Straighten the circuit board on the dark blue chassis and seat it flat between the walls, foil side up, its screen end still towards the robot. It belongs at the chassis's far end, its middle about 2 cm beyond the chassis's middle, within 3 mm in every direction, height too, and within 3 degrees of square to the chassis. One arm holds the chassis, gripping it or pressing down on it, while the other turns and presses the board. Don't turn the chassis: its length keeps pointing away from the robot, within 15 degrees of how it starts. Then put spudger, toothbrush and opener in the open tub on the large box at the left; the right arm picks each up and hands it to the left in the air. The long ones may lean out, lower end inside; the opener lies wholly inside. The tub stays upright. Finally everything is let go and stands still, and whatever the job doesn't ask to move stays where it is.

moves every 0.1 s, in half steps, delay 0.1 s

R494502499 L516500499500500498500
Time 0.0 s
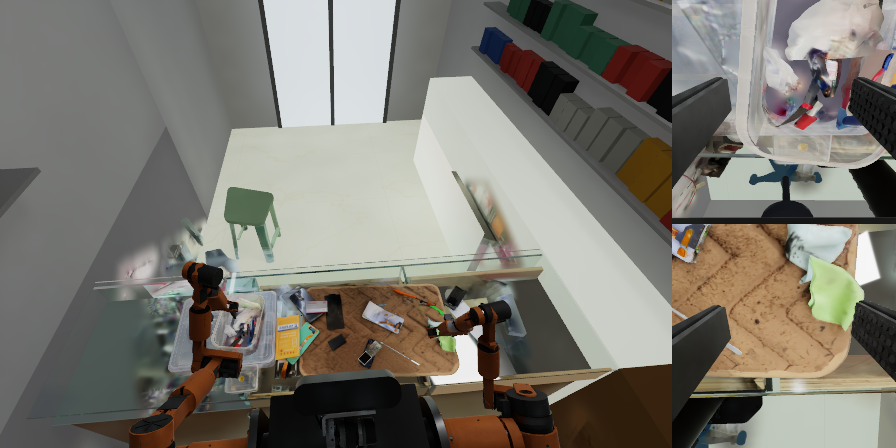C547 R596790377497597525600501508073e621772319 L398769383501600505599499511073e400750338

R490500501502502500500 L534504499499500494500
R476504498506504501500 L572504498497502488500
R464510497508504499500 L602502499497504484500
R450514494508504499500 L618502500498506482500
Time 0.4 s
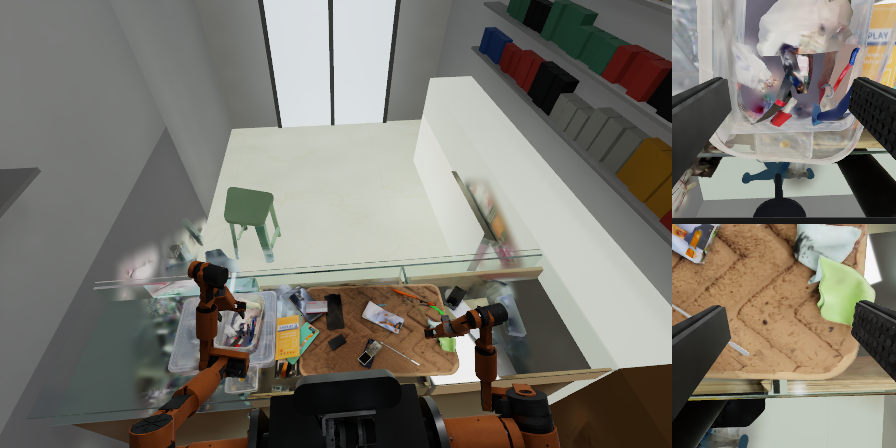C547 R592791377497596527600501507073e619774317 L409769383507600504599493509073e407751338

R438516493510506499500 L625504499498506480500
R432518492512506499500 L627510499498504480500
R430520492512506499500e470516471 L627516497496504480500e545512486
R430520492512506499500e472514471 L625522497496506480500e530518483
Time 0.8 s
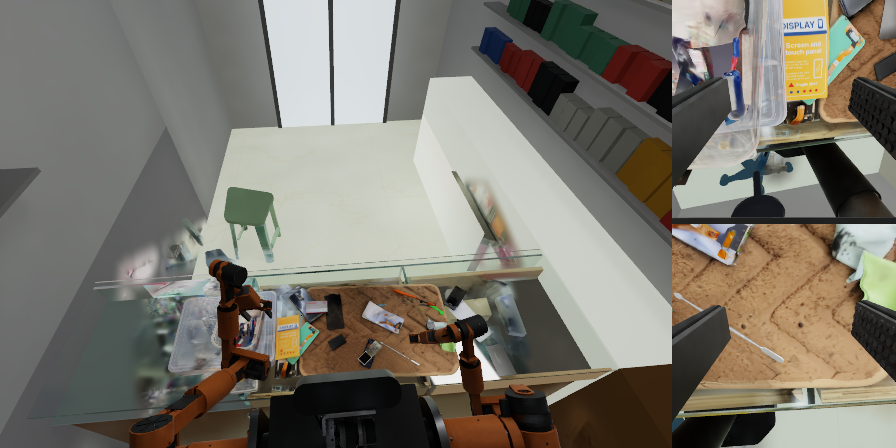C547 R578795375499594535600500503073e611778311 L435770383521598502598479505073e423751338

R430518492514506499500 L621530495498508480500
R430518492514506499495 L621538495496506480500
R430520492512506499495 L619542494496504480500e521526472
R430520492512506499495 L617548494496504482495e503530470
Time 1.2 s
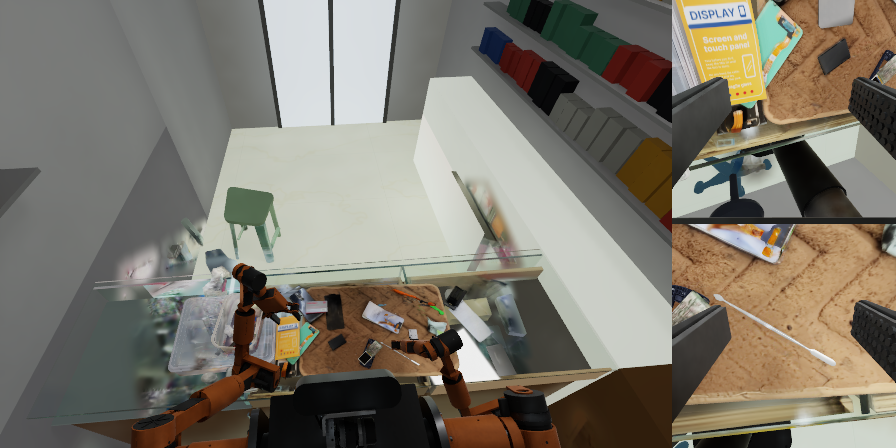C547 R563800373501590544600499499071e604781304 L461776383535594498594465501073e431755333

R430520492512506499500 L611554494496506482495
R430520492512506499500 L613554494496504480494
R430518492514504499500 L613554492496504480500e504524472
R432518492514504499500 L613556492496504482500e492520479
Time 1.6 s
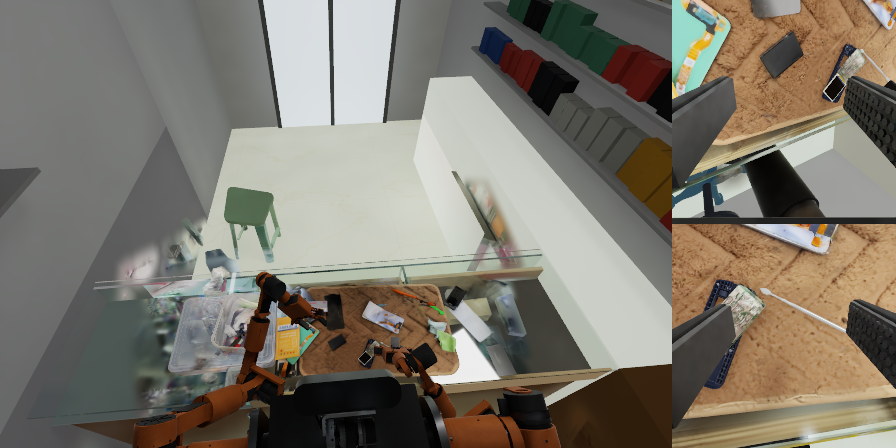C547 R548804371503586552600499495068e595783297 L486786382548588494588452498068e434760327

R432520492512506499500 L609556493496504482500
R432520492512506499500 L611554494496504480500
R434518492512506499500 L613554494496504480500e509506491
R446514495510504499500 L609550493496504482495e498500502
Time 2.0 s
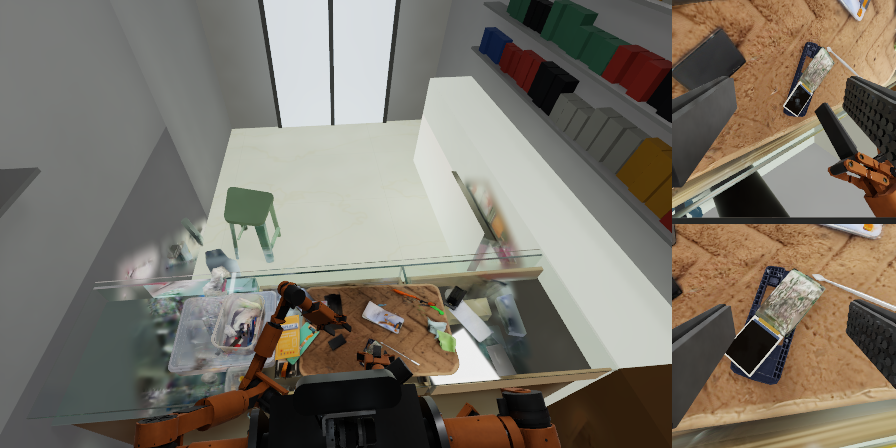C547 R533809368506581559600500491068e588783292 L510798382559580490580440496068e436762324

R456510498510504499500 L599548495497504484495
R472506500506504499500 L571534496497502488495
R482504500 L547520496497500492500e493494513
R496502504 L522510498e481496514
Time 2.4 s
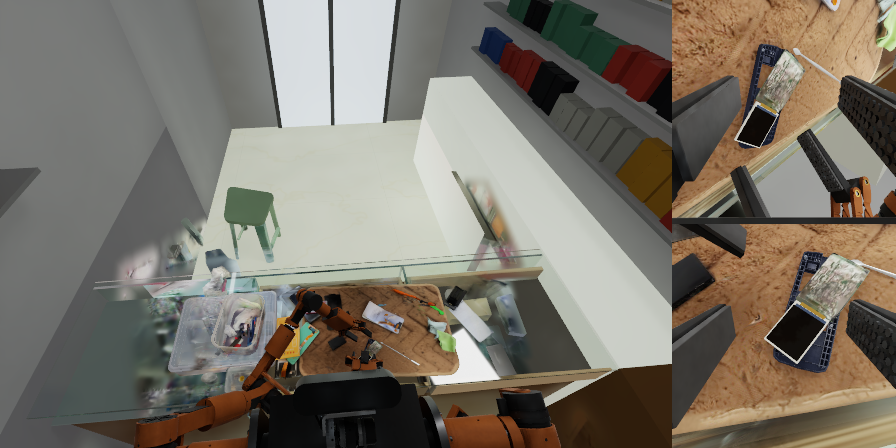C547 R525811367507578562599499489068e582783289 L528806380567573487573432495063e438761324

R502498504 L504504500
R504498504
R504500504
R504500504
R504498504
hold
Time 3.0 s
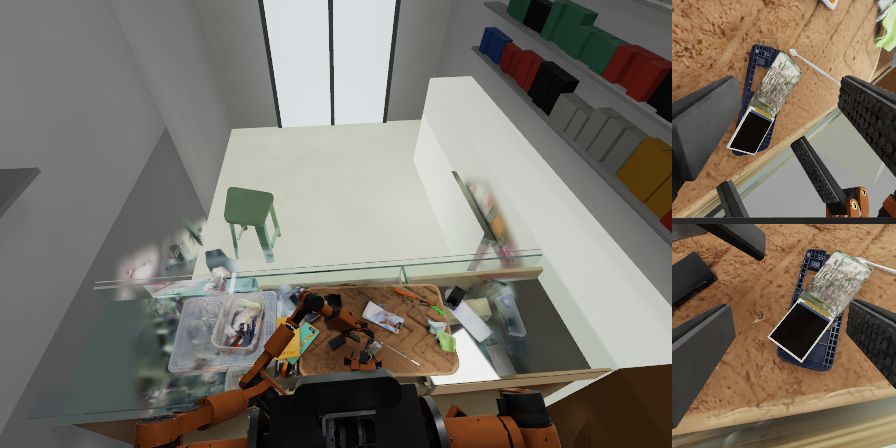C547 R524811367507578562599500489068e581782289 L529807380567573487573432495063e436761325

hold
R500506500502500500500 L508506497500500500460
R500514500 L519512494500500500460
R502522498 L525516492500502500460e487494513
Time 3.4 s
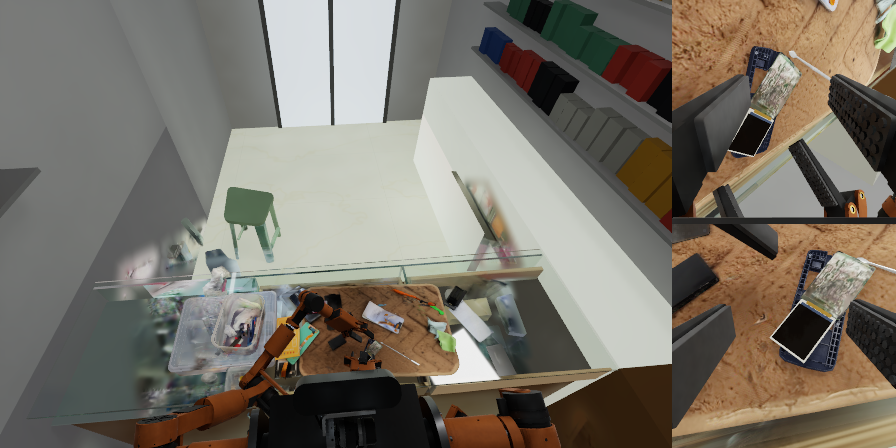C547 R524812367507577563599500489068e582783289 L530808380568573487573432496042e436761326

R502526498502500500500 L529518490500502500468e480492518
R502522498 L525522494502500500486
R502516500 L527522490
R502514502 L519520494e485492515
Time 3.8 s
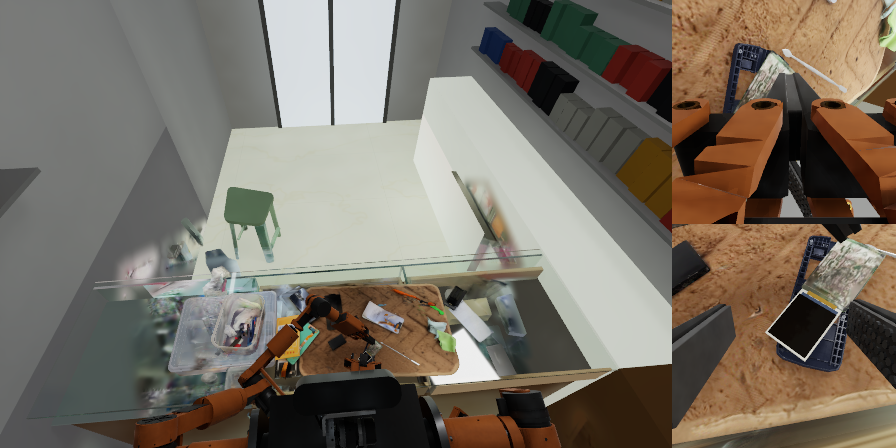C547 R524816367507576564599500489068e584783288 L536812379568573487573431495000e435760327

R500512500 L510520497e474490522
R500512498 L498522500
R500512498 L498520500
R500510496 L498518498e481494512
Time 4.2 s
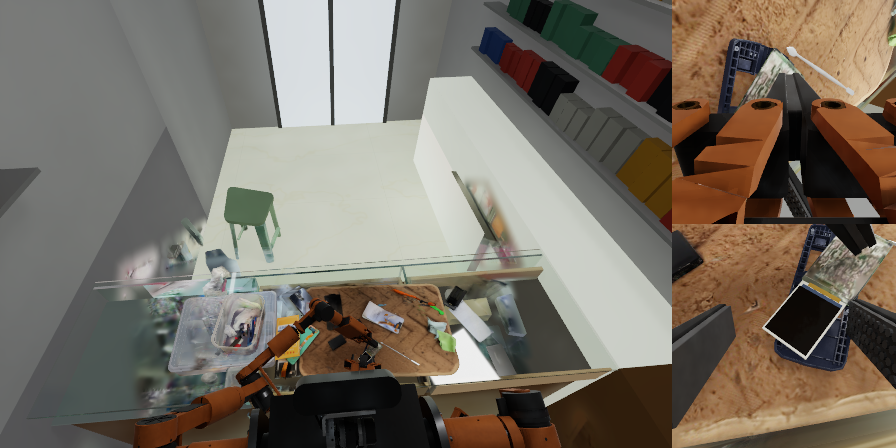C547 R524819367507576564599500489068e585783287 L538816378567573487573432495000e432759329

R500510496 L496518496e475494516
R502506498 L494510497
hold
hold
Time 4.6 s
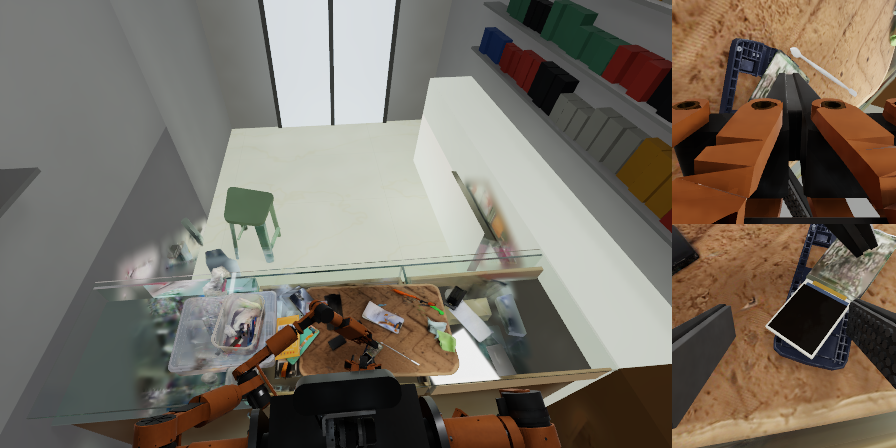C547 R524820367507576565599500489068e586783286 L539817377568572487572431495000e430759331

hold
R500504500 L496504500500496500500
R500506500 L494506499500490500500
L488506501502482500500
L484506503504474500500e463538459
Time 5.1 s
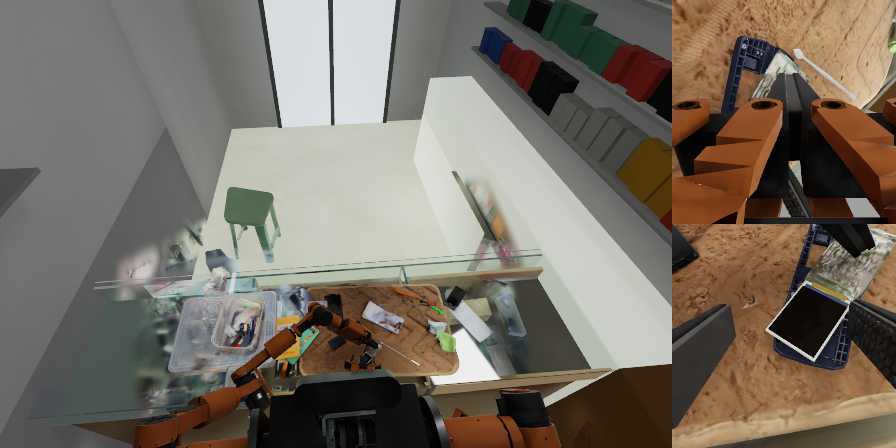C547 R524820367507576565599500489068e586783286 L538817378569572491572431499000e428761328

L482506500506472501500e466542451
L482508498506472503500
L482508500506472503500
L482506500506474501500
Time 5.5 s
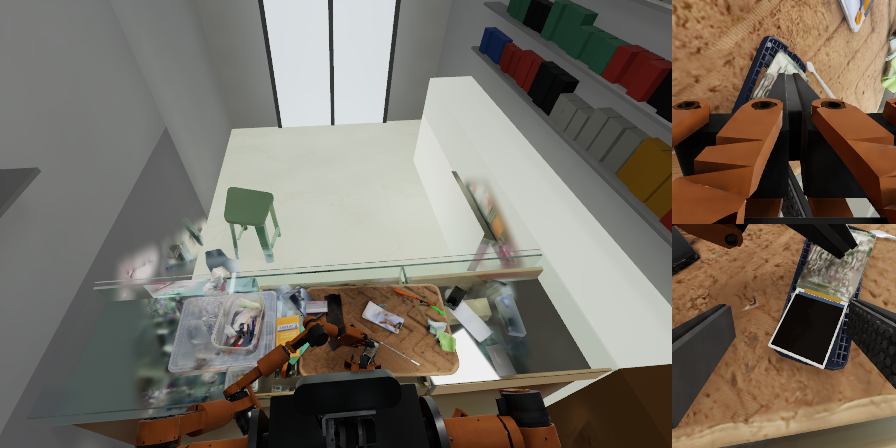C547 R524820367507575565599500489068e586783286 L535818379569572509571431513000e423769318

L486506499504480500500
L490508499502486500500
L494506497502494502500
L496504498e507506487
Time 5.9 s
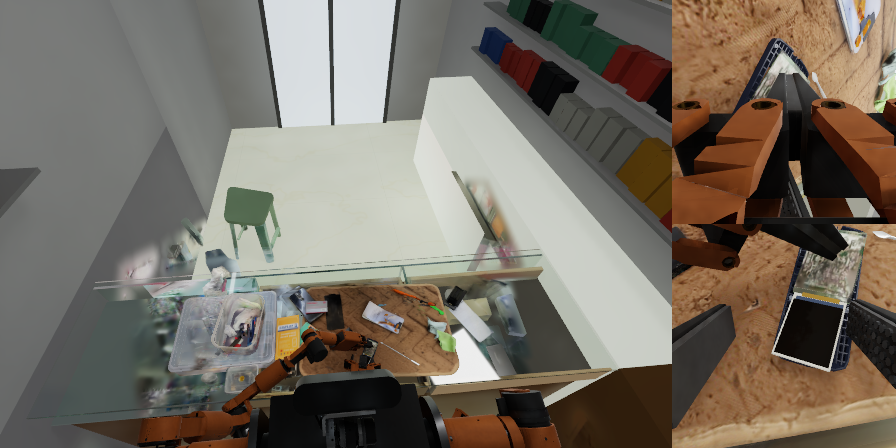C547 R524820368507575565599501489068e586783286 L533818379567571520568430520000e422774309

L496504500
L498504498
L498504498
L496504498
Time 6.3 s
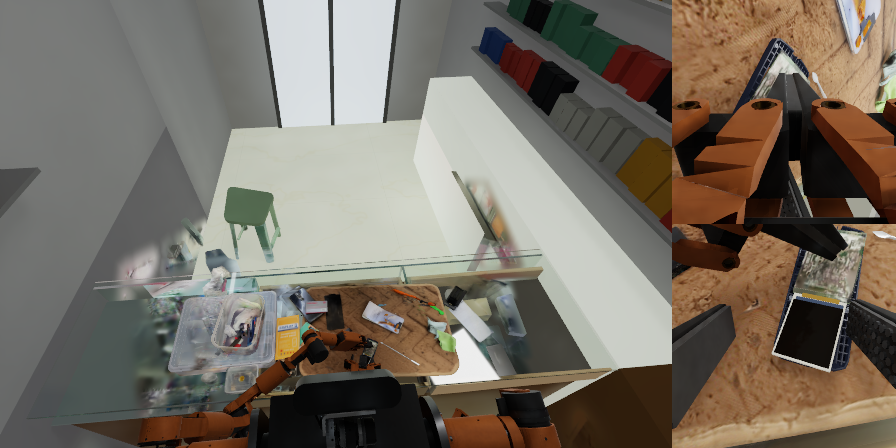C547 R524820368507575565599501489068e586783286 L533818379567571520569430520000e424775308

L496504498
L498504498
L496504502500496500500
L494504503500492500500
L494504503500490502500
L494504505500492502500
L498504504
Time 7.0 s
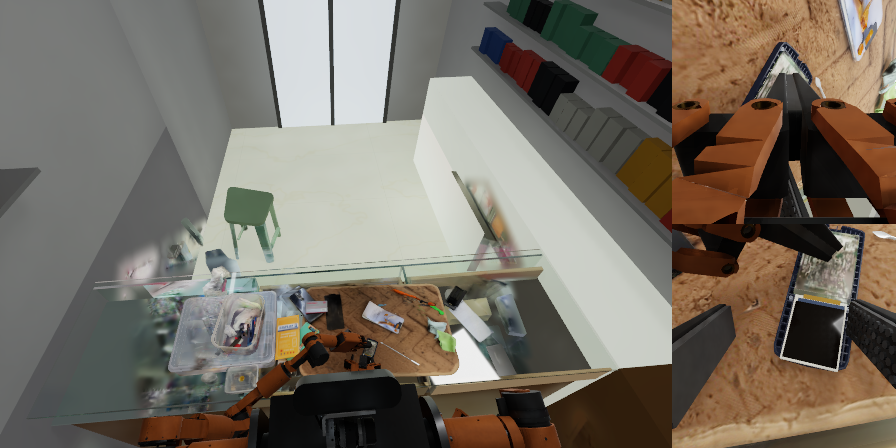C547 R524820368507575566599501489068e586783286 L532818379566572523568430524000e425776306

hold
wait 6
L496502498
L496502496
L496502496
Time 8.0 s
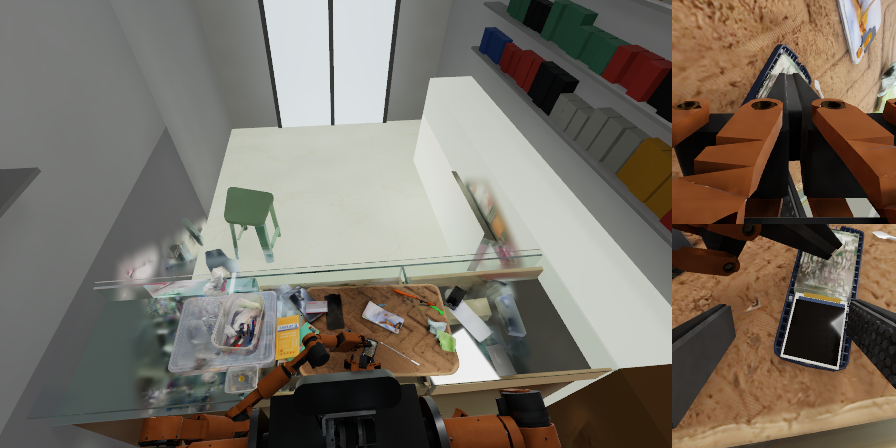C547 R524820368507575566599501489068e586783286 L532818380566571524567430524000e425776305

L496502496
L500504496
L504504496
L502502496
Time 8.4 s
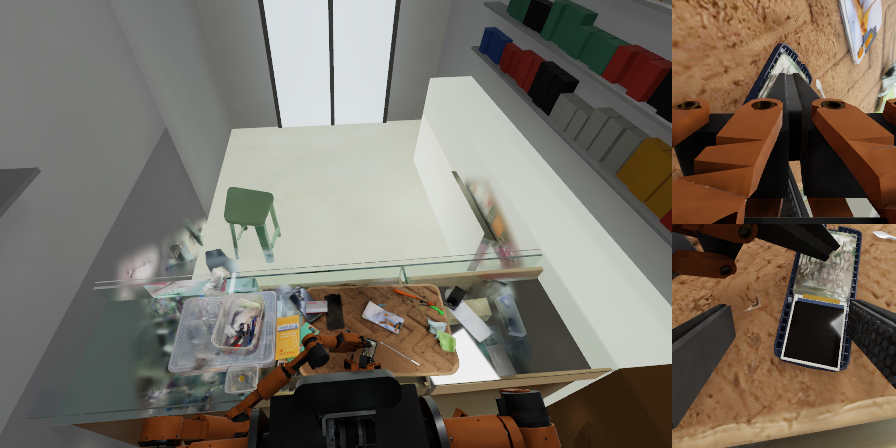C547 R524820368507575566599501489068e586783286 L532818379565572525567430525000e425776305

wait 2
L498504498
hold
L504492504
L509480509
R498490504 L503454506
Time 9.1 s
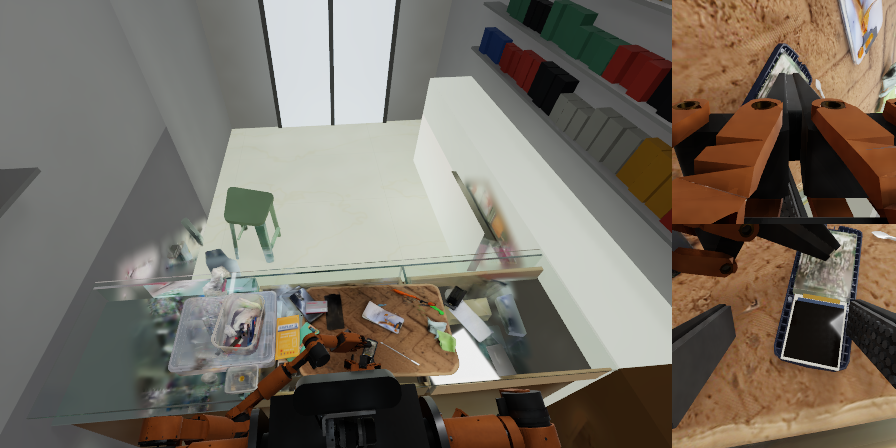C547 R524820368507575566599500489068e586783286 L532818379565572524568431525000e425776305

R495478508 L495432506
R497452506 L462424521502500498514
R500430502498498500500 L431426534502500498511
R513440507490484497493 L410430544500502498522
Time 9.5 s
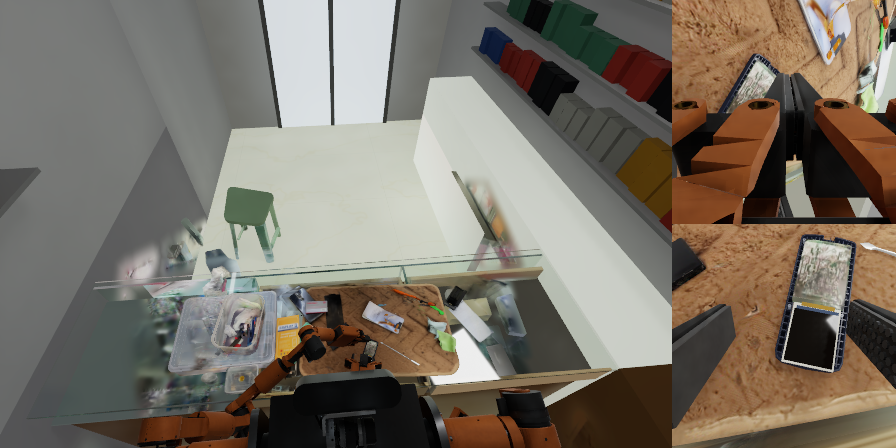C547 R525815367508576564599499489068e584783289 L527805381565572524568431525004e423774310

R525458510483472492493 L406428546500502498513
R539474515479466490492 L408432544502500498519
R541482516475458490500 L414436541502502498512
R547484516473456488495 L439454531500502498512
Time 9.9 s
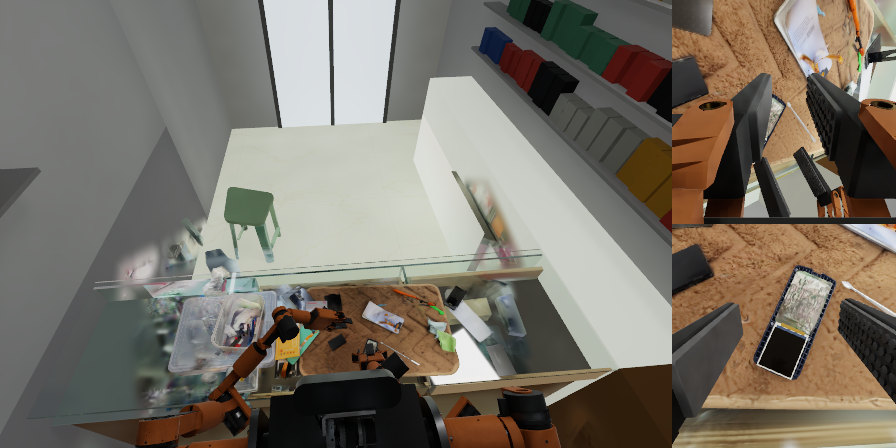C547 R530806369499585553599493513060e587782299 L508791391566571523567430524026e411769318

R547484518473458488500 L462470521500500498506
R545484518473458488494 L481486508
R545484518473456488500 L496496502
R545484518473456488494
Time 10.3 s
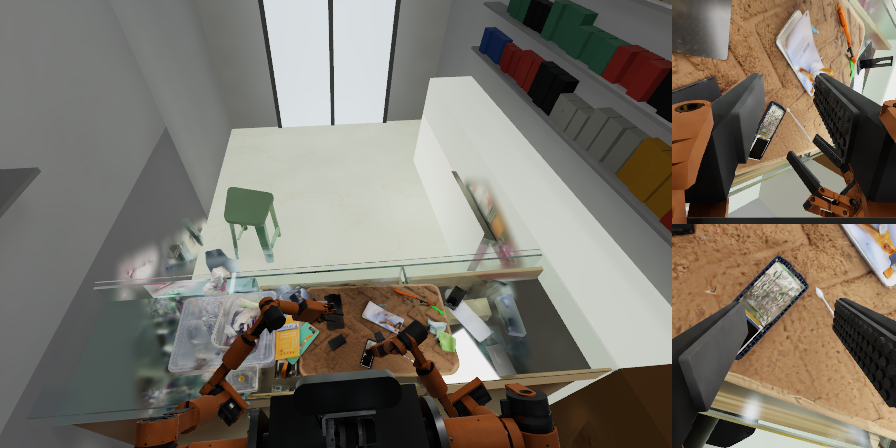C547 R539803372493594533588490547054e593778316 L501786394567571523566429524034e405767322

R545482516473456488500
R545482516473456488494
R547484518473458488500
R537502515479466490500
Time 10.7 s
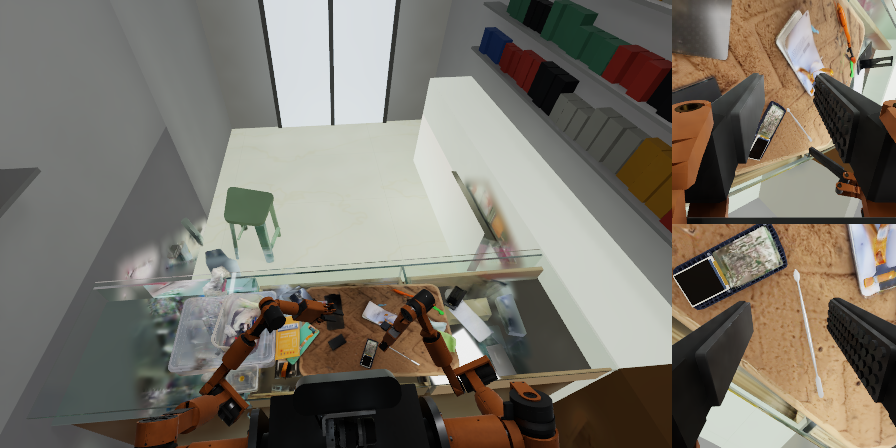C547 R549801375494599511566496575047e599770331 L501786394567571523566429524034e405767322

R527520510485474493500
R516532505490486495500
R506534503
R500520500
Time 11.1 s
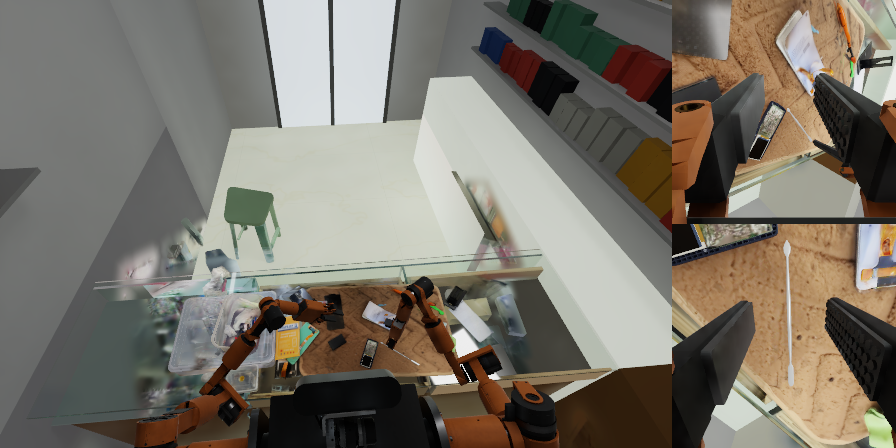C547 R554805377499600500553501585046e602767337 L501786394567571523566429524034e405767322

R500506498
hold
hold
R508512497500500500489
R517522491500500500489
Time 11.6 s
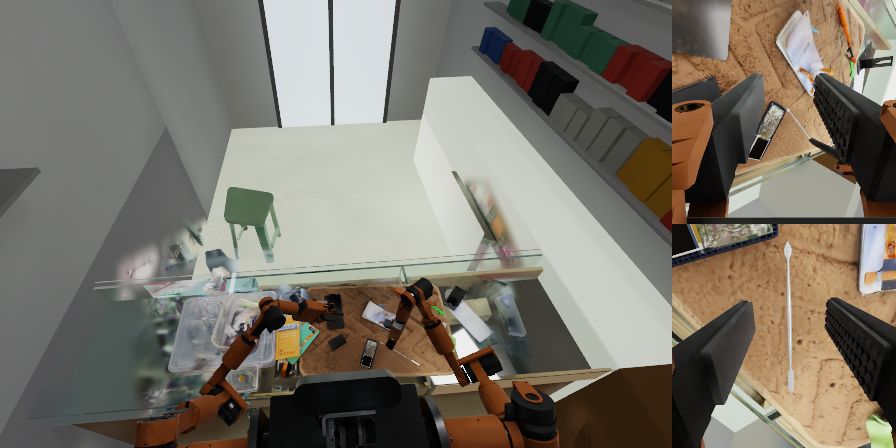C547 R554806377498600500553501585044e603768336 L501786394567571523566429524034e405767322

R532540483500498498475
R540554477500498498483
R528548482500500498487
R513536493
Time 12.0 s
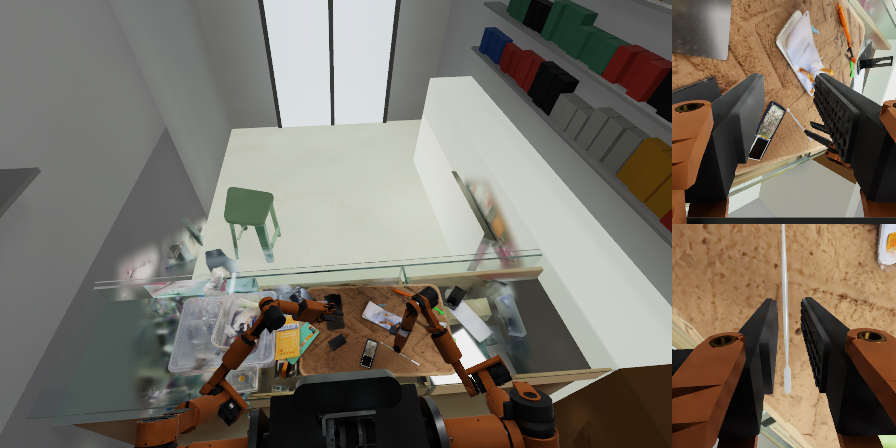C547 R560815373500600500553500585015e609771330 L501786394567571523566429524034e405767322

R504528498
R502524498
R500514498500500500490
R500504500500500500490
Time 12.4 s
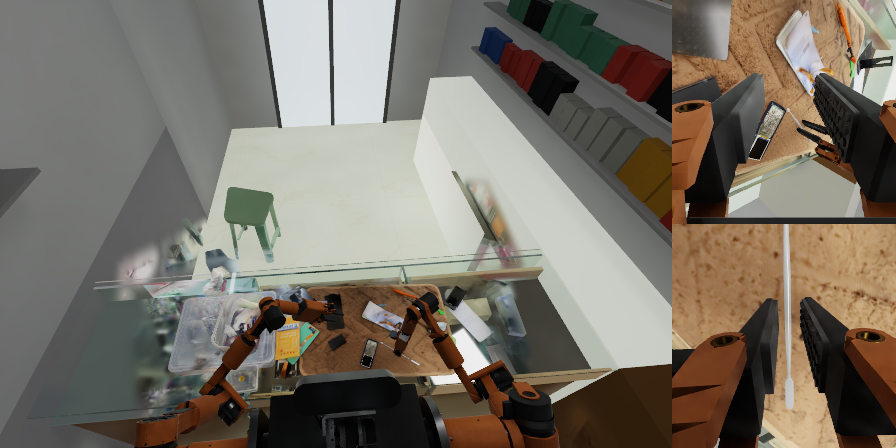C547 R561820373499600500552500585012e611772326 L501786394567571523566429524034e405767322

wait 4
R500500500500500500506
hold
hold
hold
R500482500
R500464500
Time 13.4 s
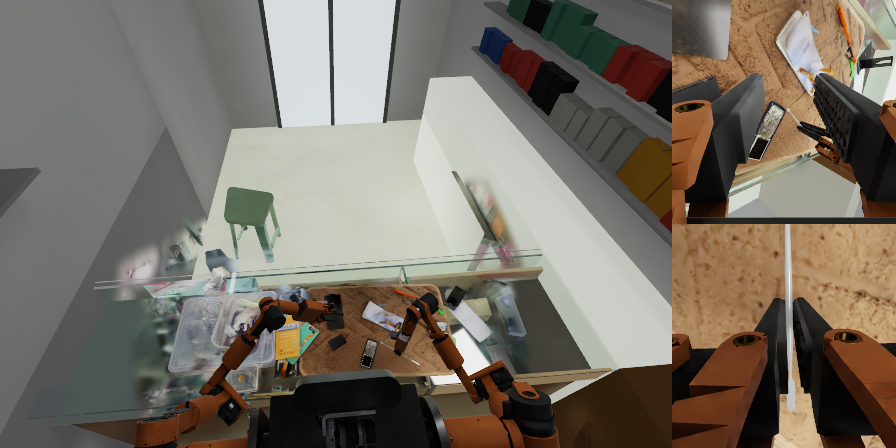C547 R561821372499600500552500585004e611772327 L501786394567571523566429524034e405767322

R492430501498502504500
R483398509495504506500
R456414524491512513500
R430440538484520521500
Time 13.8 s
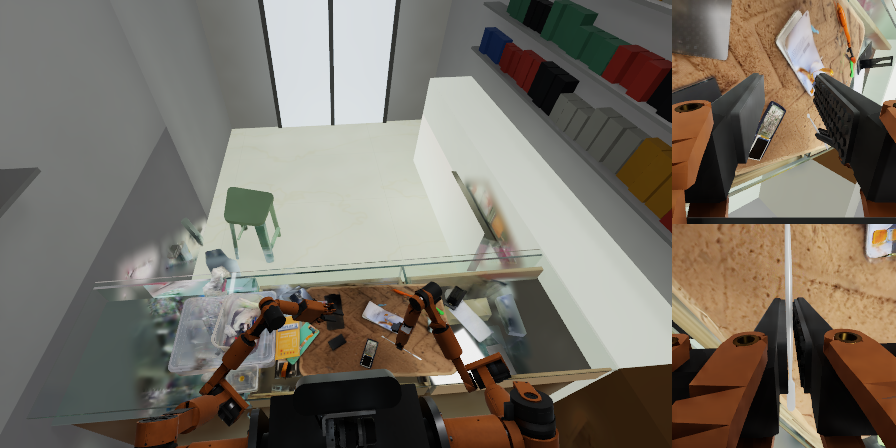C547 R559806374497600497555504583004e606768334 L501786394567571523566429524034e405767322

R418464543480524524500
R412478546480526526500
R412484544480526526500
R412482544480526526500
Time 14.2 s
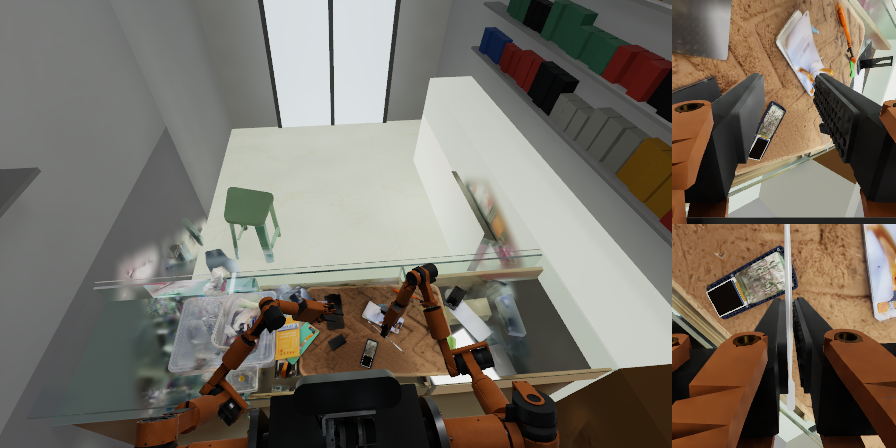C547 R542799383478596485567526570004e594763342 L501786394567571523566429524034e405767322

R410482546479526528500
R410482546479526528500
R412482546478526526500
R412482546478526526500
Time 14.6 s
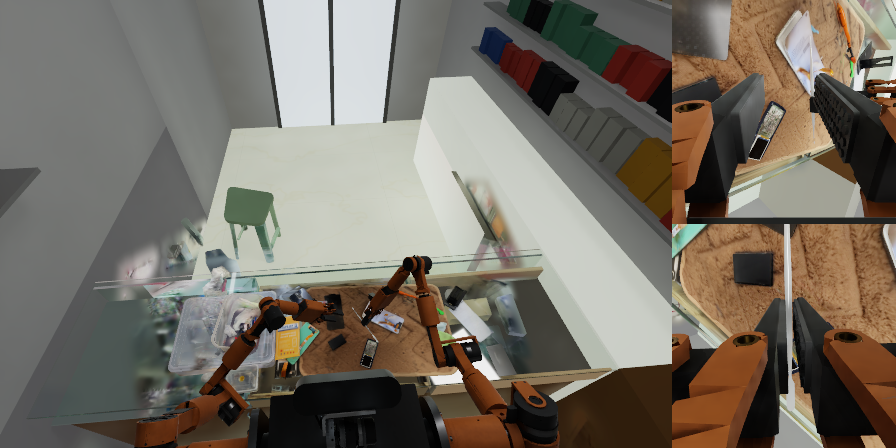C547 R523796393455587477571550550004e585757347 L501786394567571523566429524034e405767322

R416482545480524526500
R420484543482524525500
R441488531486518517500
R462492519491510511500
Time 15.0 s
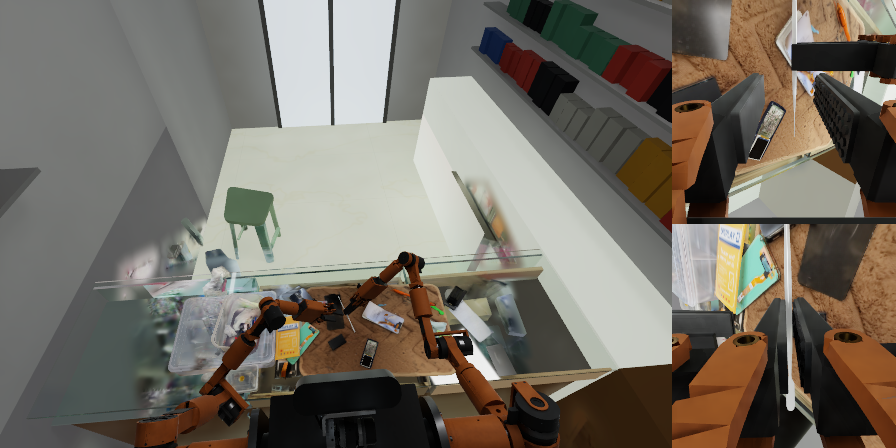C547 R507793402437574475568568529004e579752351 L501786394567571523566429524034e405767322

R483496509495504506500
R496498502
hold
hold
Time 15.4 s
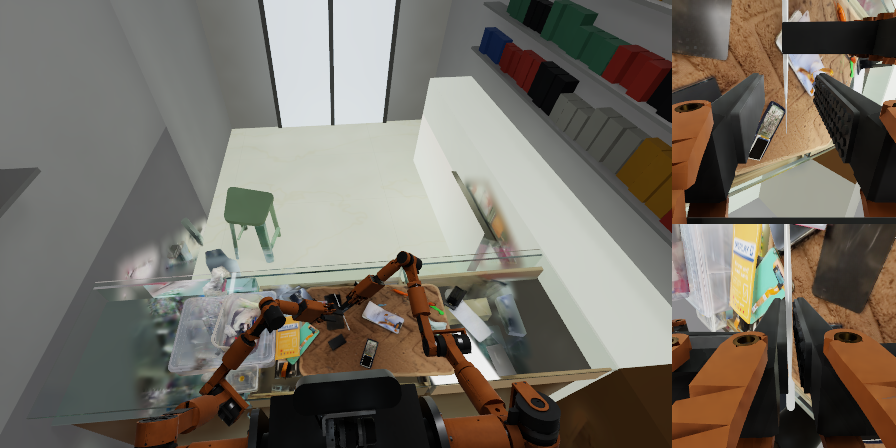C547 R503792404434571475566571524004e577750352 L501786394567571523566429524034e405767322

L514514505500498500495
L525530508498498500495
L531534509496498500488
L531534511498496500492
L518518506500498500479
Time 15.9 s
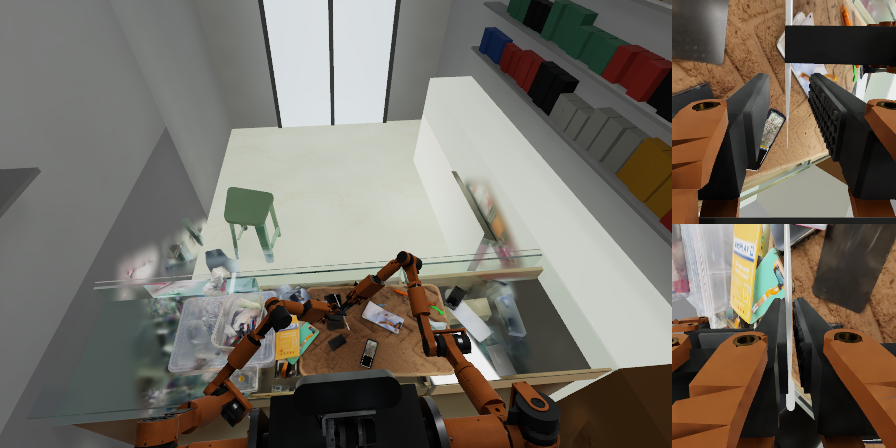C547 R503792404434571475566571524004e577750352 L505791397566571524566430526024e408767321

L504504500500500500484
L500500500500500500491
hold
hold
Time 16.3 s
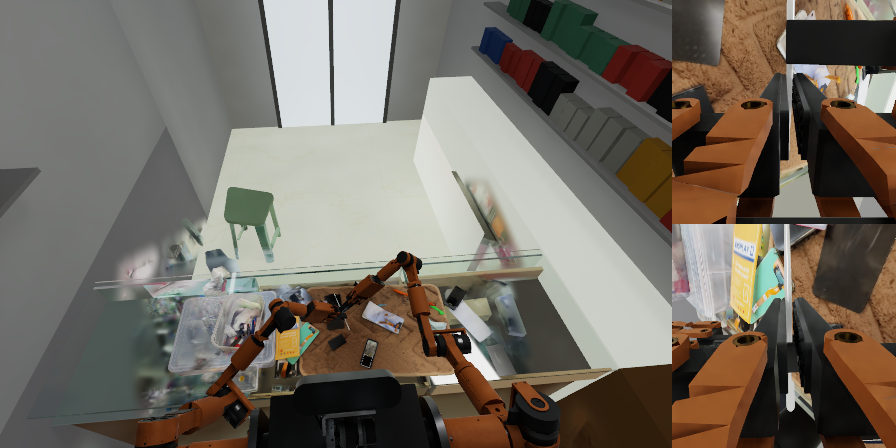C547 R503792404434571475566571524004e577750352 L507793397566571524566430526004e410768321

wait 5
R500498500500500500525
R502496500500500500526
R514486505500500500519
R523476510
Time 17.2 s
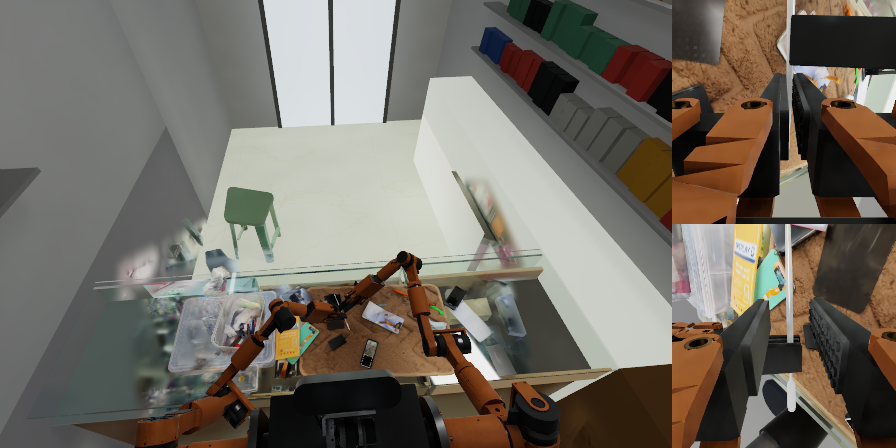C547 R503791404433570475566571524027e578750352 L507793397566571524566430527004e410767321

R550464520504496496500 L488494499500504504500
R576460529508492495500 L476486496499506508500
R589484536517482489500 L451470492499512514500
R593512538523476484500 L429458488498520520500
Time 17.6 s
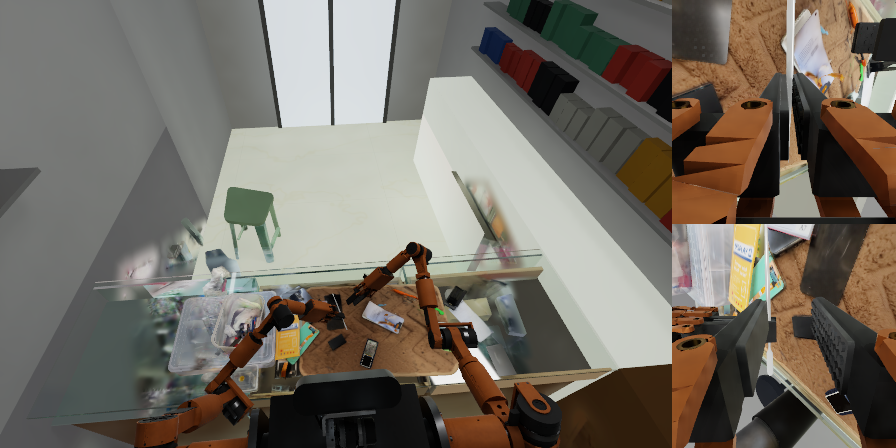C547 R515785409436573476566568531028e583746357 L503791395564574521570433525004e408765324

R593522538524476480506 L415448489498522524500
R593522538524474480506 L411446488498522526500
R595520538524474480506 L409446488498524526500
R595522538524474482500 L409444488498524526500
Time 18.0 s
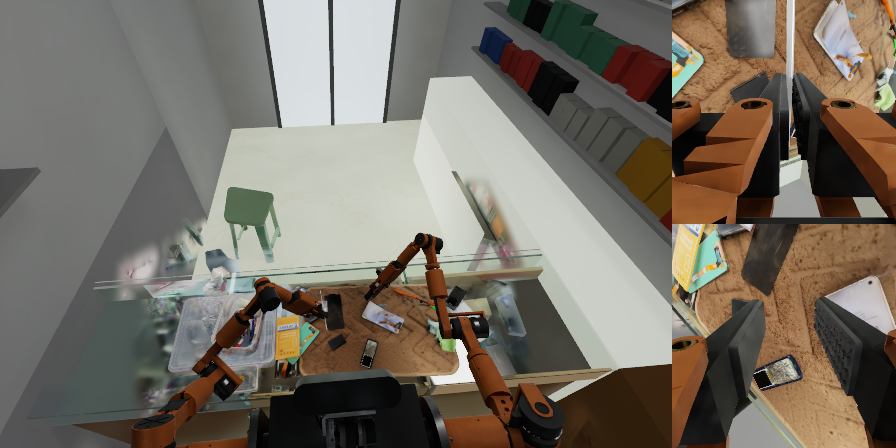C547 R534789416451585479565551556033e591741362 L486781392552585509584447513004e399753336

R593522538524474482505 L407448486498524526500
R595522538524474480500 L405452486498524526500
R595522538524474480505e526504498 L401460487498522524500e472448526
R593522538524474482500e527510492 L397468487498522524500e470456517
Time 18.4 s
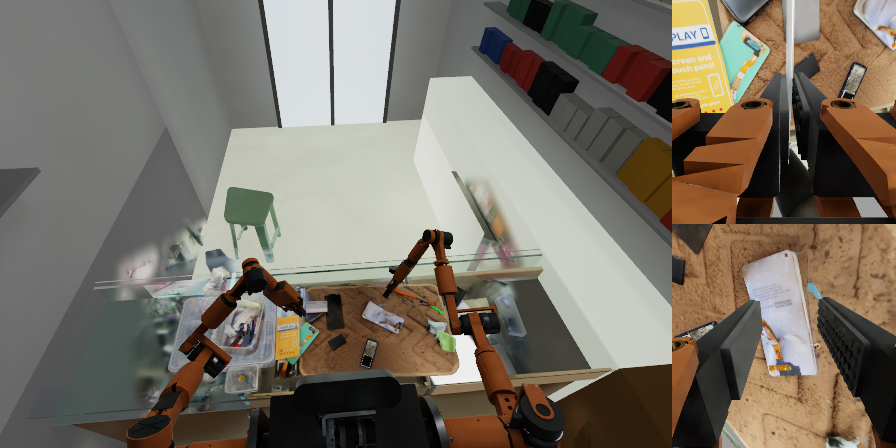C547 R554794424468594486557531577037e599739364 L466771389536593500593464498004e391738345

R591522536524474482505 L393480485498520524500
R595522536526476482500 L391486484498520522500
R581534533521480484500 L387498484498518520500
R568548526517482485500 L385504484498516520500
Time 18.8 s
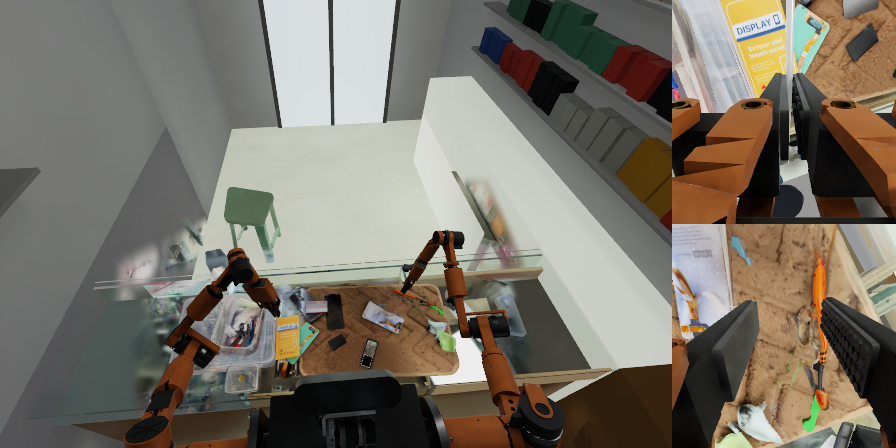C547 R573798433481598500543508590041e605741362 L442767386520598494596480483004e382731347

R537548513509490493500 L385512484498516520500
R514544503 L385518484498516520500e450498476
R504524500 L389520484496514518500e454502472
R502506500e486506497 L395520485497514516500
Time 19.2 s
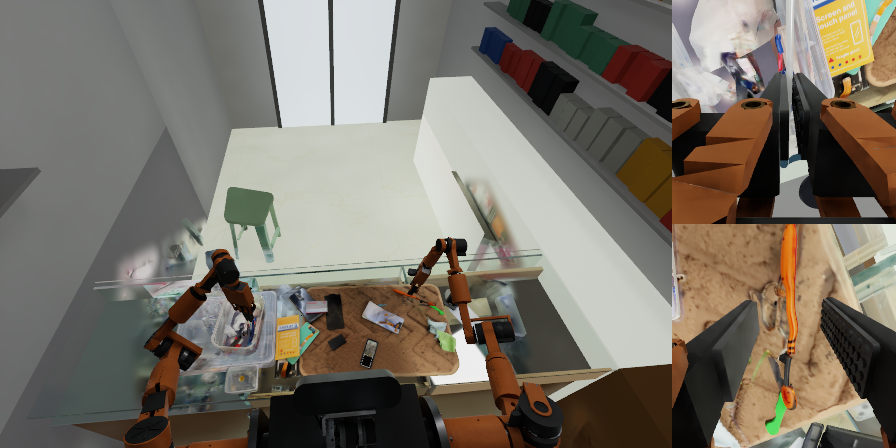C547 R580807435485599505538501593041e609745359 L418770382504599491595493471004e371728343

Re484504497 L425512489499510512500
L455508492499504508500
L478504496
L494502499
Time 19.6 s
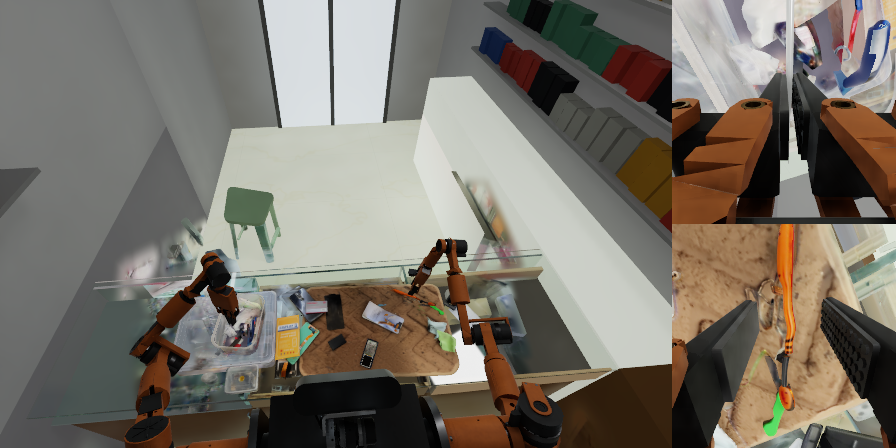C547 R581807436486599505538501592041e607745359 L404772380496599490594500465004e364727339

hold
hold
R500512498500498500495 L500512500
R502522498500496498495 L500526500500502498500
R504538498500494498483 L500554500
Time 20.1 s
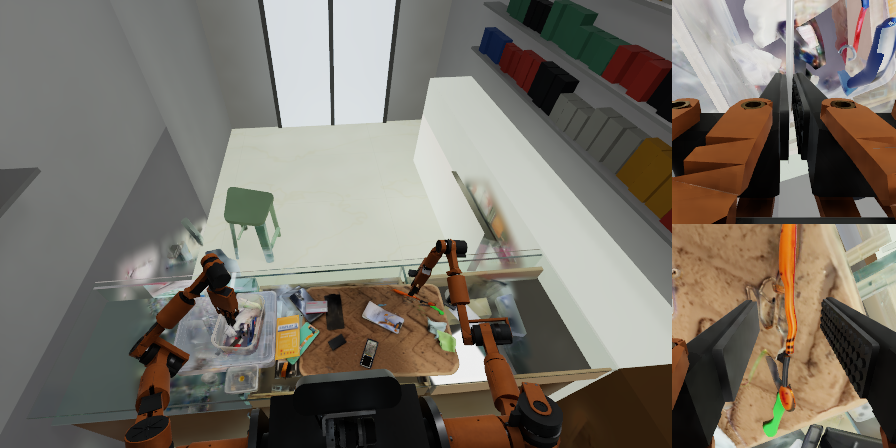C547 R581809435486599505537501593039e607746358 L404774380496599490594500465004e363728338

R504546498502494500486 L500574500
R504540498500496500492 L500564498
R502532500 L500546498
R500524500 L500532500
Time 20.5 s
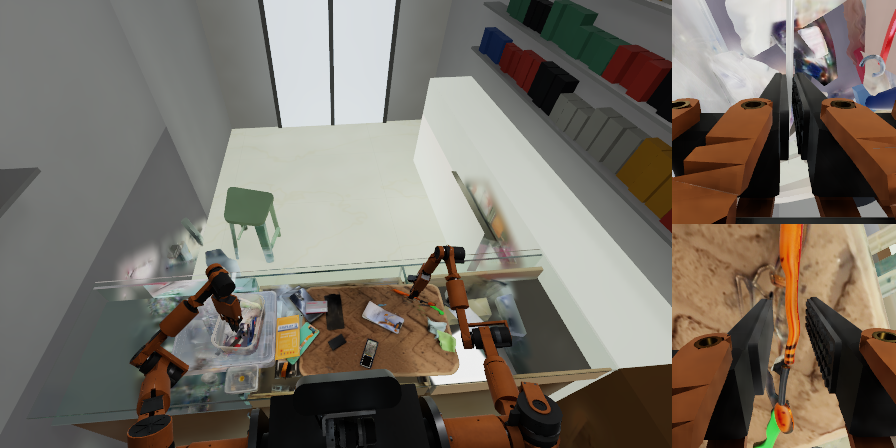C547 R582817435487599504534500594021e607748357 L404786380497599490593499464004e363734334

R500520500 L498526500
R500512500500500500484 L498514500500500500514
R500504500500500500484 L500504498500500500514
R500500500500500500491 L500502500500500500511
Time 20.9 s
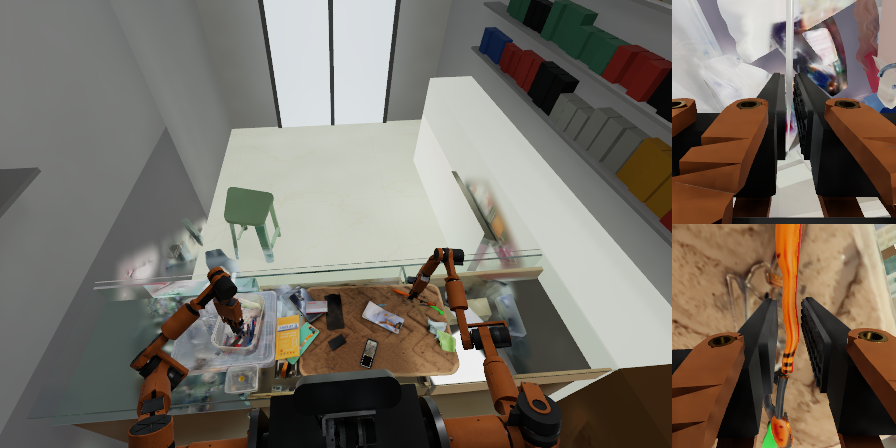C547 R582820435487599505534500594012e607748356 L404790380497599490593499464010e363736333

hold
hold
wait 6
R500486500 L500482500
R500472500 L500464500
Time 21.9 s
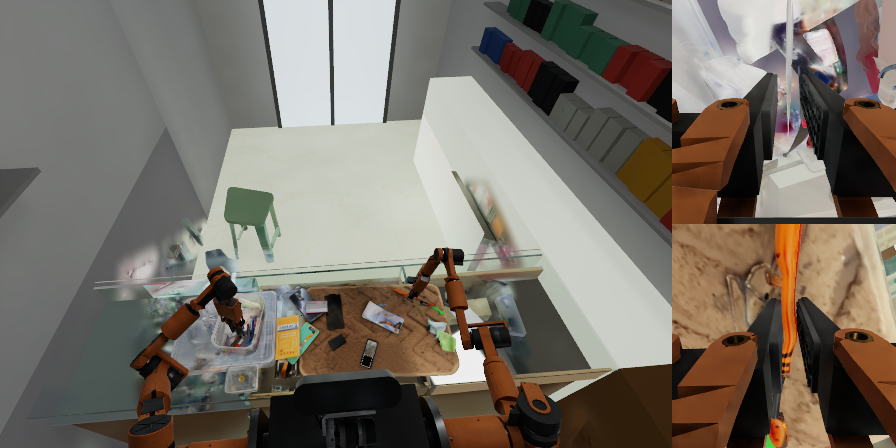C547 R582820435487599505534500594009e607748357 L404790380497599490593499464016e363735333

R498444498 L500426500
R494418497500502502500 L502394500
R473418492495510506500 L518392506502496496500
R451430482489516509500 L536402507503494492500
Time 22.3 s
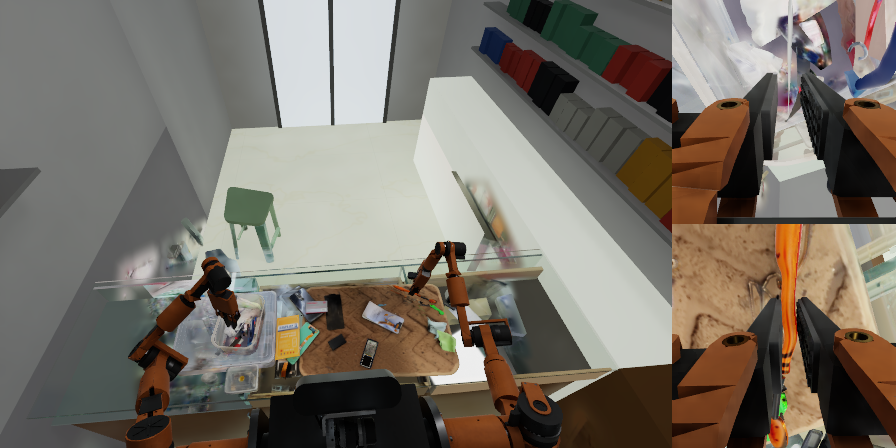C547 R580808434486599504535501594009e607746358 L404774380497599489594499465016e363729338

R430456474487518515500 L569442510502488482507
R420476471484522517500 L597476515502480476507e553522519
R416486469482524517500 L607492515502478474510e557538513
R415490466482524517500e451508492 L611498514504478472507
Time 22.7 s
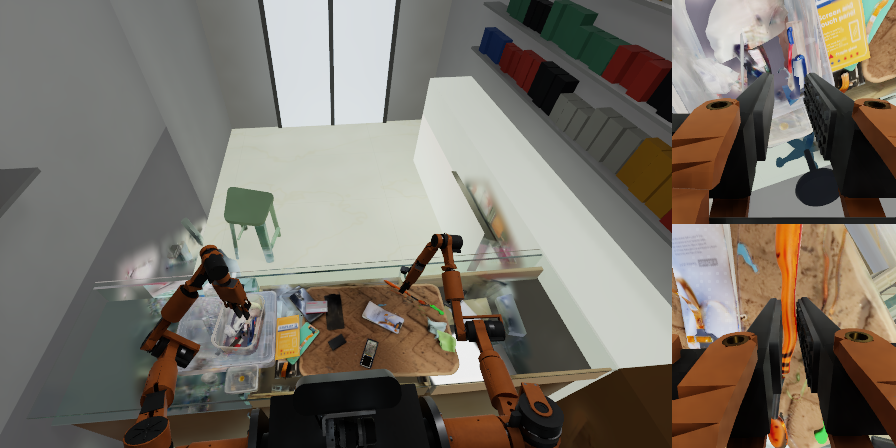C547 R566799430476597497549514586009e601743360 L420763383511599492596487476021e371727343

R415490466484524519500e451512488 L611502514504478474509
R415492464484524519500 L611504514502478474506
R417492465482524517500 L609510514502478474508
R415490466482524517500 L609516514502478474506
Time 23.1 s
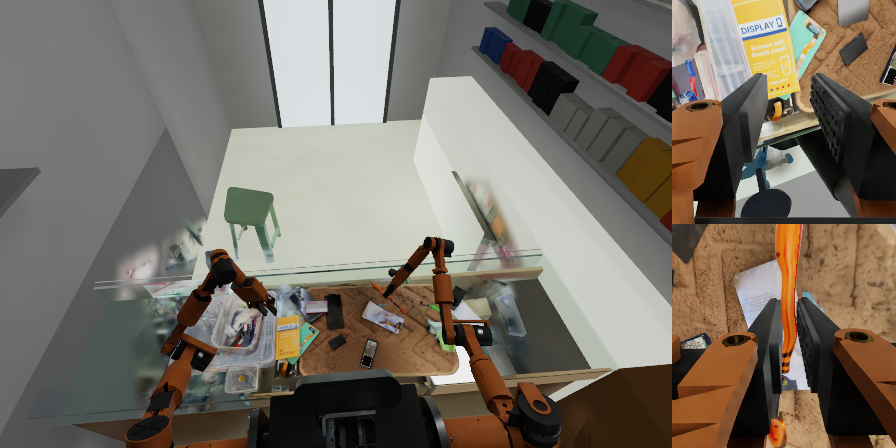C547 R548797422462592491561532573009e592746358 L443764386531595498595469493030e382736343

R415490466482522519500 L609524512502478474505
R415492466482522519500 L607532511504478474500e565572466
R415492466484524519500 L605540511504480476500e568576456
R415490464484524517500 L604546509502480476500
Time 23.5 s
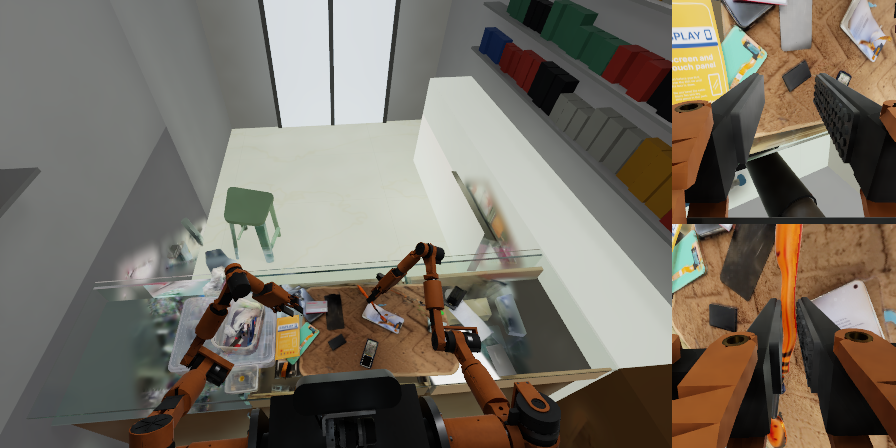C547 R530795415448585487567549555009e584749354 L466769389548587508587452507034e393749338

R415492464482524517500 L602550509502480476500
R415490466482524519500 L602554509502480476500
R422492469484522517500 L598552507502480478500
R428492472487520515500 L594550506502482478500
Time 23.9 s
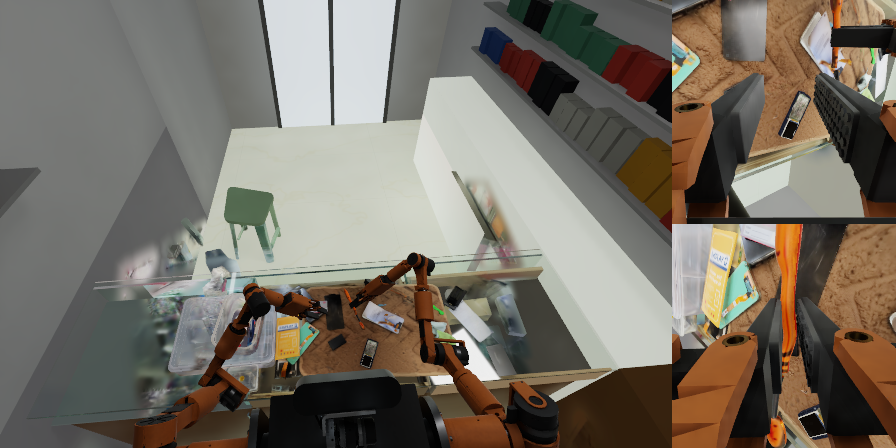C547 R513793408436576488569564535009e575754346 L488779392561577518575437518034e405763326

R450494480491514511500 L566536504501488484500
R469498487493508507500 L540522501499492490500
R485500493 L518510502498496496500
R496500498 L506504499
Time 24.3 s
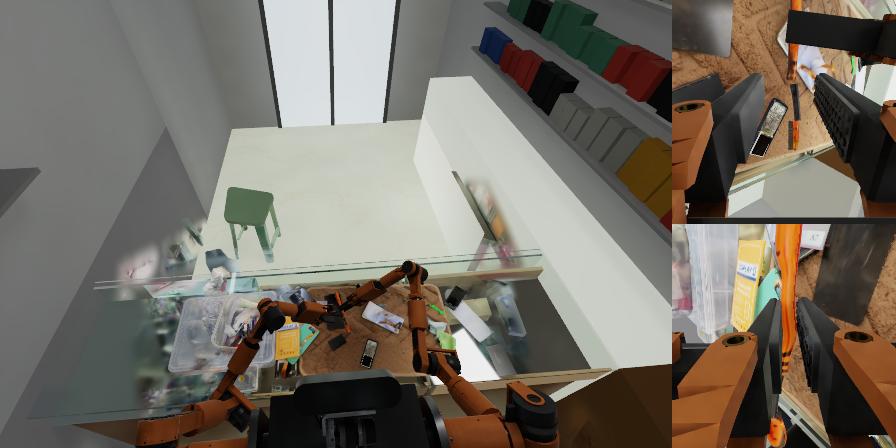C547 R503792404430570489567570525009e569757341 L501785393567571523567429523034e413770317

hold
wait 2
L506506503500498500500
L513512507498496500500
L523522510496494498491
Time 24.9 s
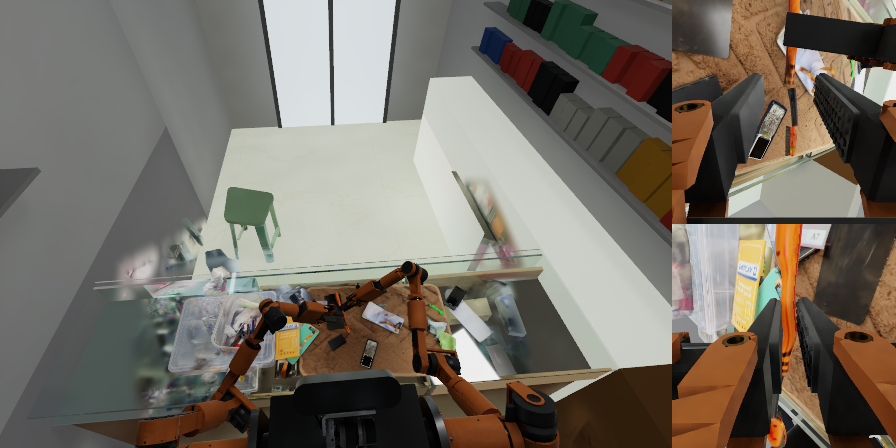C547 R503792404430570489566570525009e569757341 L501787393566571524567430524034e414770317

L531528511494492497491e504498502
L527524508494494497489e495496508
L518518506
L508508505498498500476
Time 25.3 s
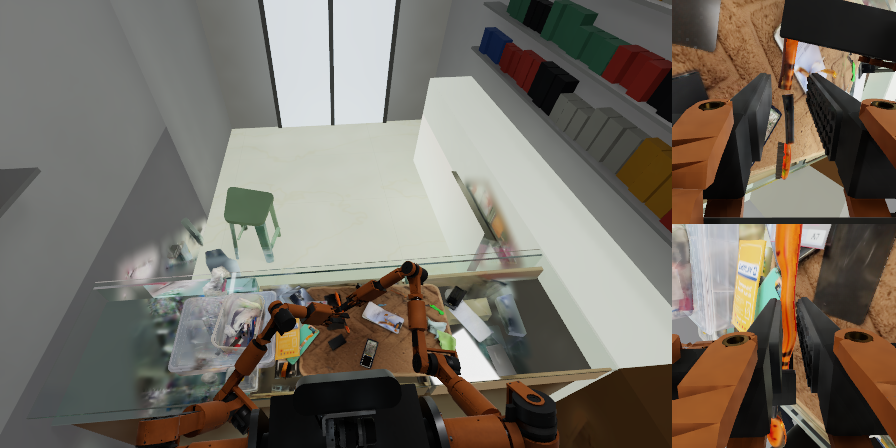C547 R503792404430570489566570525009e569757341 L508792394567571524564429530023e416770317

L502502500498498500478
L500500500500500500489
L500500500500500500491
L502500500500500500491
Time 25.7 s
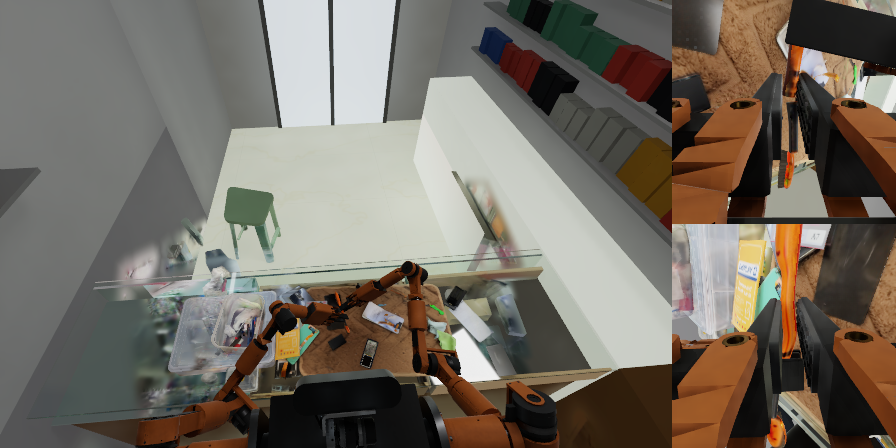C547 R503792404430570489566570525009e569757341 L508793395566571524564430530009e416770317

L502500500500500500491
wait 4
R500498500500500500521
R502498500500500500521
R514486503500500500516
R526474504 Le479494510
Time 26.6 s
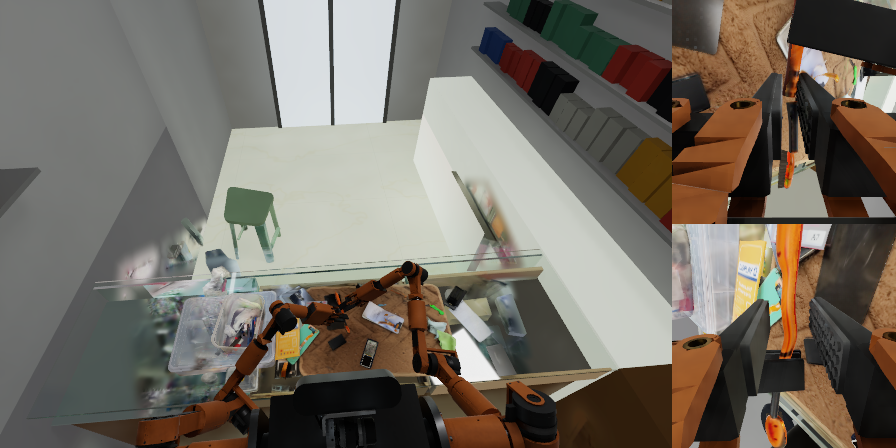C547 R503791404429570489566571525027e570757341 L508793395566571524564430531009e416770317

R555466509502496496500 L486492497500504504491e468486523
R583460515505494492500 L472486498499508508491
R603484519508490483500e563486538 L450470494497514514491
R611510520510486477500e569486536 L429458490494522520491
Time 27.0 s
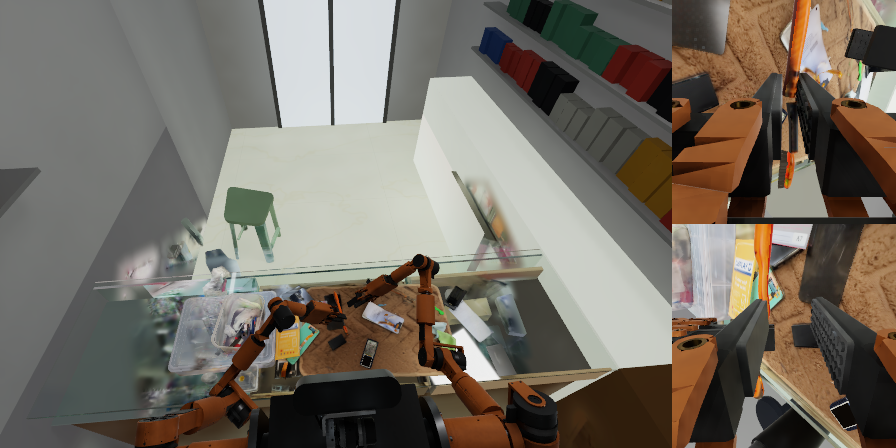C547 R516785406433573488569567528028e576755345 L504791394564574520568433529009e411766322

R615522522510484475505 L415450491494524524491
R613522522510484475505 L411448490494526526491
R613522522510484475506 L409446490494526526491
R613522520510484477500 L409444490494526526491
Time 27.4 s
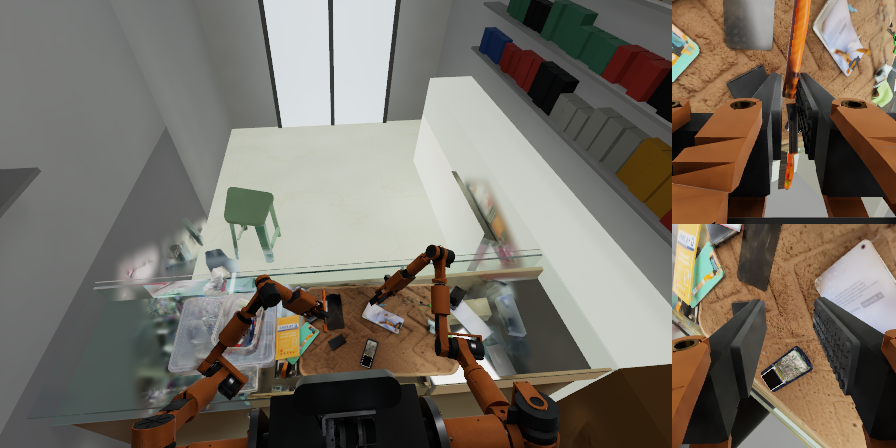C547 R539789410448585487574552542032e589752352 L486781391553585505583447517009e403753336

R613520520510484477505 L407448488494526526491
R613520522512486475500 L405452488494524526491e476432542
R613520522512486475500 L399460485494524526491e475442532
R613522520510484475500 L397464485494524524491
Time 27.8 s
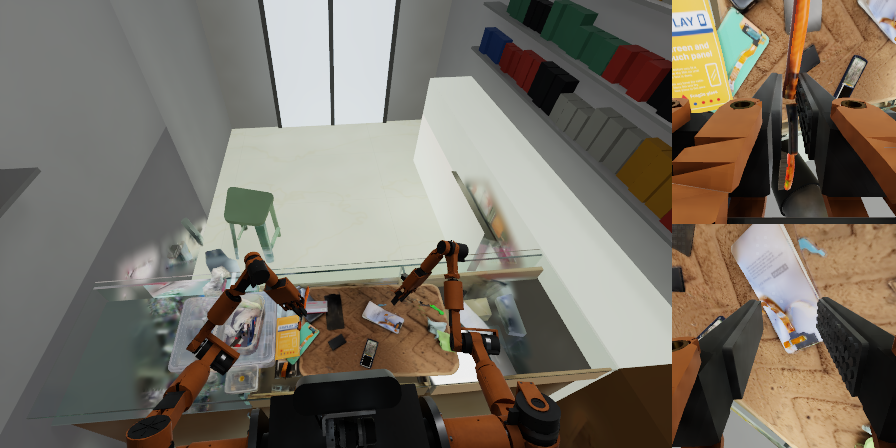C547 R563794415465593490576534555035e600750355 L466771388535593492594465501009e396738347

R613522520510484475505 L393472483494522524491
R613520520510484475505 L391478480496520524491
R613520520510486475505 L387488480496520522491
R613520522510486475500 L385494478494518520491
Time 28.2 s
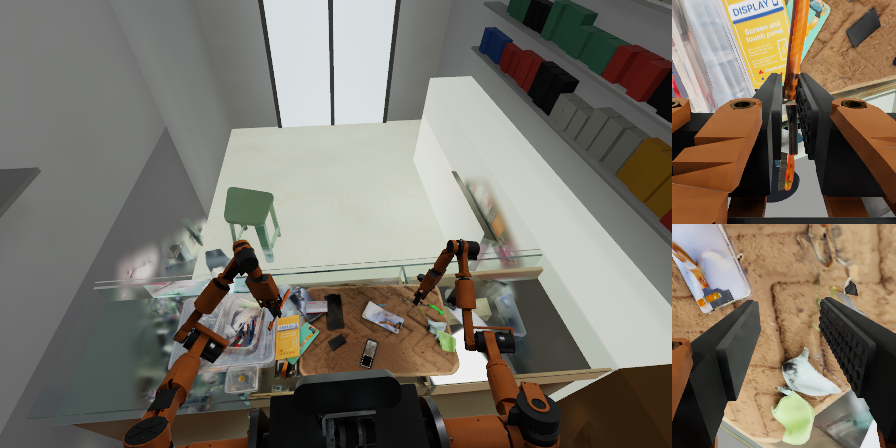C547 R586799418484599493573516567039e611749355 L443765384517597484597480485009e388729350

R595534518510486479500 L384502476494516520491e453490486
R579546513508490483500 L382506476494518520491e451496482
R544546506503494490500 L390506476496516518491
R516542501 L394508477496514518491
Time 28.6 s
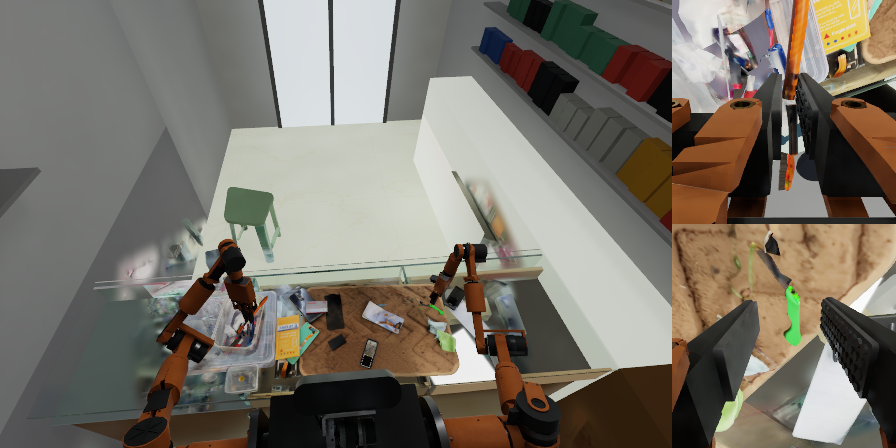C547 R604805423499600500568501573040e618750352 L419765379501598479595493471009e378726348

R504522500 L423506483497510512491
R500506498 L451504490497504508491
Re490506497 L476502496
Re490504499 L492500499
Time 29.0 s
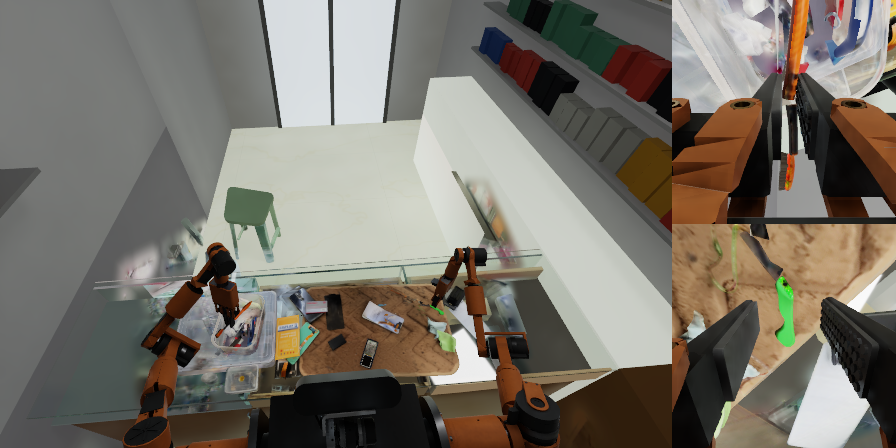C547 R606810423499600500568501574040e619751351 L405766376492597477594499465009e370725344

hold
hold
hold
hold
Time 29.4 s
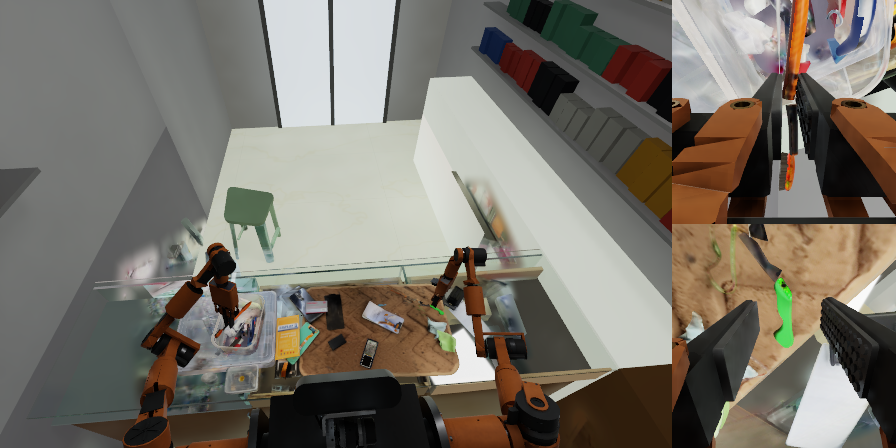C547 R606810423500600500568500574040e618752351 L405766376492597477593499465009e370725344

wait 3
R500510500500500500495 L500512500
R498520500500500500495 L500526500
R496530498500498500484 L500548500
R496538498500498500487 L500566500502500500491
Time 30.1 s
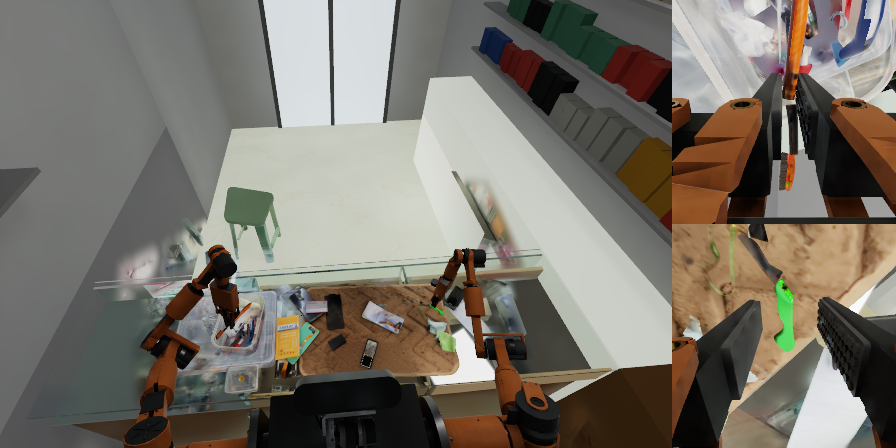C547 R606812423499600500567500574034e618752350 L405770376492597477594500465009e370727343

R498534498500498500493 L500558500
R498528500 L498544498
R500522500 L500532498
R500518500 L500524500
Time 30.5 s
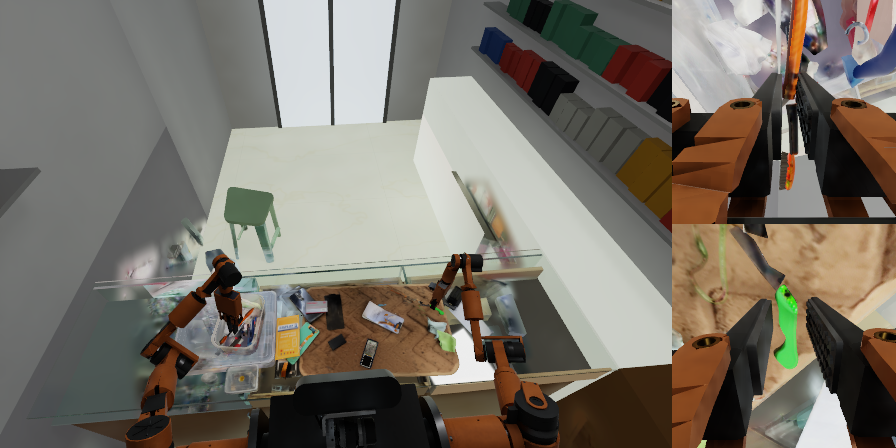C547 R605819423499600500567500574022e617754349 L405781376492597478594500465009e369732340

R500512500500500500487 L500514500500500500517
R500504500500500500487 L500504500500500500517
R500500500500500500490 L500500500500500500515
R500500500500500500494 L500500500500500500505
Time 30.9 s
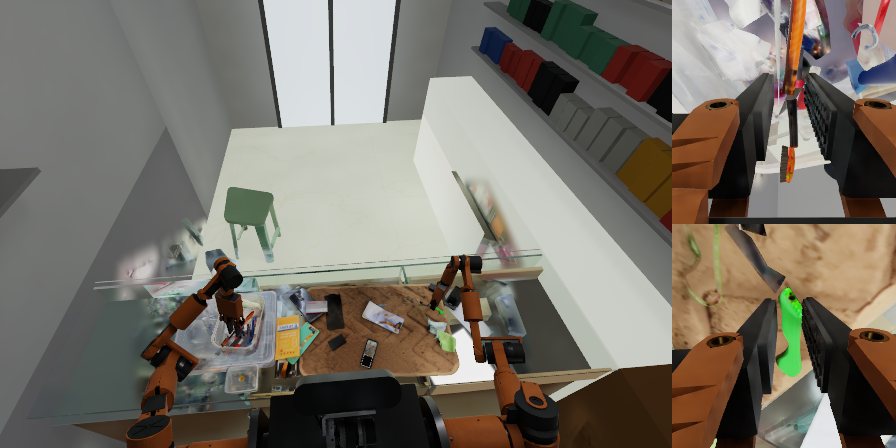C547 R605821423499600500567500574016e617755348 L405783376492597478594500465022e369733339

R500500500500500500494
R500500498500500500494
hold
hold
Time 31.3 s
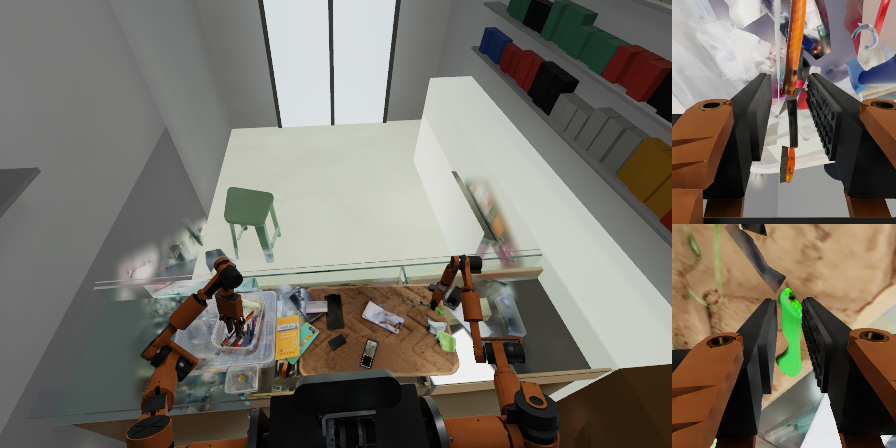C547 R605821423499600500567500575016e617755348 L405783376492597478594500465024e369733339

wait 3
R500486500 L500482500
R500470500 L500466500
R494436499500500502490 L504432502
R488408499500502502490 L508404503
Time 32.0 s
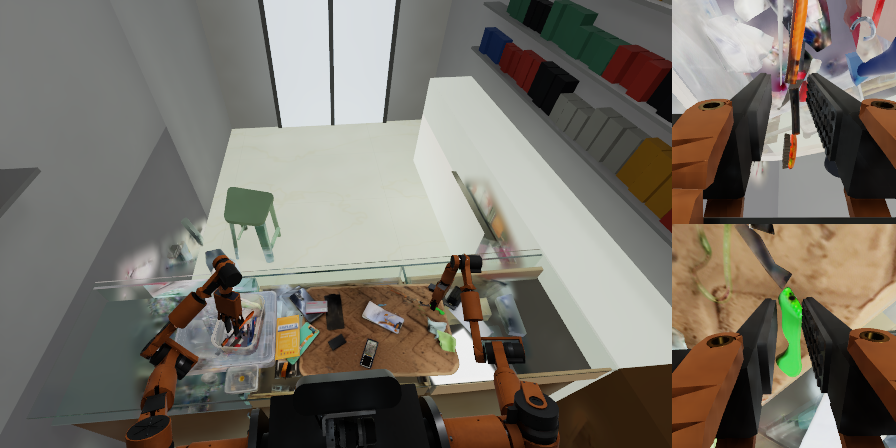C547 R605817422499600500566501575016e617754349 L404779375491597477594501465024e369731340

R458416496495506508490 L537418509503492490500
R431434490491510513490 L563442516506486482500
R407460484488510517490 L585472519506482478505
R395480483488512519490 L600494523506478476505
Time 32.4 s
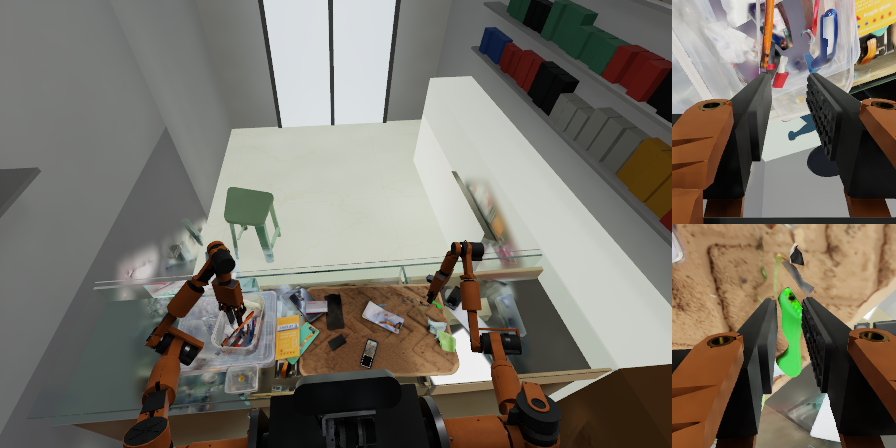C547 R595801420493600496570508571016e613749354 L413764378500598479596494473024e374726345

R391490480488512521490 L604498523508478475506e554538505
R391490480486512521490 L604500523508478475505e554542501
R391490482486512519490 L605504521506478474506
R391488482488512519490 L603504521506478474500
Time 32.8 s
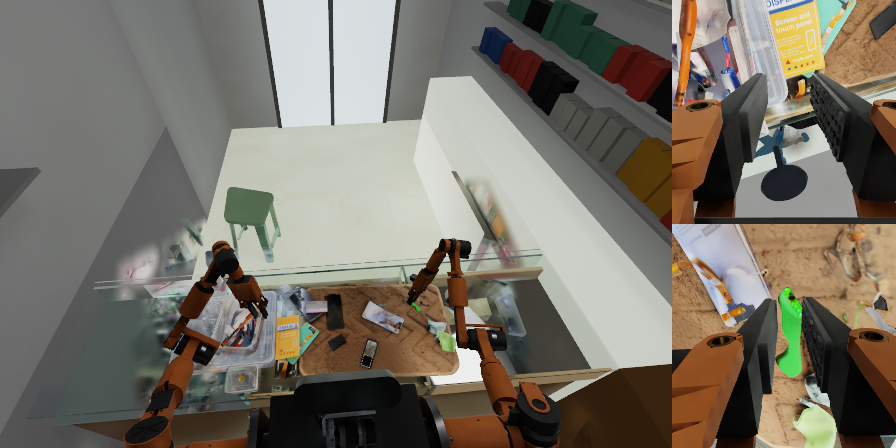C547 R573799416478597487575525562016e602748357 L435763383521597487597477488030e384732346

R391488480488514519490 L603512521506478474505
R391490480486514521490 L603520519508478475500
R391488480486512521490 L603528517508478475500
R391488480488512519490 L601532515506478476500e557568463
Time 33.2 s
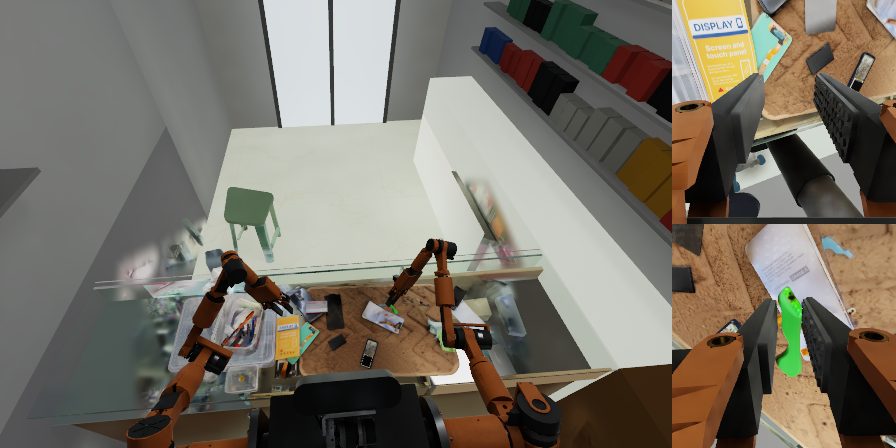C547 R550796412462591481576542550016e592747357 L457766388541591498591459503034e393743343

R391490480488512519490 L599540513506478476500e562570455
R393490481486512521490 L599546513506480476500
R393488481486512521490 L597550511504480478500
R391488482488514519490 L597550511506480478500
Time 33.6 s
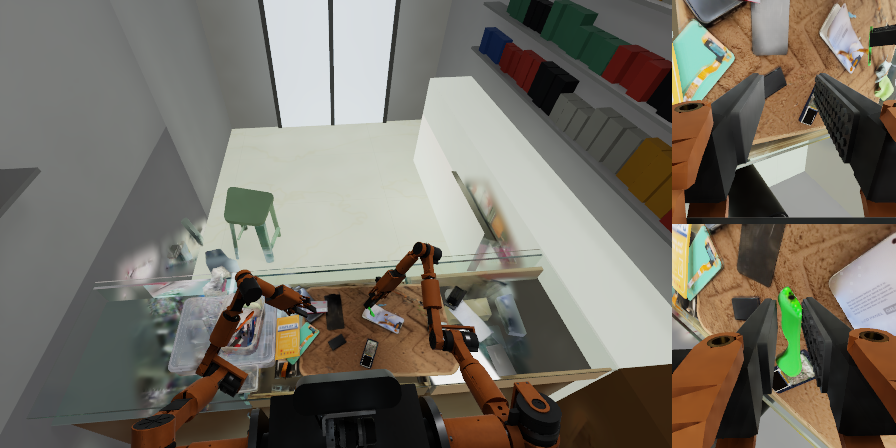C547 R527793409448582477573557538016e582748355 L478775391555583510581444514034e404757333

R397490483488512519490 L591550510506480478500
R405492482488510517490 L588548508504480478500
R435492488493508511490 L562534505503486484500
R459494492495506508490 L538522501503492492500
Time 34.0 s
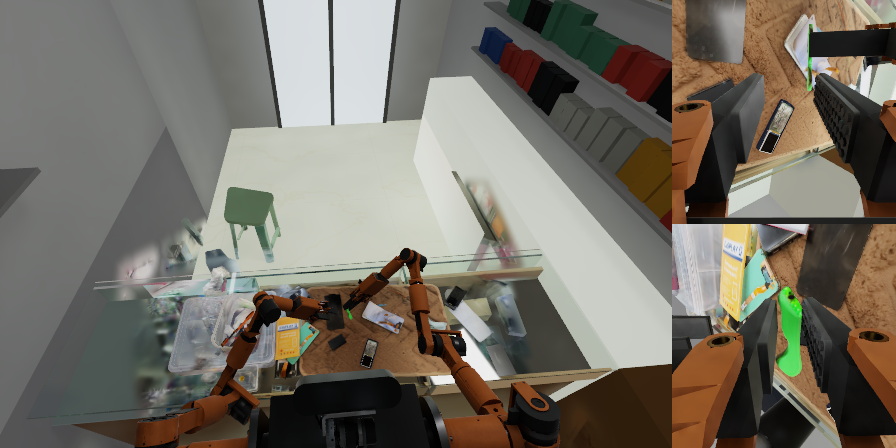C547 R507791405436573476568569527016e573748352 L497784394565573522569431522034e414768320

R480498496 L518508502e495504494
R494500497 L504500500e486498505
hold
hold
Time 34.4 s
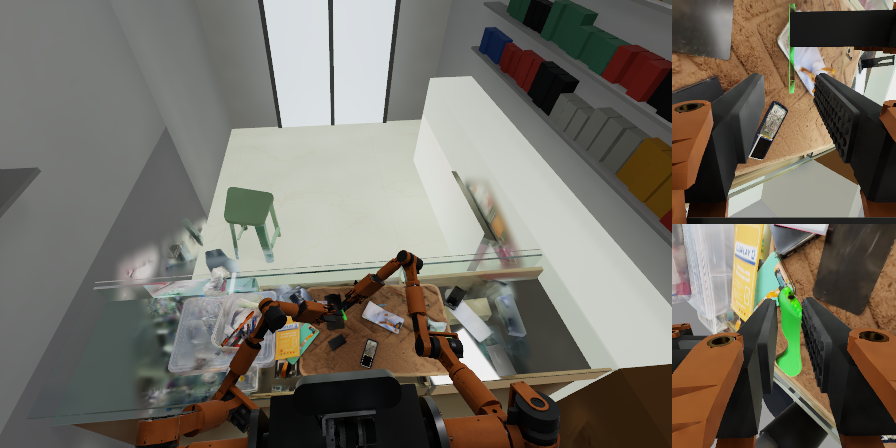C547 R503791404434571476567570524016e571749350 L501786393566571524567430523034e415770317

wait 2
L508506503498498498500
L516512505496498498500
L525522510494496497491
L533528513494494497491e503496506
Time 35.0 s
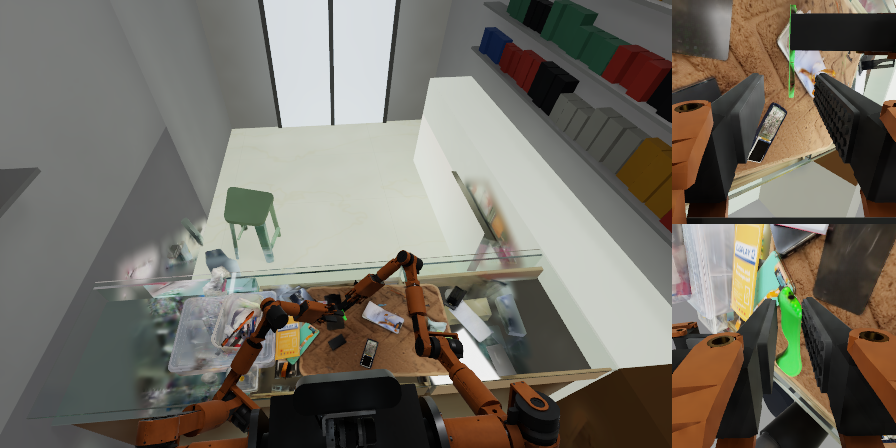C547 R503791404434571476567571524016e571749350 L502788394566571523566429525033e415770317

L527522510494494497489e495494510
L517518508
L510508503498498500476
L502504500498500500478
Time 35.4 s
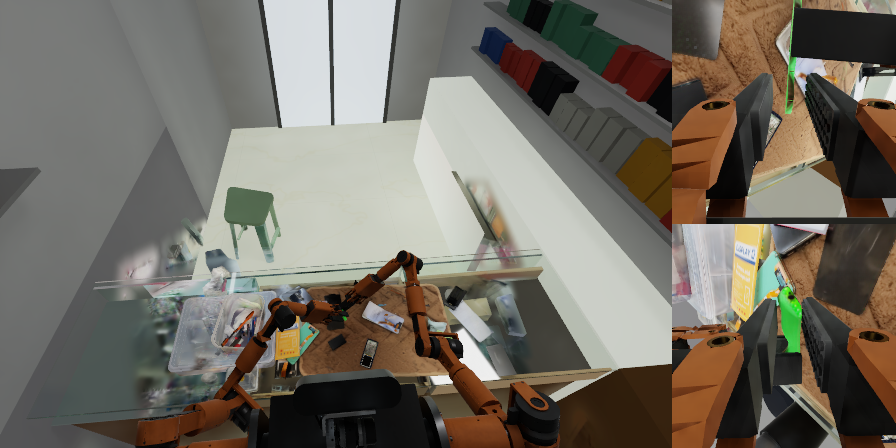C547 R503791404434571476567571524016e571749350 L507793396567571523564430531017e416769318

L500500500500500500489
hold
hold
hold
hold
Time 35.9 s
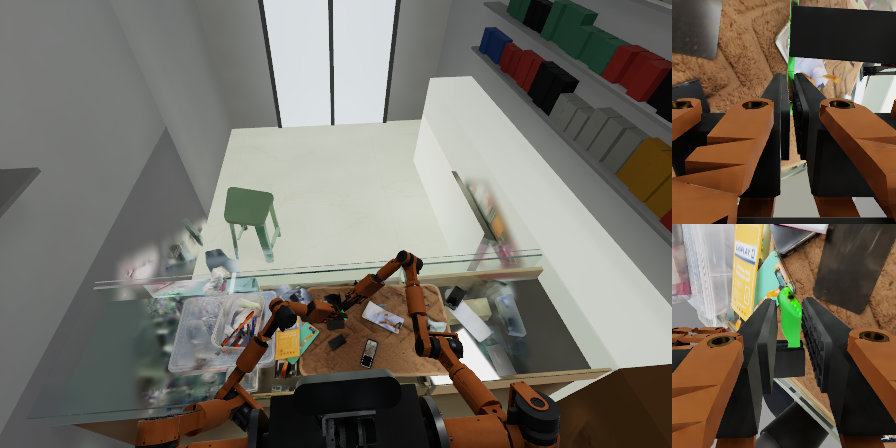C547 R503791404434571476567571524016e571749350 L507793396567571523564430530003e417769318

hold
hold
hold
R502498502500500500514
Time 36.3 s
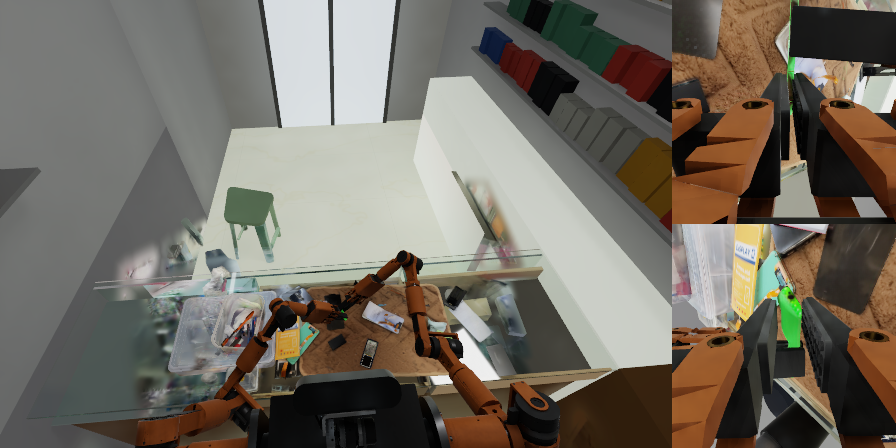C547 R503791404434571476567571524016e571749350 L507793397567571523564430530003e417769318

R502498502500500500514
R512488503500500500512
R522478506 Le477494510
R540466505502502496500 L488494497502504504497e466488521
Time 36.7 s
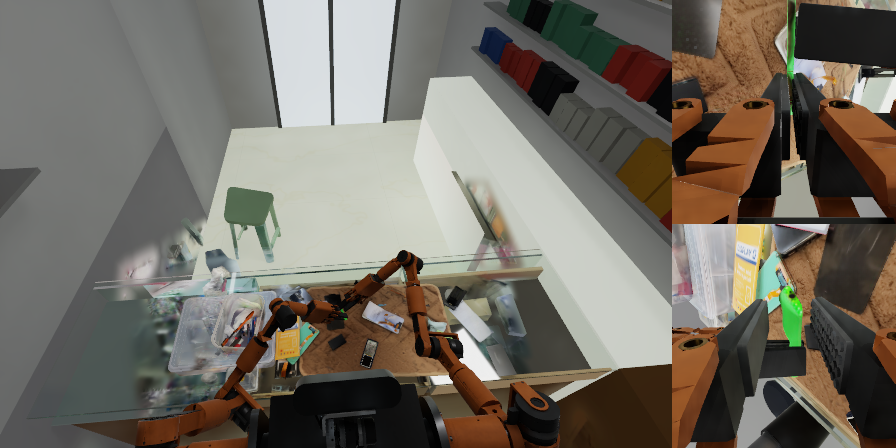C547 R504790404433571476566571524028e572749350 L508793396567571523564430532003e416769319

R554456503505504490500 L474486498501506506497
R554480477510508479510 L449470491499512512497
R546504452515514467510 L427458488496516518497
R544520434515516461514 L413448488498518520497
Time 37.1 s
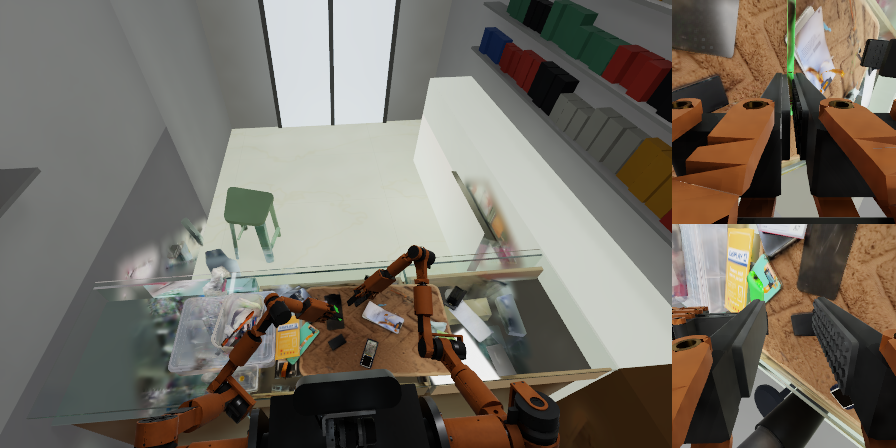C547 R515783403440579485575561524033e573752348 L500788394563575518570434527003e409765325

R542520433515516461509 L407446486498520520497
R544520434515516461513e506544450 L405446486498520522497
R544518434517516461509e512538457 L407446488498520522497
R544518438517516461512 L403450489498520522497
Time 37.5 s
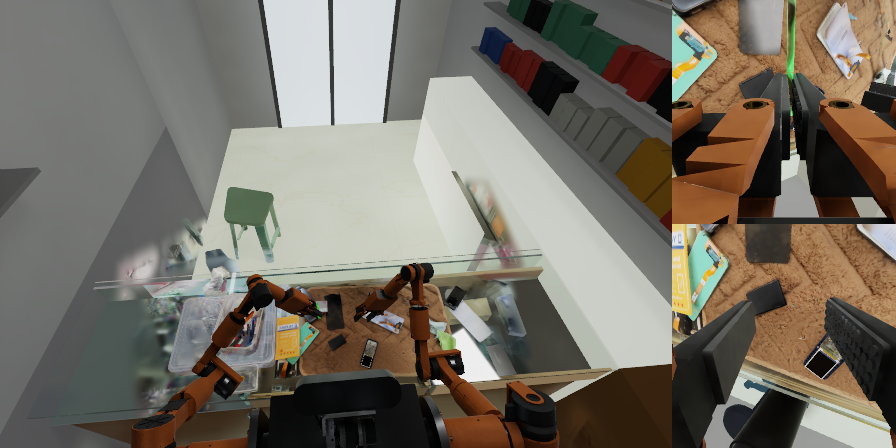C547 R523787389465594501592535519047e572762337 L481777391553585508583447517003e398753336

R539516441515516463508 L399454489498518522497e461444535
R528510458510510475507 L394464493498516520497e460450525
R516506475505506484500 L392472495496518520497
R509504489503504492500 L386482498496516520497
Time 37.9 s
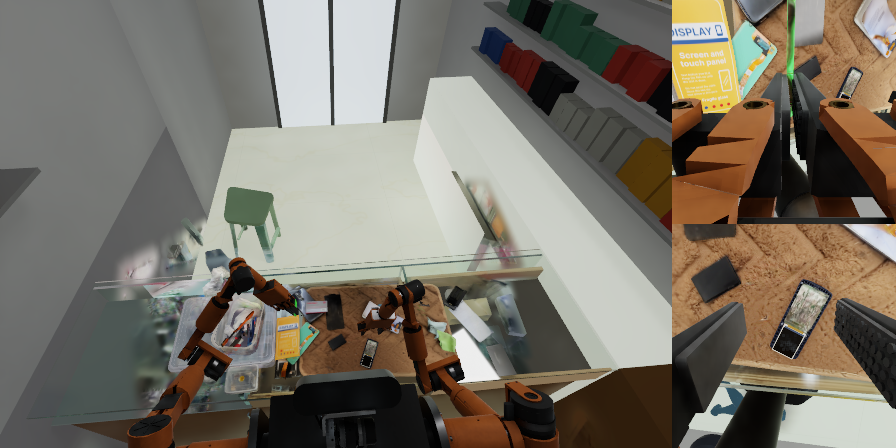C547 R530789379487598512599512512057e572767331 L459769389540592500592460504003e389742342

R502502496e514502505 L383488502498514518497
Re515500509 L383498504498514518497
L383506506499512516497
L381514508497510516497e453480488
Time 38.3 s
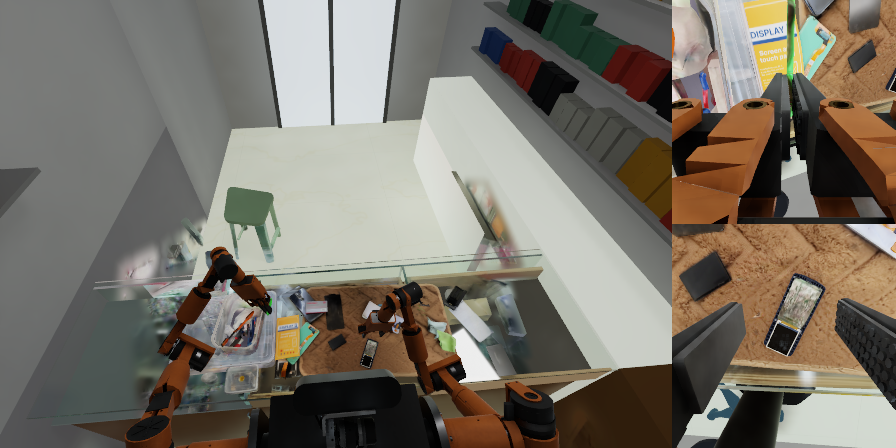C547 R531790377490599513599509510057e574767331 L435768389527596495596473493003e378734343

L381518510497510516497e457482486
L389516510499510514497
L393516509499508512497
L423512507499506508497
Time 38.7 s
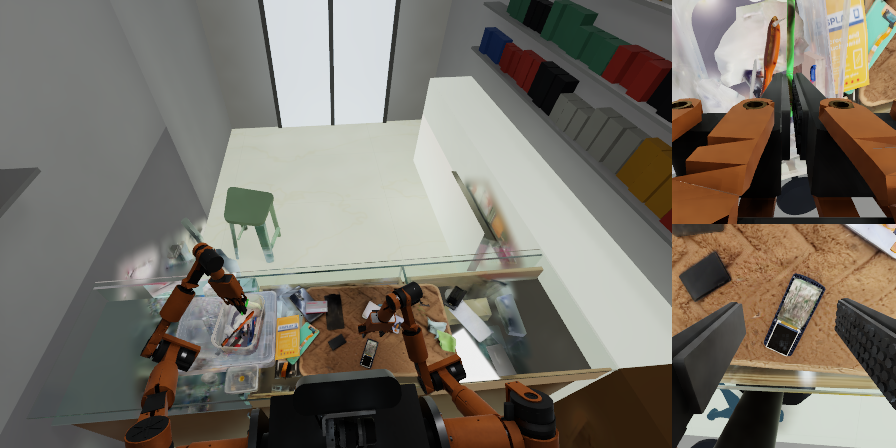C547 R531790377490599513599509510057e574767331 L411771391516598491597482484003e369730340

L451508504499502506497
Re511500507 L478502502
Re511500507 L494500501
hold
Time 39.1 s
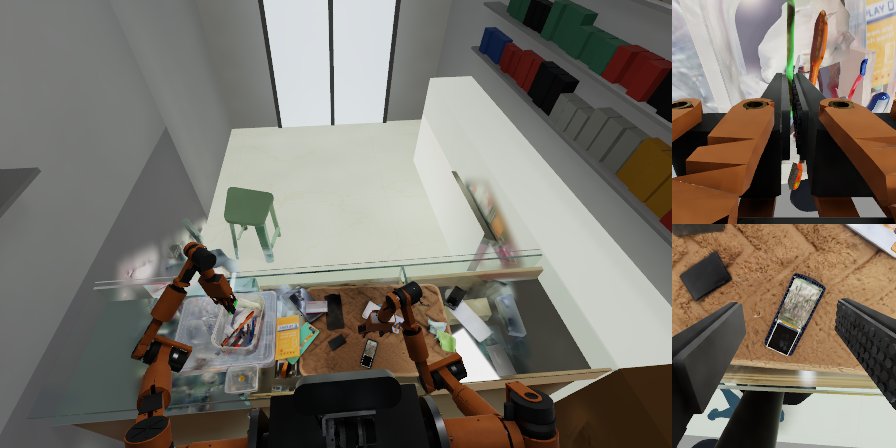C547 R531790377490599513599509510057e574767331 L402772392513599490597485482003e364728339

hold
hold
hold
hold
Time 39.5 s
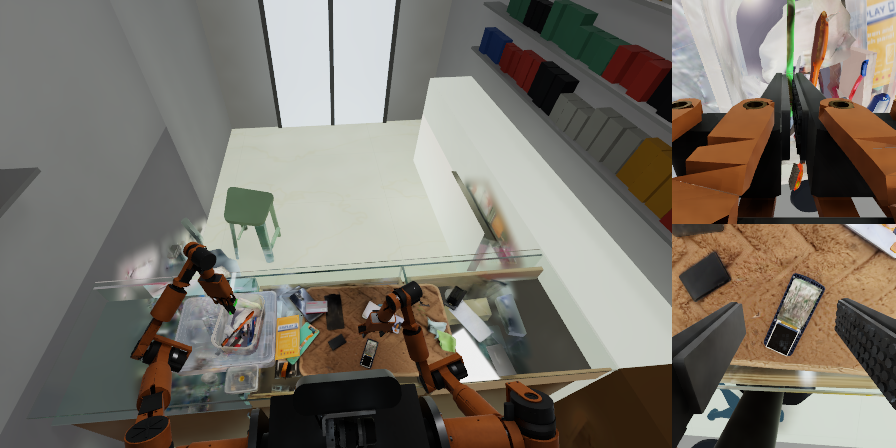C547 R531790377490599513599509510057e575767331 L402772392513599491597486482003e364728338

hold
L498514500
L498528502
L498554500
L500576500
L500566498
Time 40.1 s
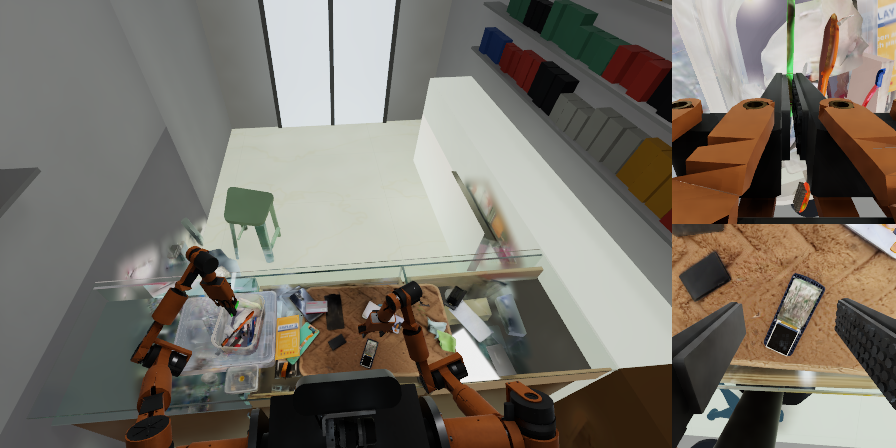C547 R531790377490599513599509510057e575767332 L402780393513599491597486482003e364731337

L500548498
L500536500
L500528500
L500514500498500502514
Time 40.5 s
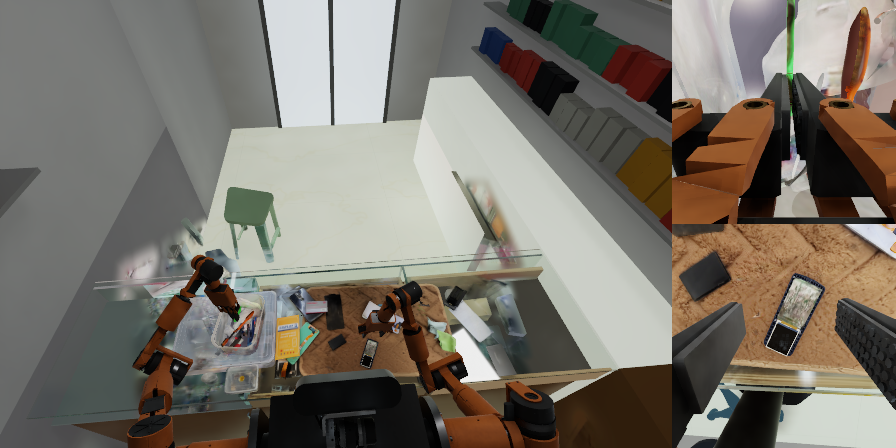C547 R531790377490599513599509510057e575767332 L402790392513599491597486483003e364735334

L500504500500500502513
L500500500500502500512
hold
hold
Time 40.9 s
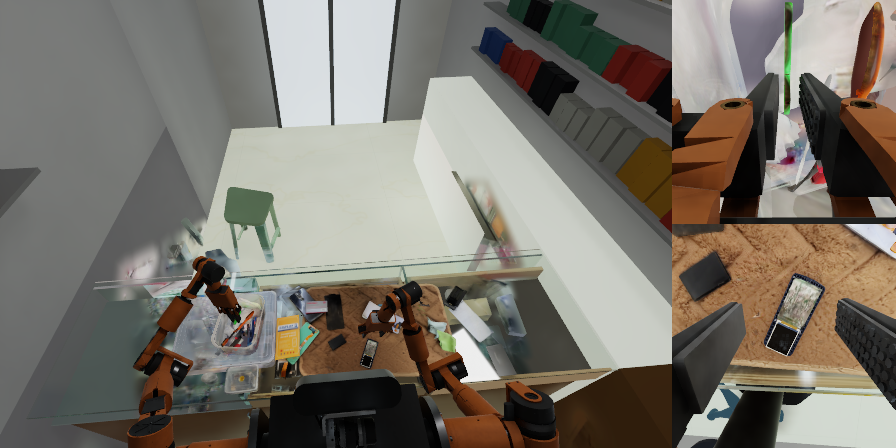C547 R531790377490599513599509510057e575767332 L401791392512599490598486483014e364736334

hold
hold
L500486498500500500505
L500470498500500500505
L500436496500500500513
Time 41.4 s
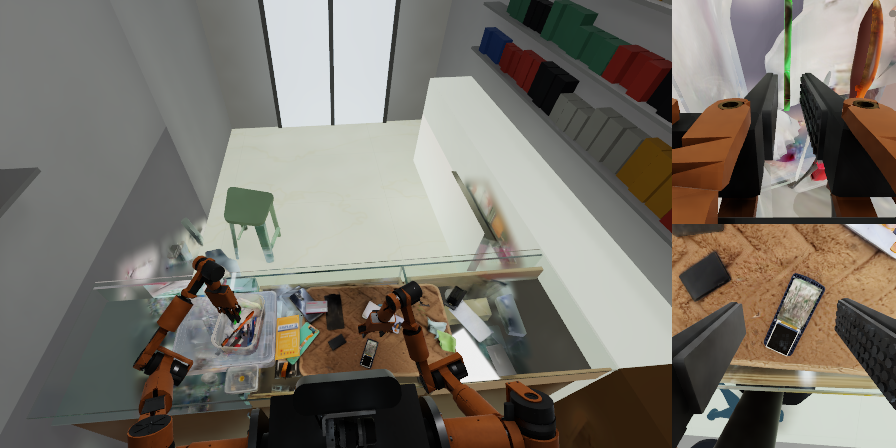C547 R531790377490599513599509510057e575767332 L401790392512599490597486482016e364735334

L501408492500500500511
L501398492502500500518e508466525
L501398494502500500513e512464527
L502426496500500498512
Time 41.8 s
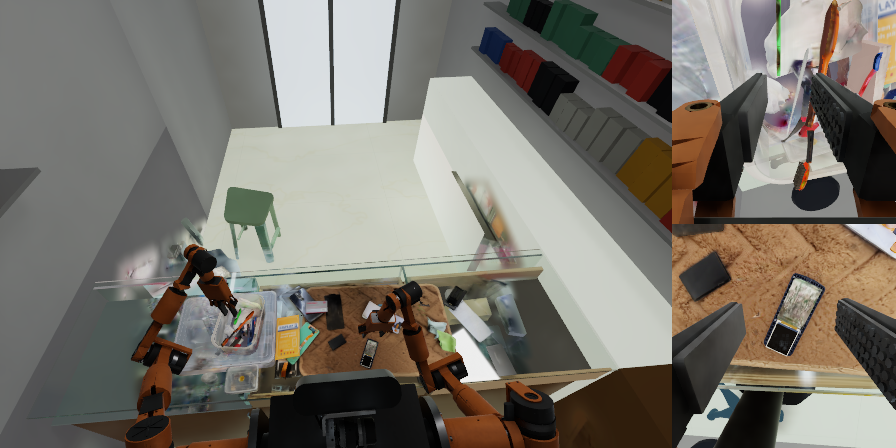C547 R531790377490599513599509510057e575767332 L401771390511599490598487483033e364729338

L500454498500500498506
L500480498
L500494500
hold
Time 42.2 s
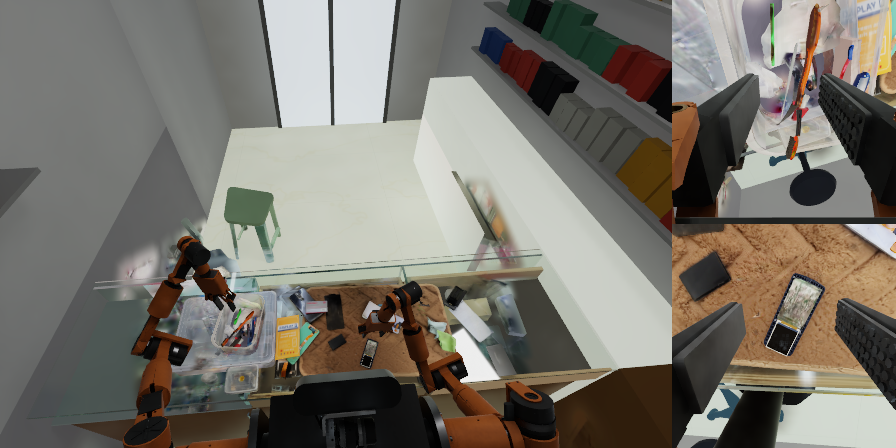C547 R531790377490599513599509510057e575767332 L401763389512599490598486483040e365725341

hold
hold
hold
hold
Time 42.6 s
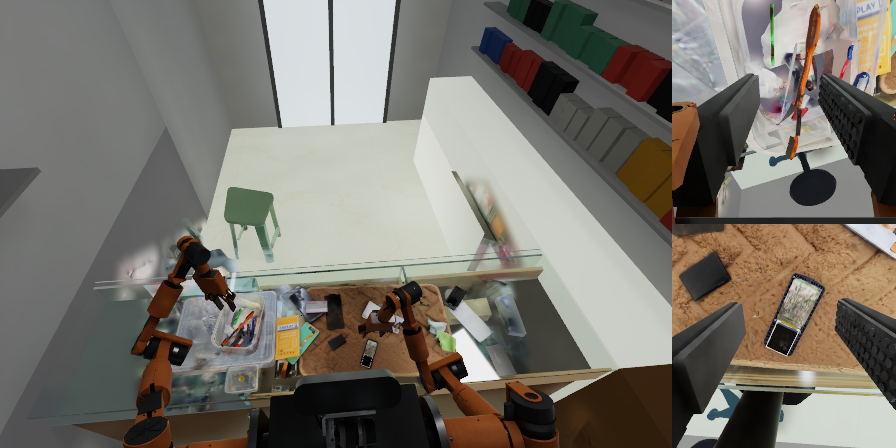C547 R531790377490599513599509510057e575767332 L401763390512599490598486483040e365725341

hold
hold
hold
hold
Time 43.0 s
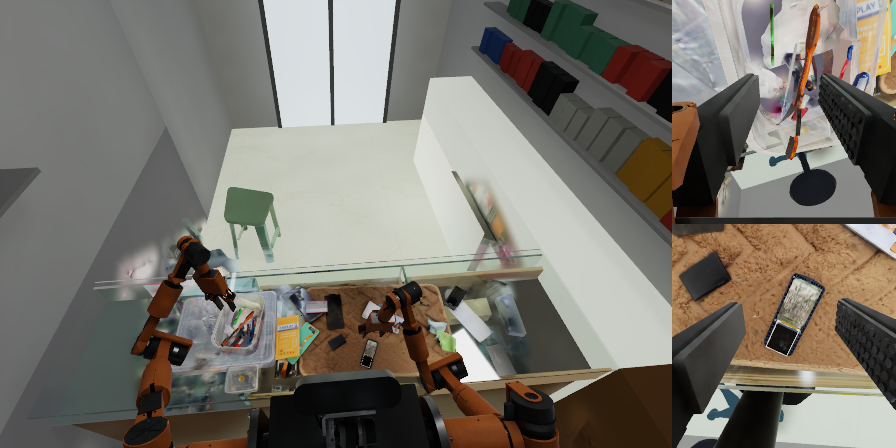C547 R531790377490599513599509510057e575767332 L401763390512599490598486483040e365725341

hold
hold
hold
hold
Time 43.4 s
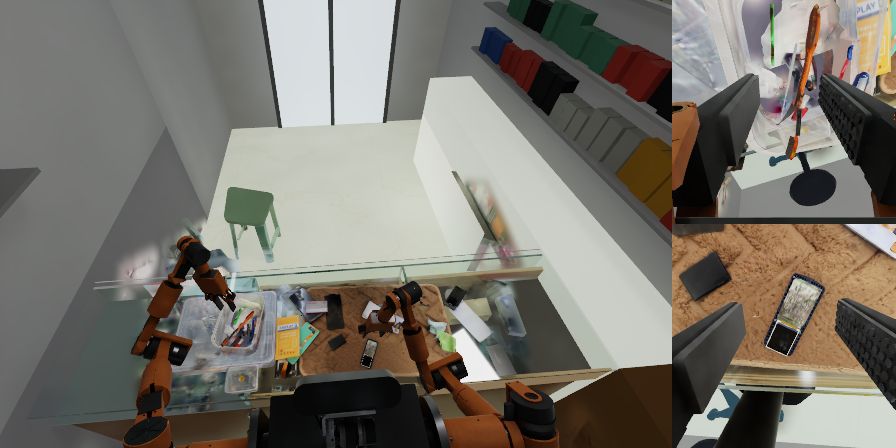C547 R531790377490599513599509510057e575767332 L401763390512599490598486483040e365725341

done
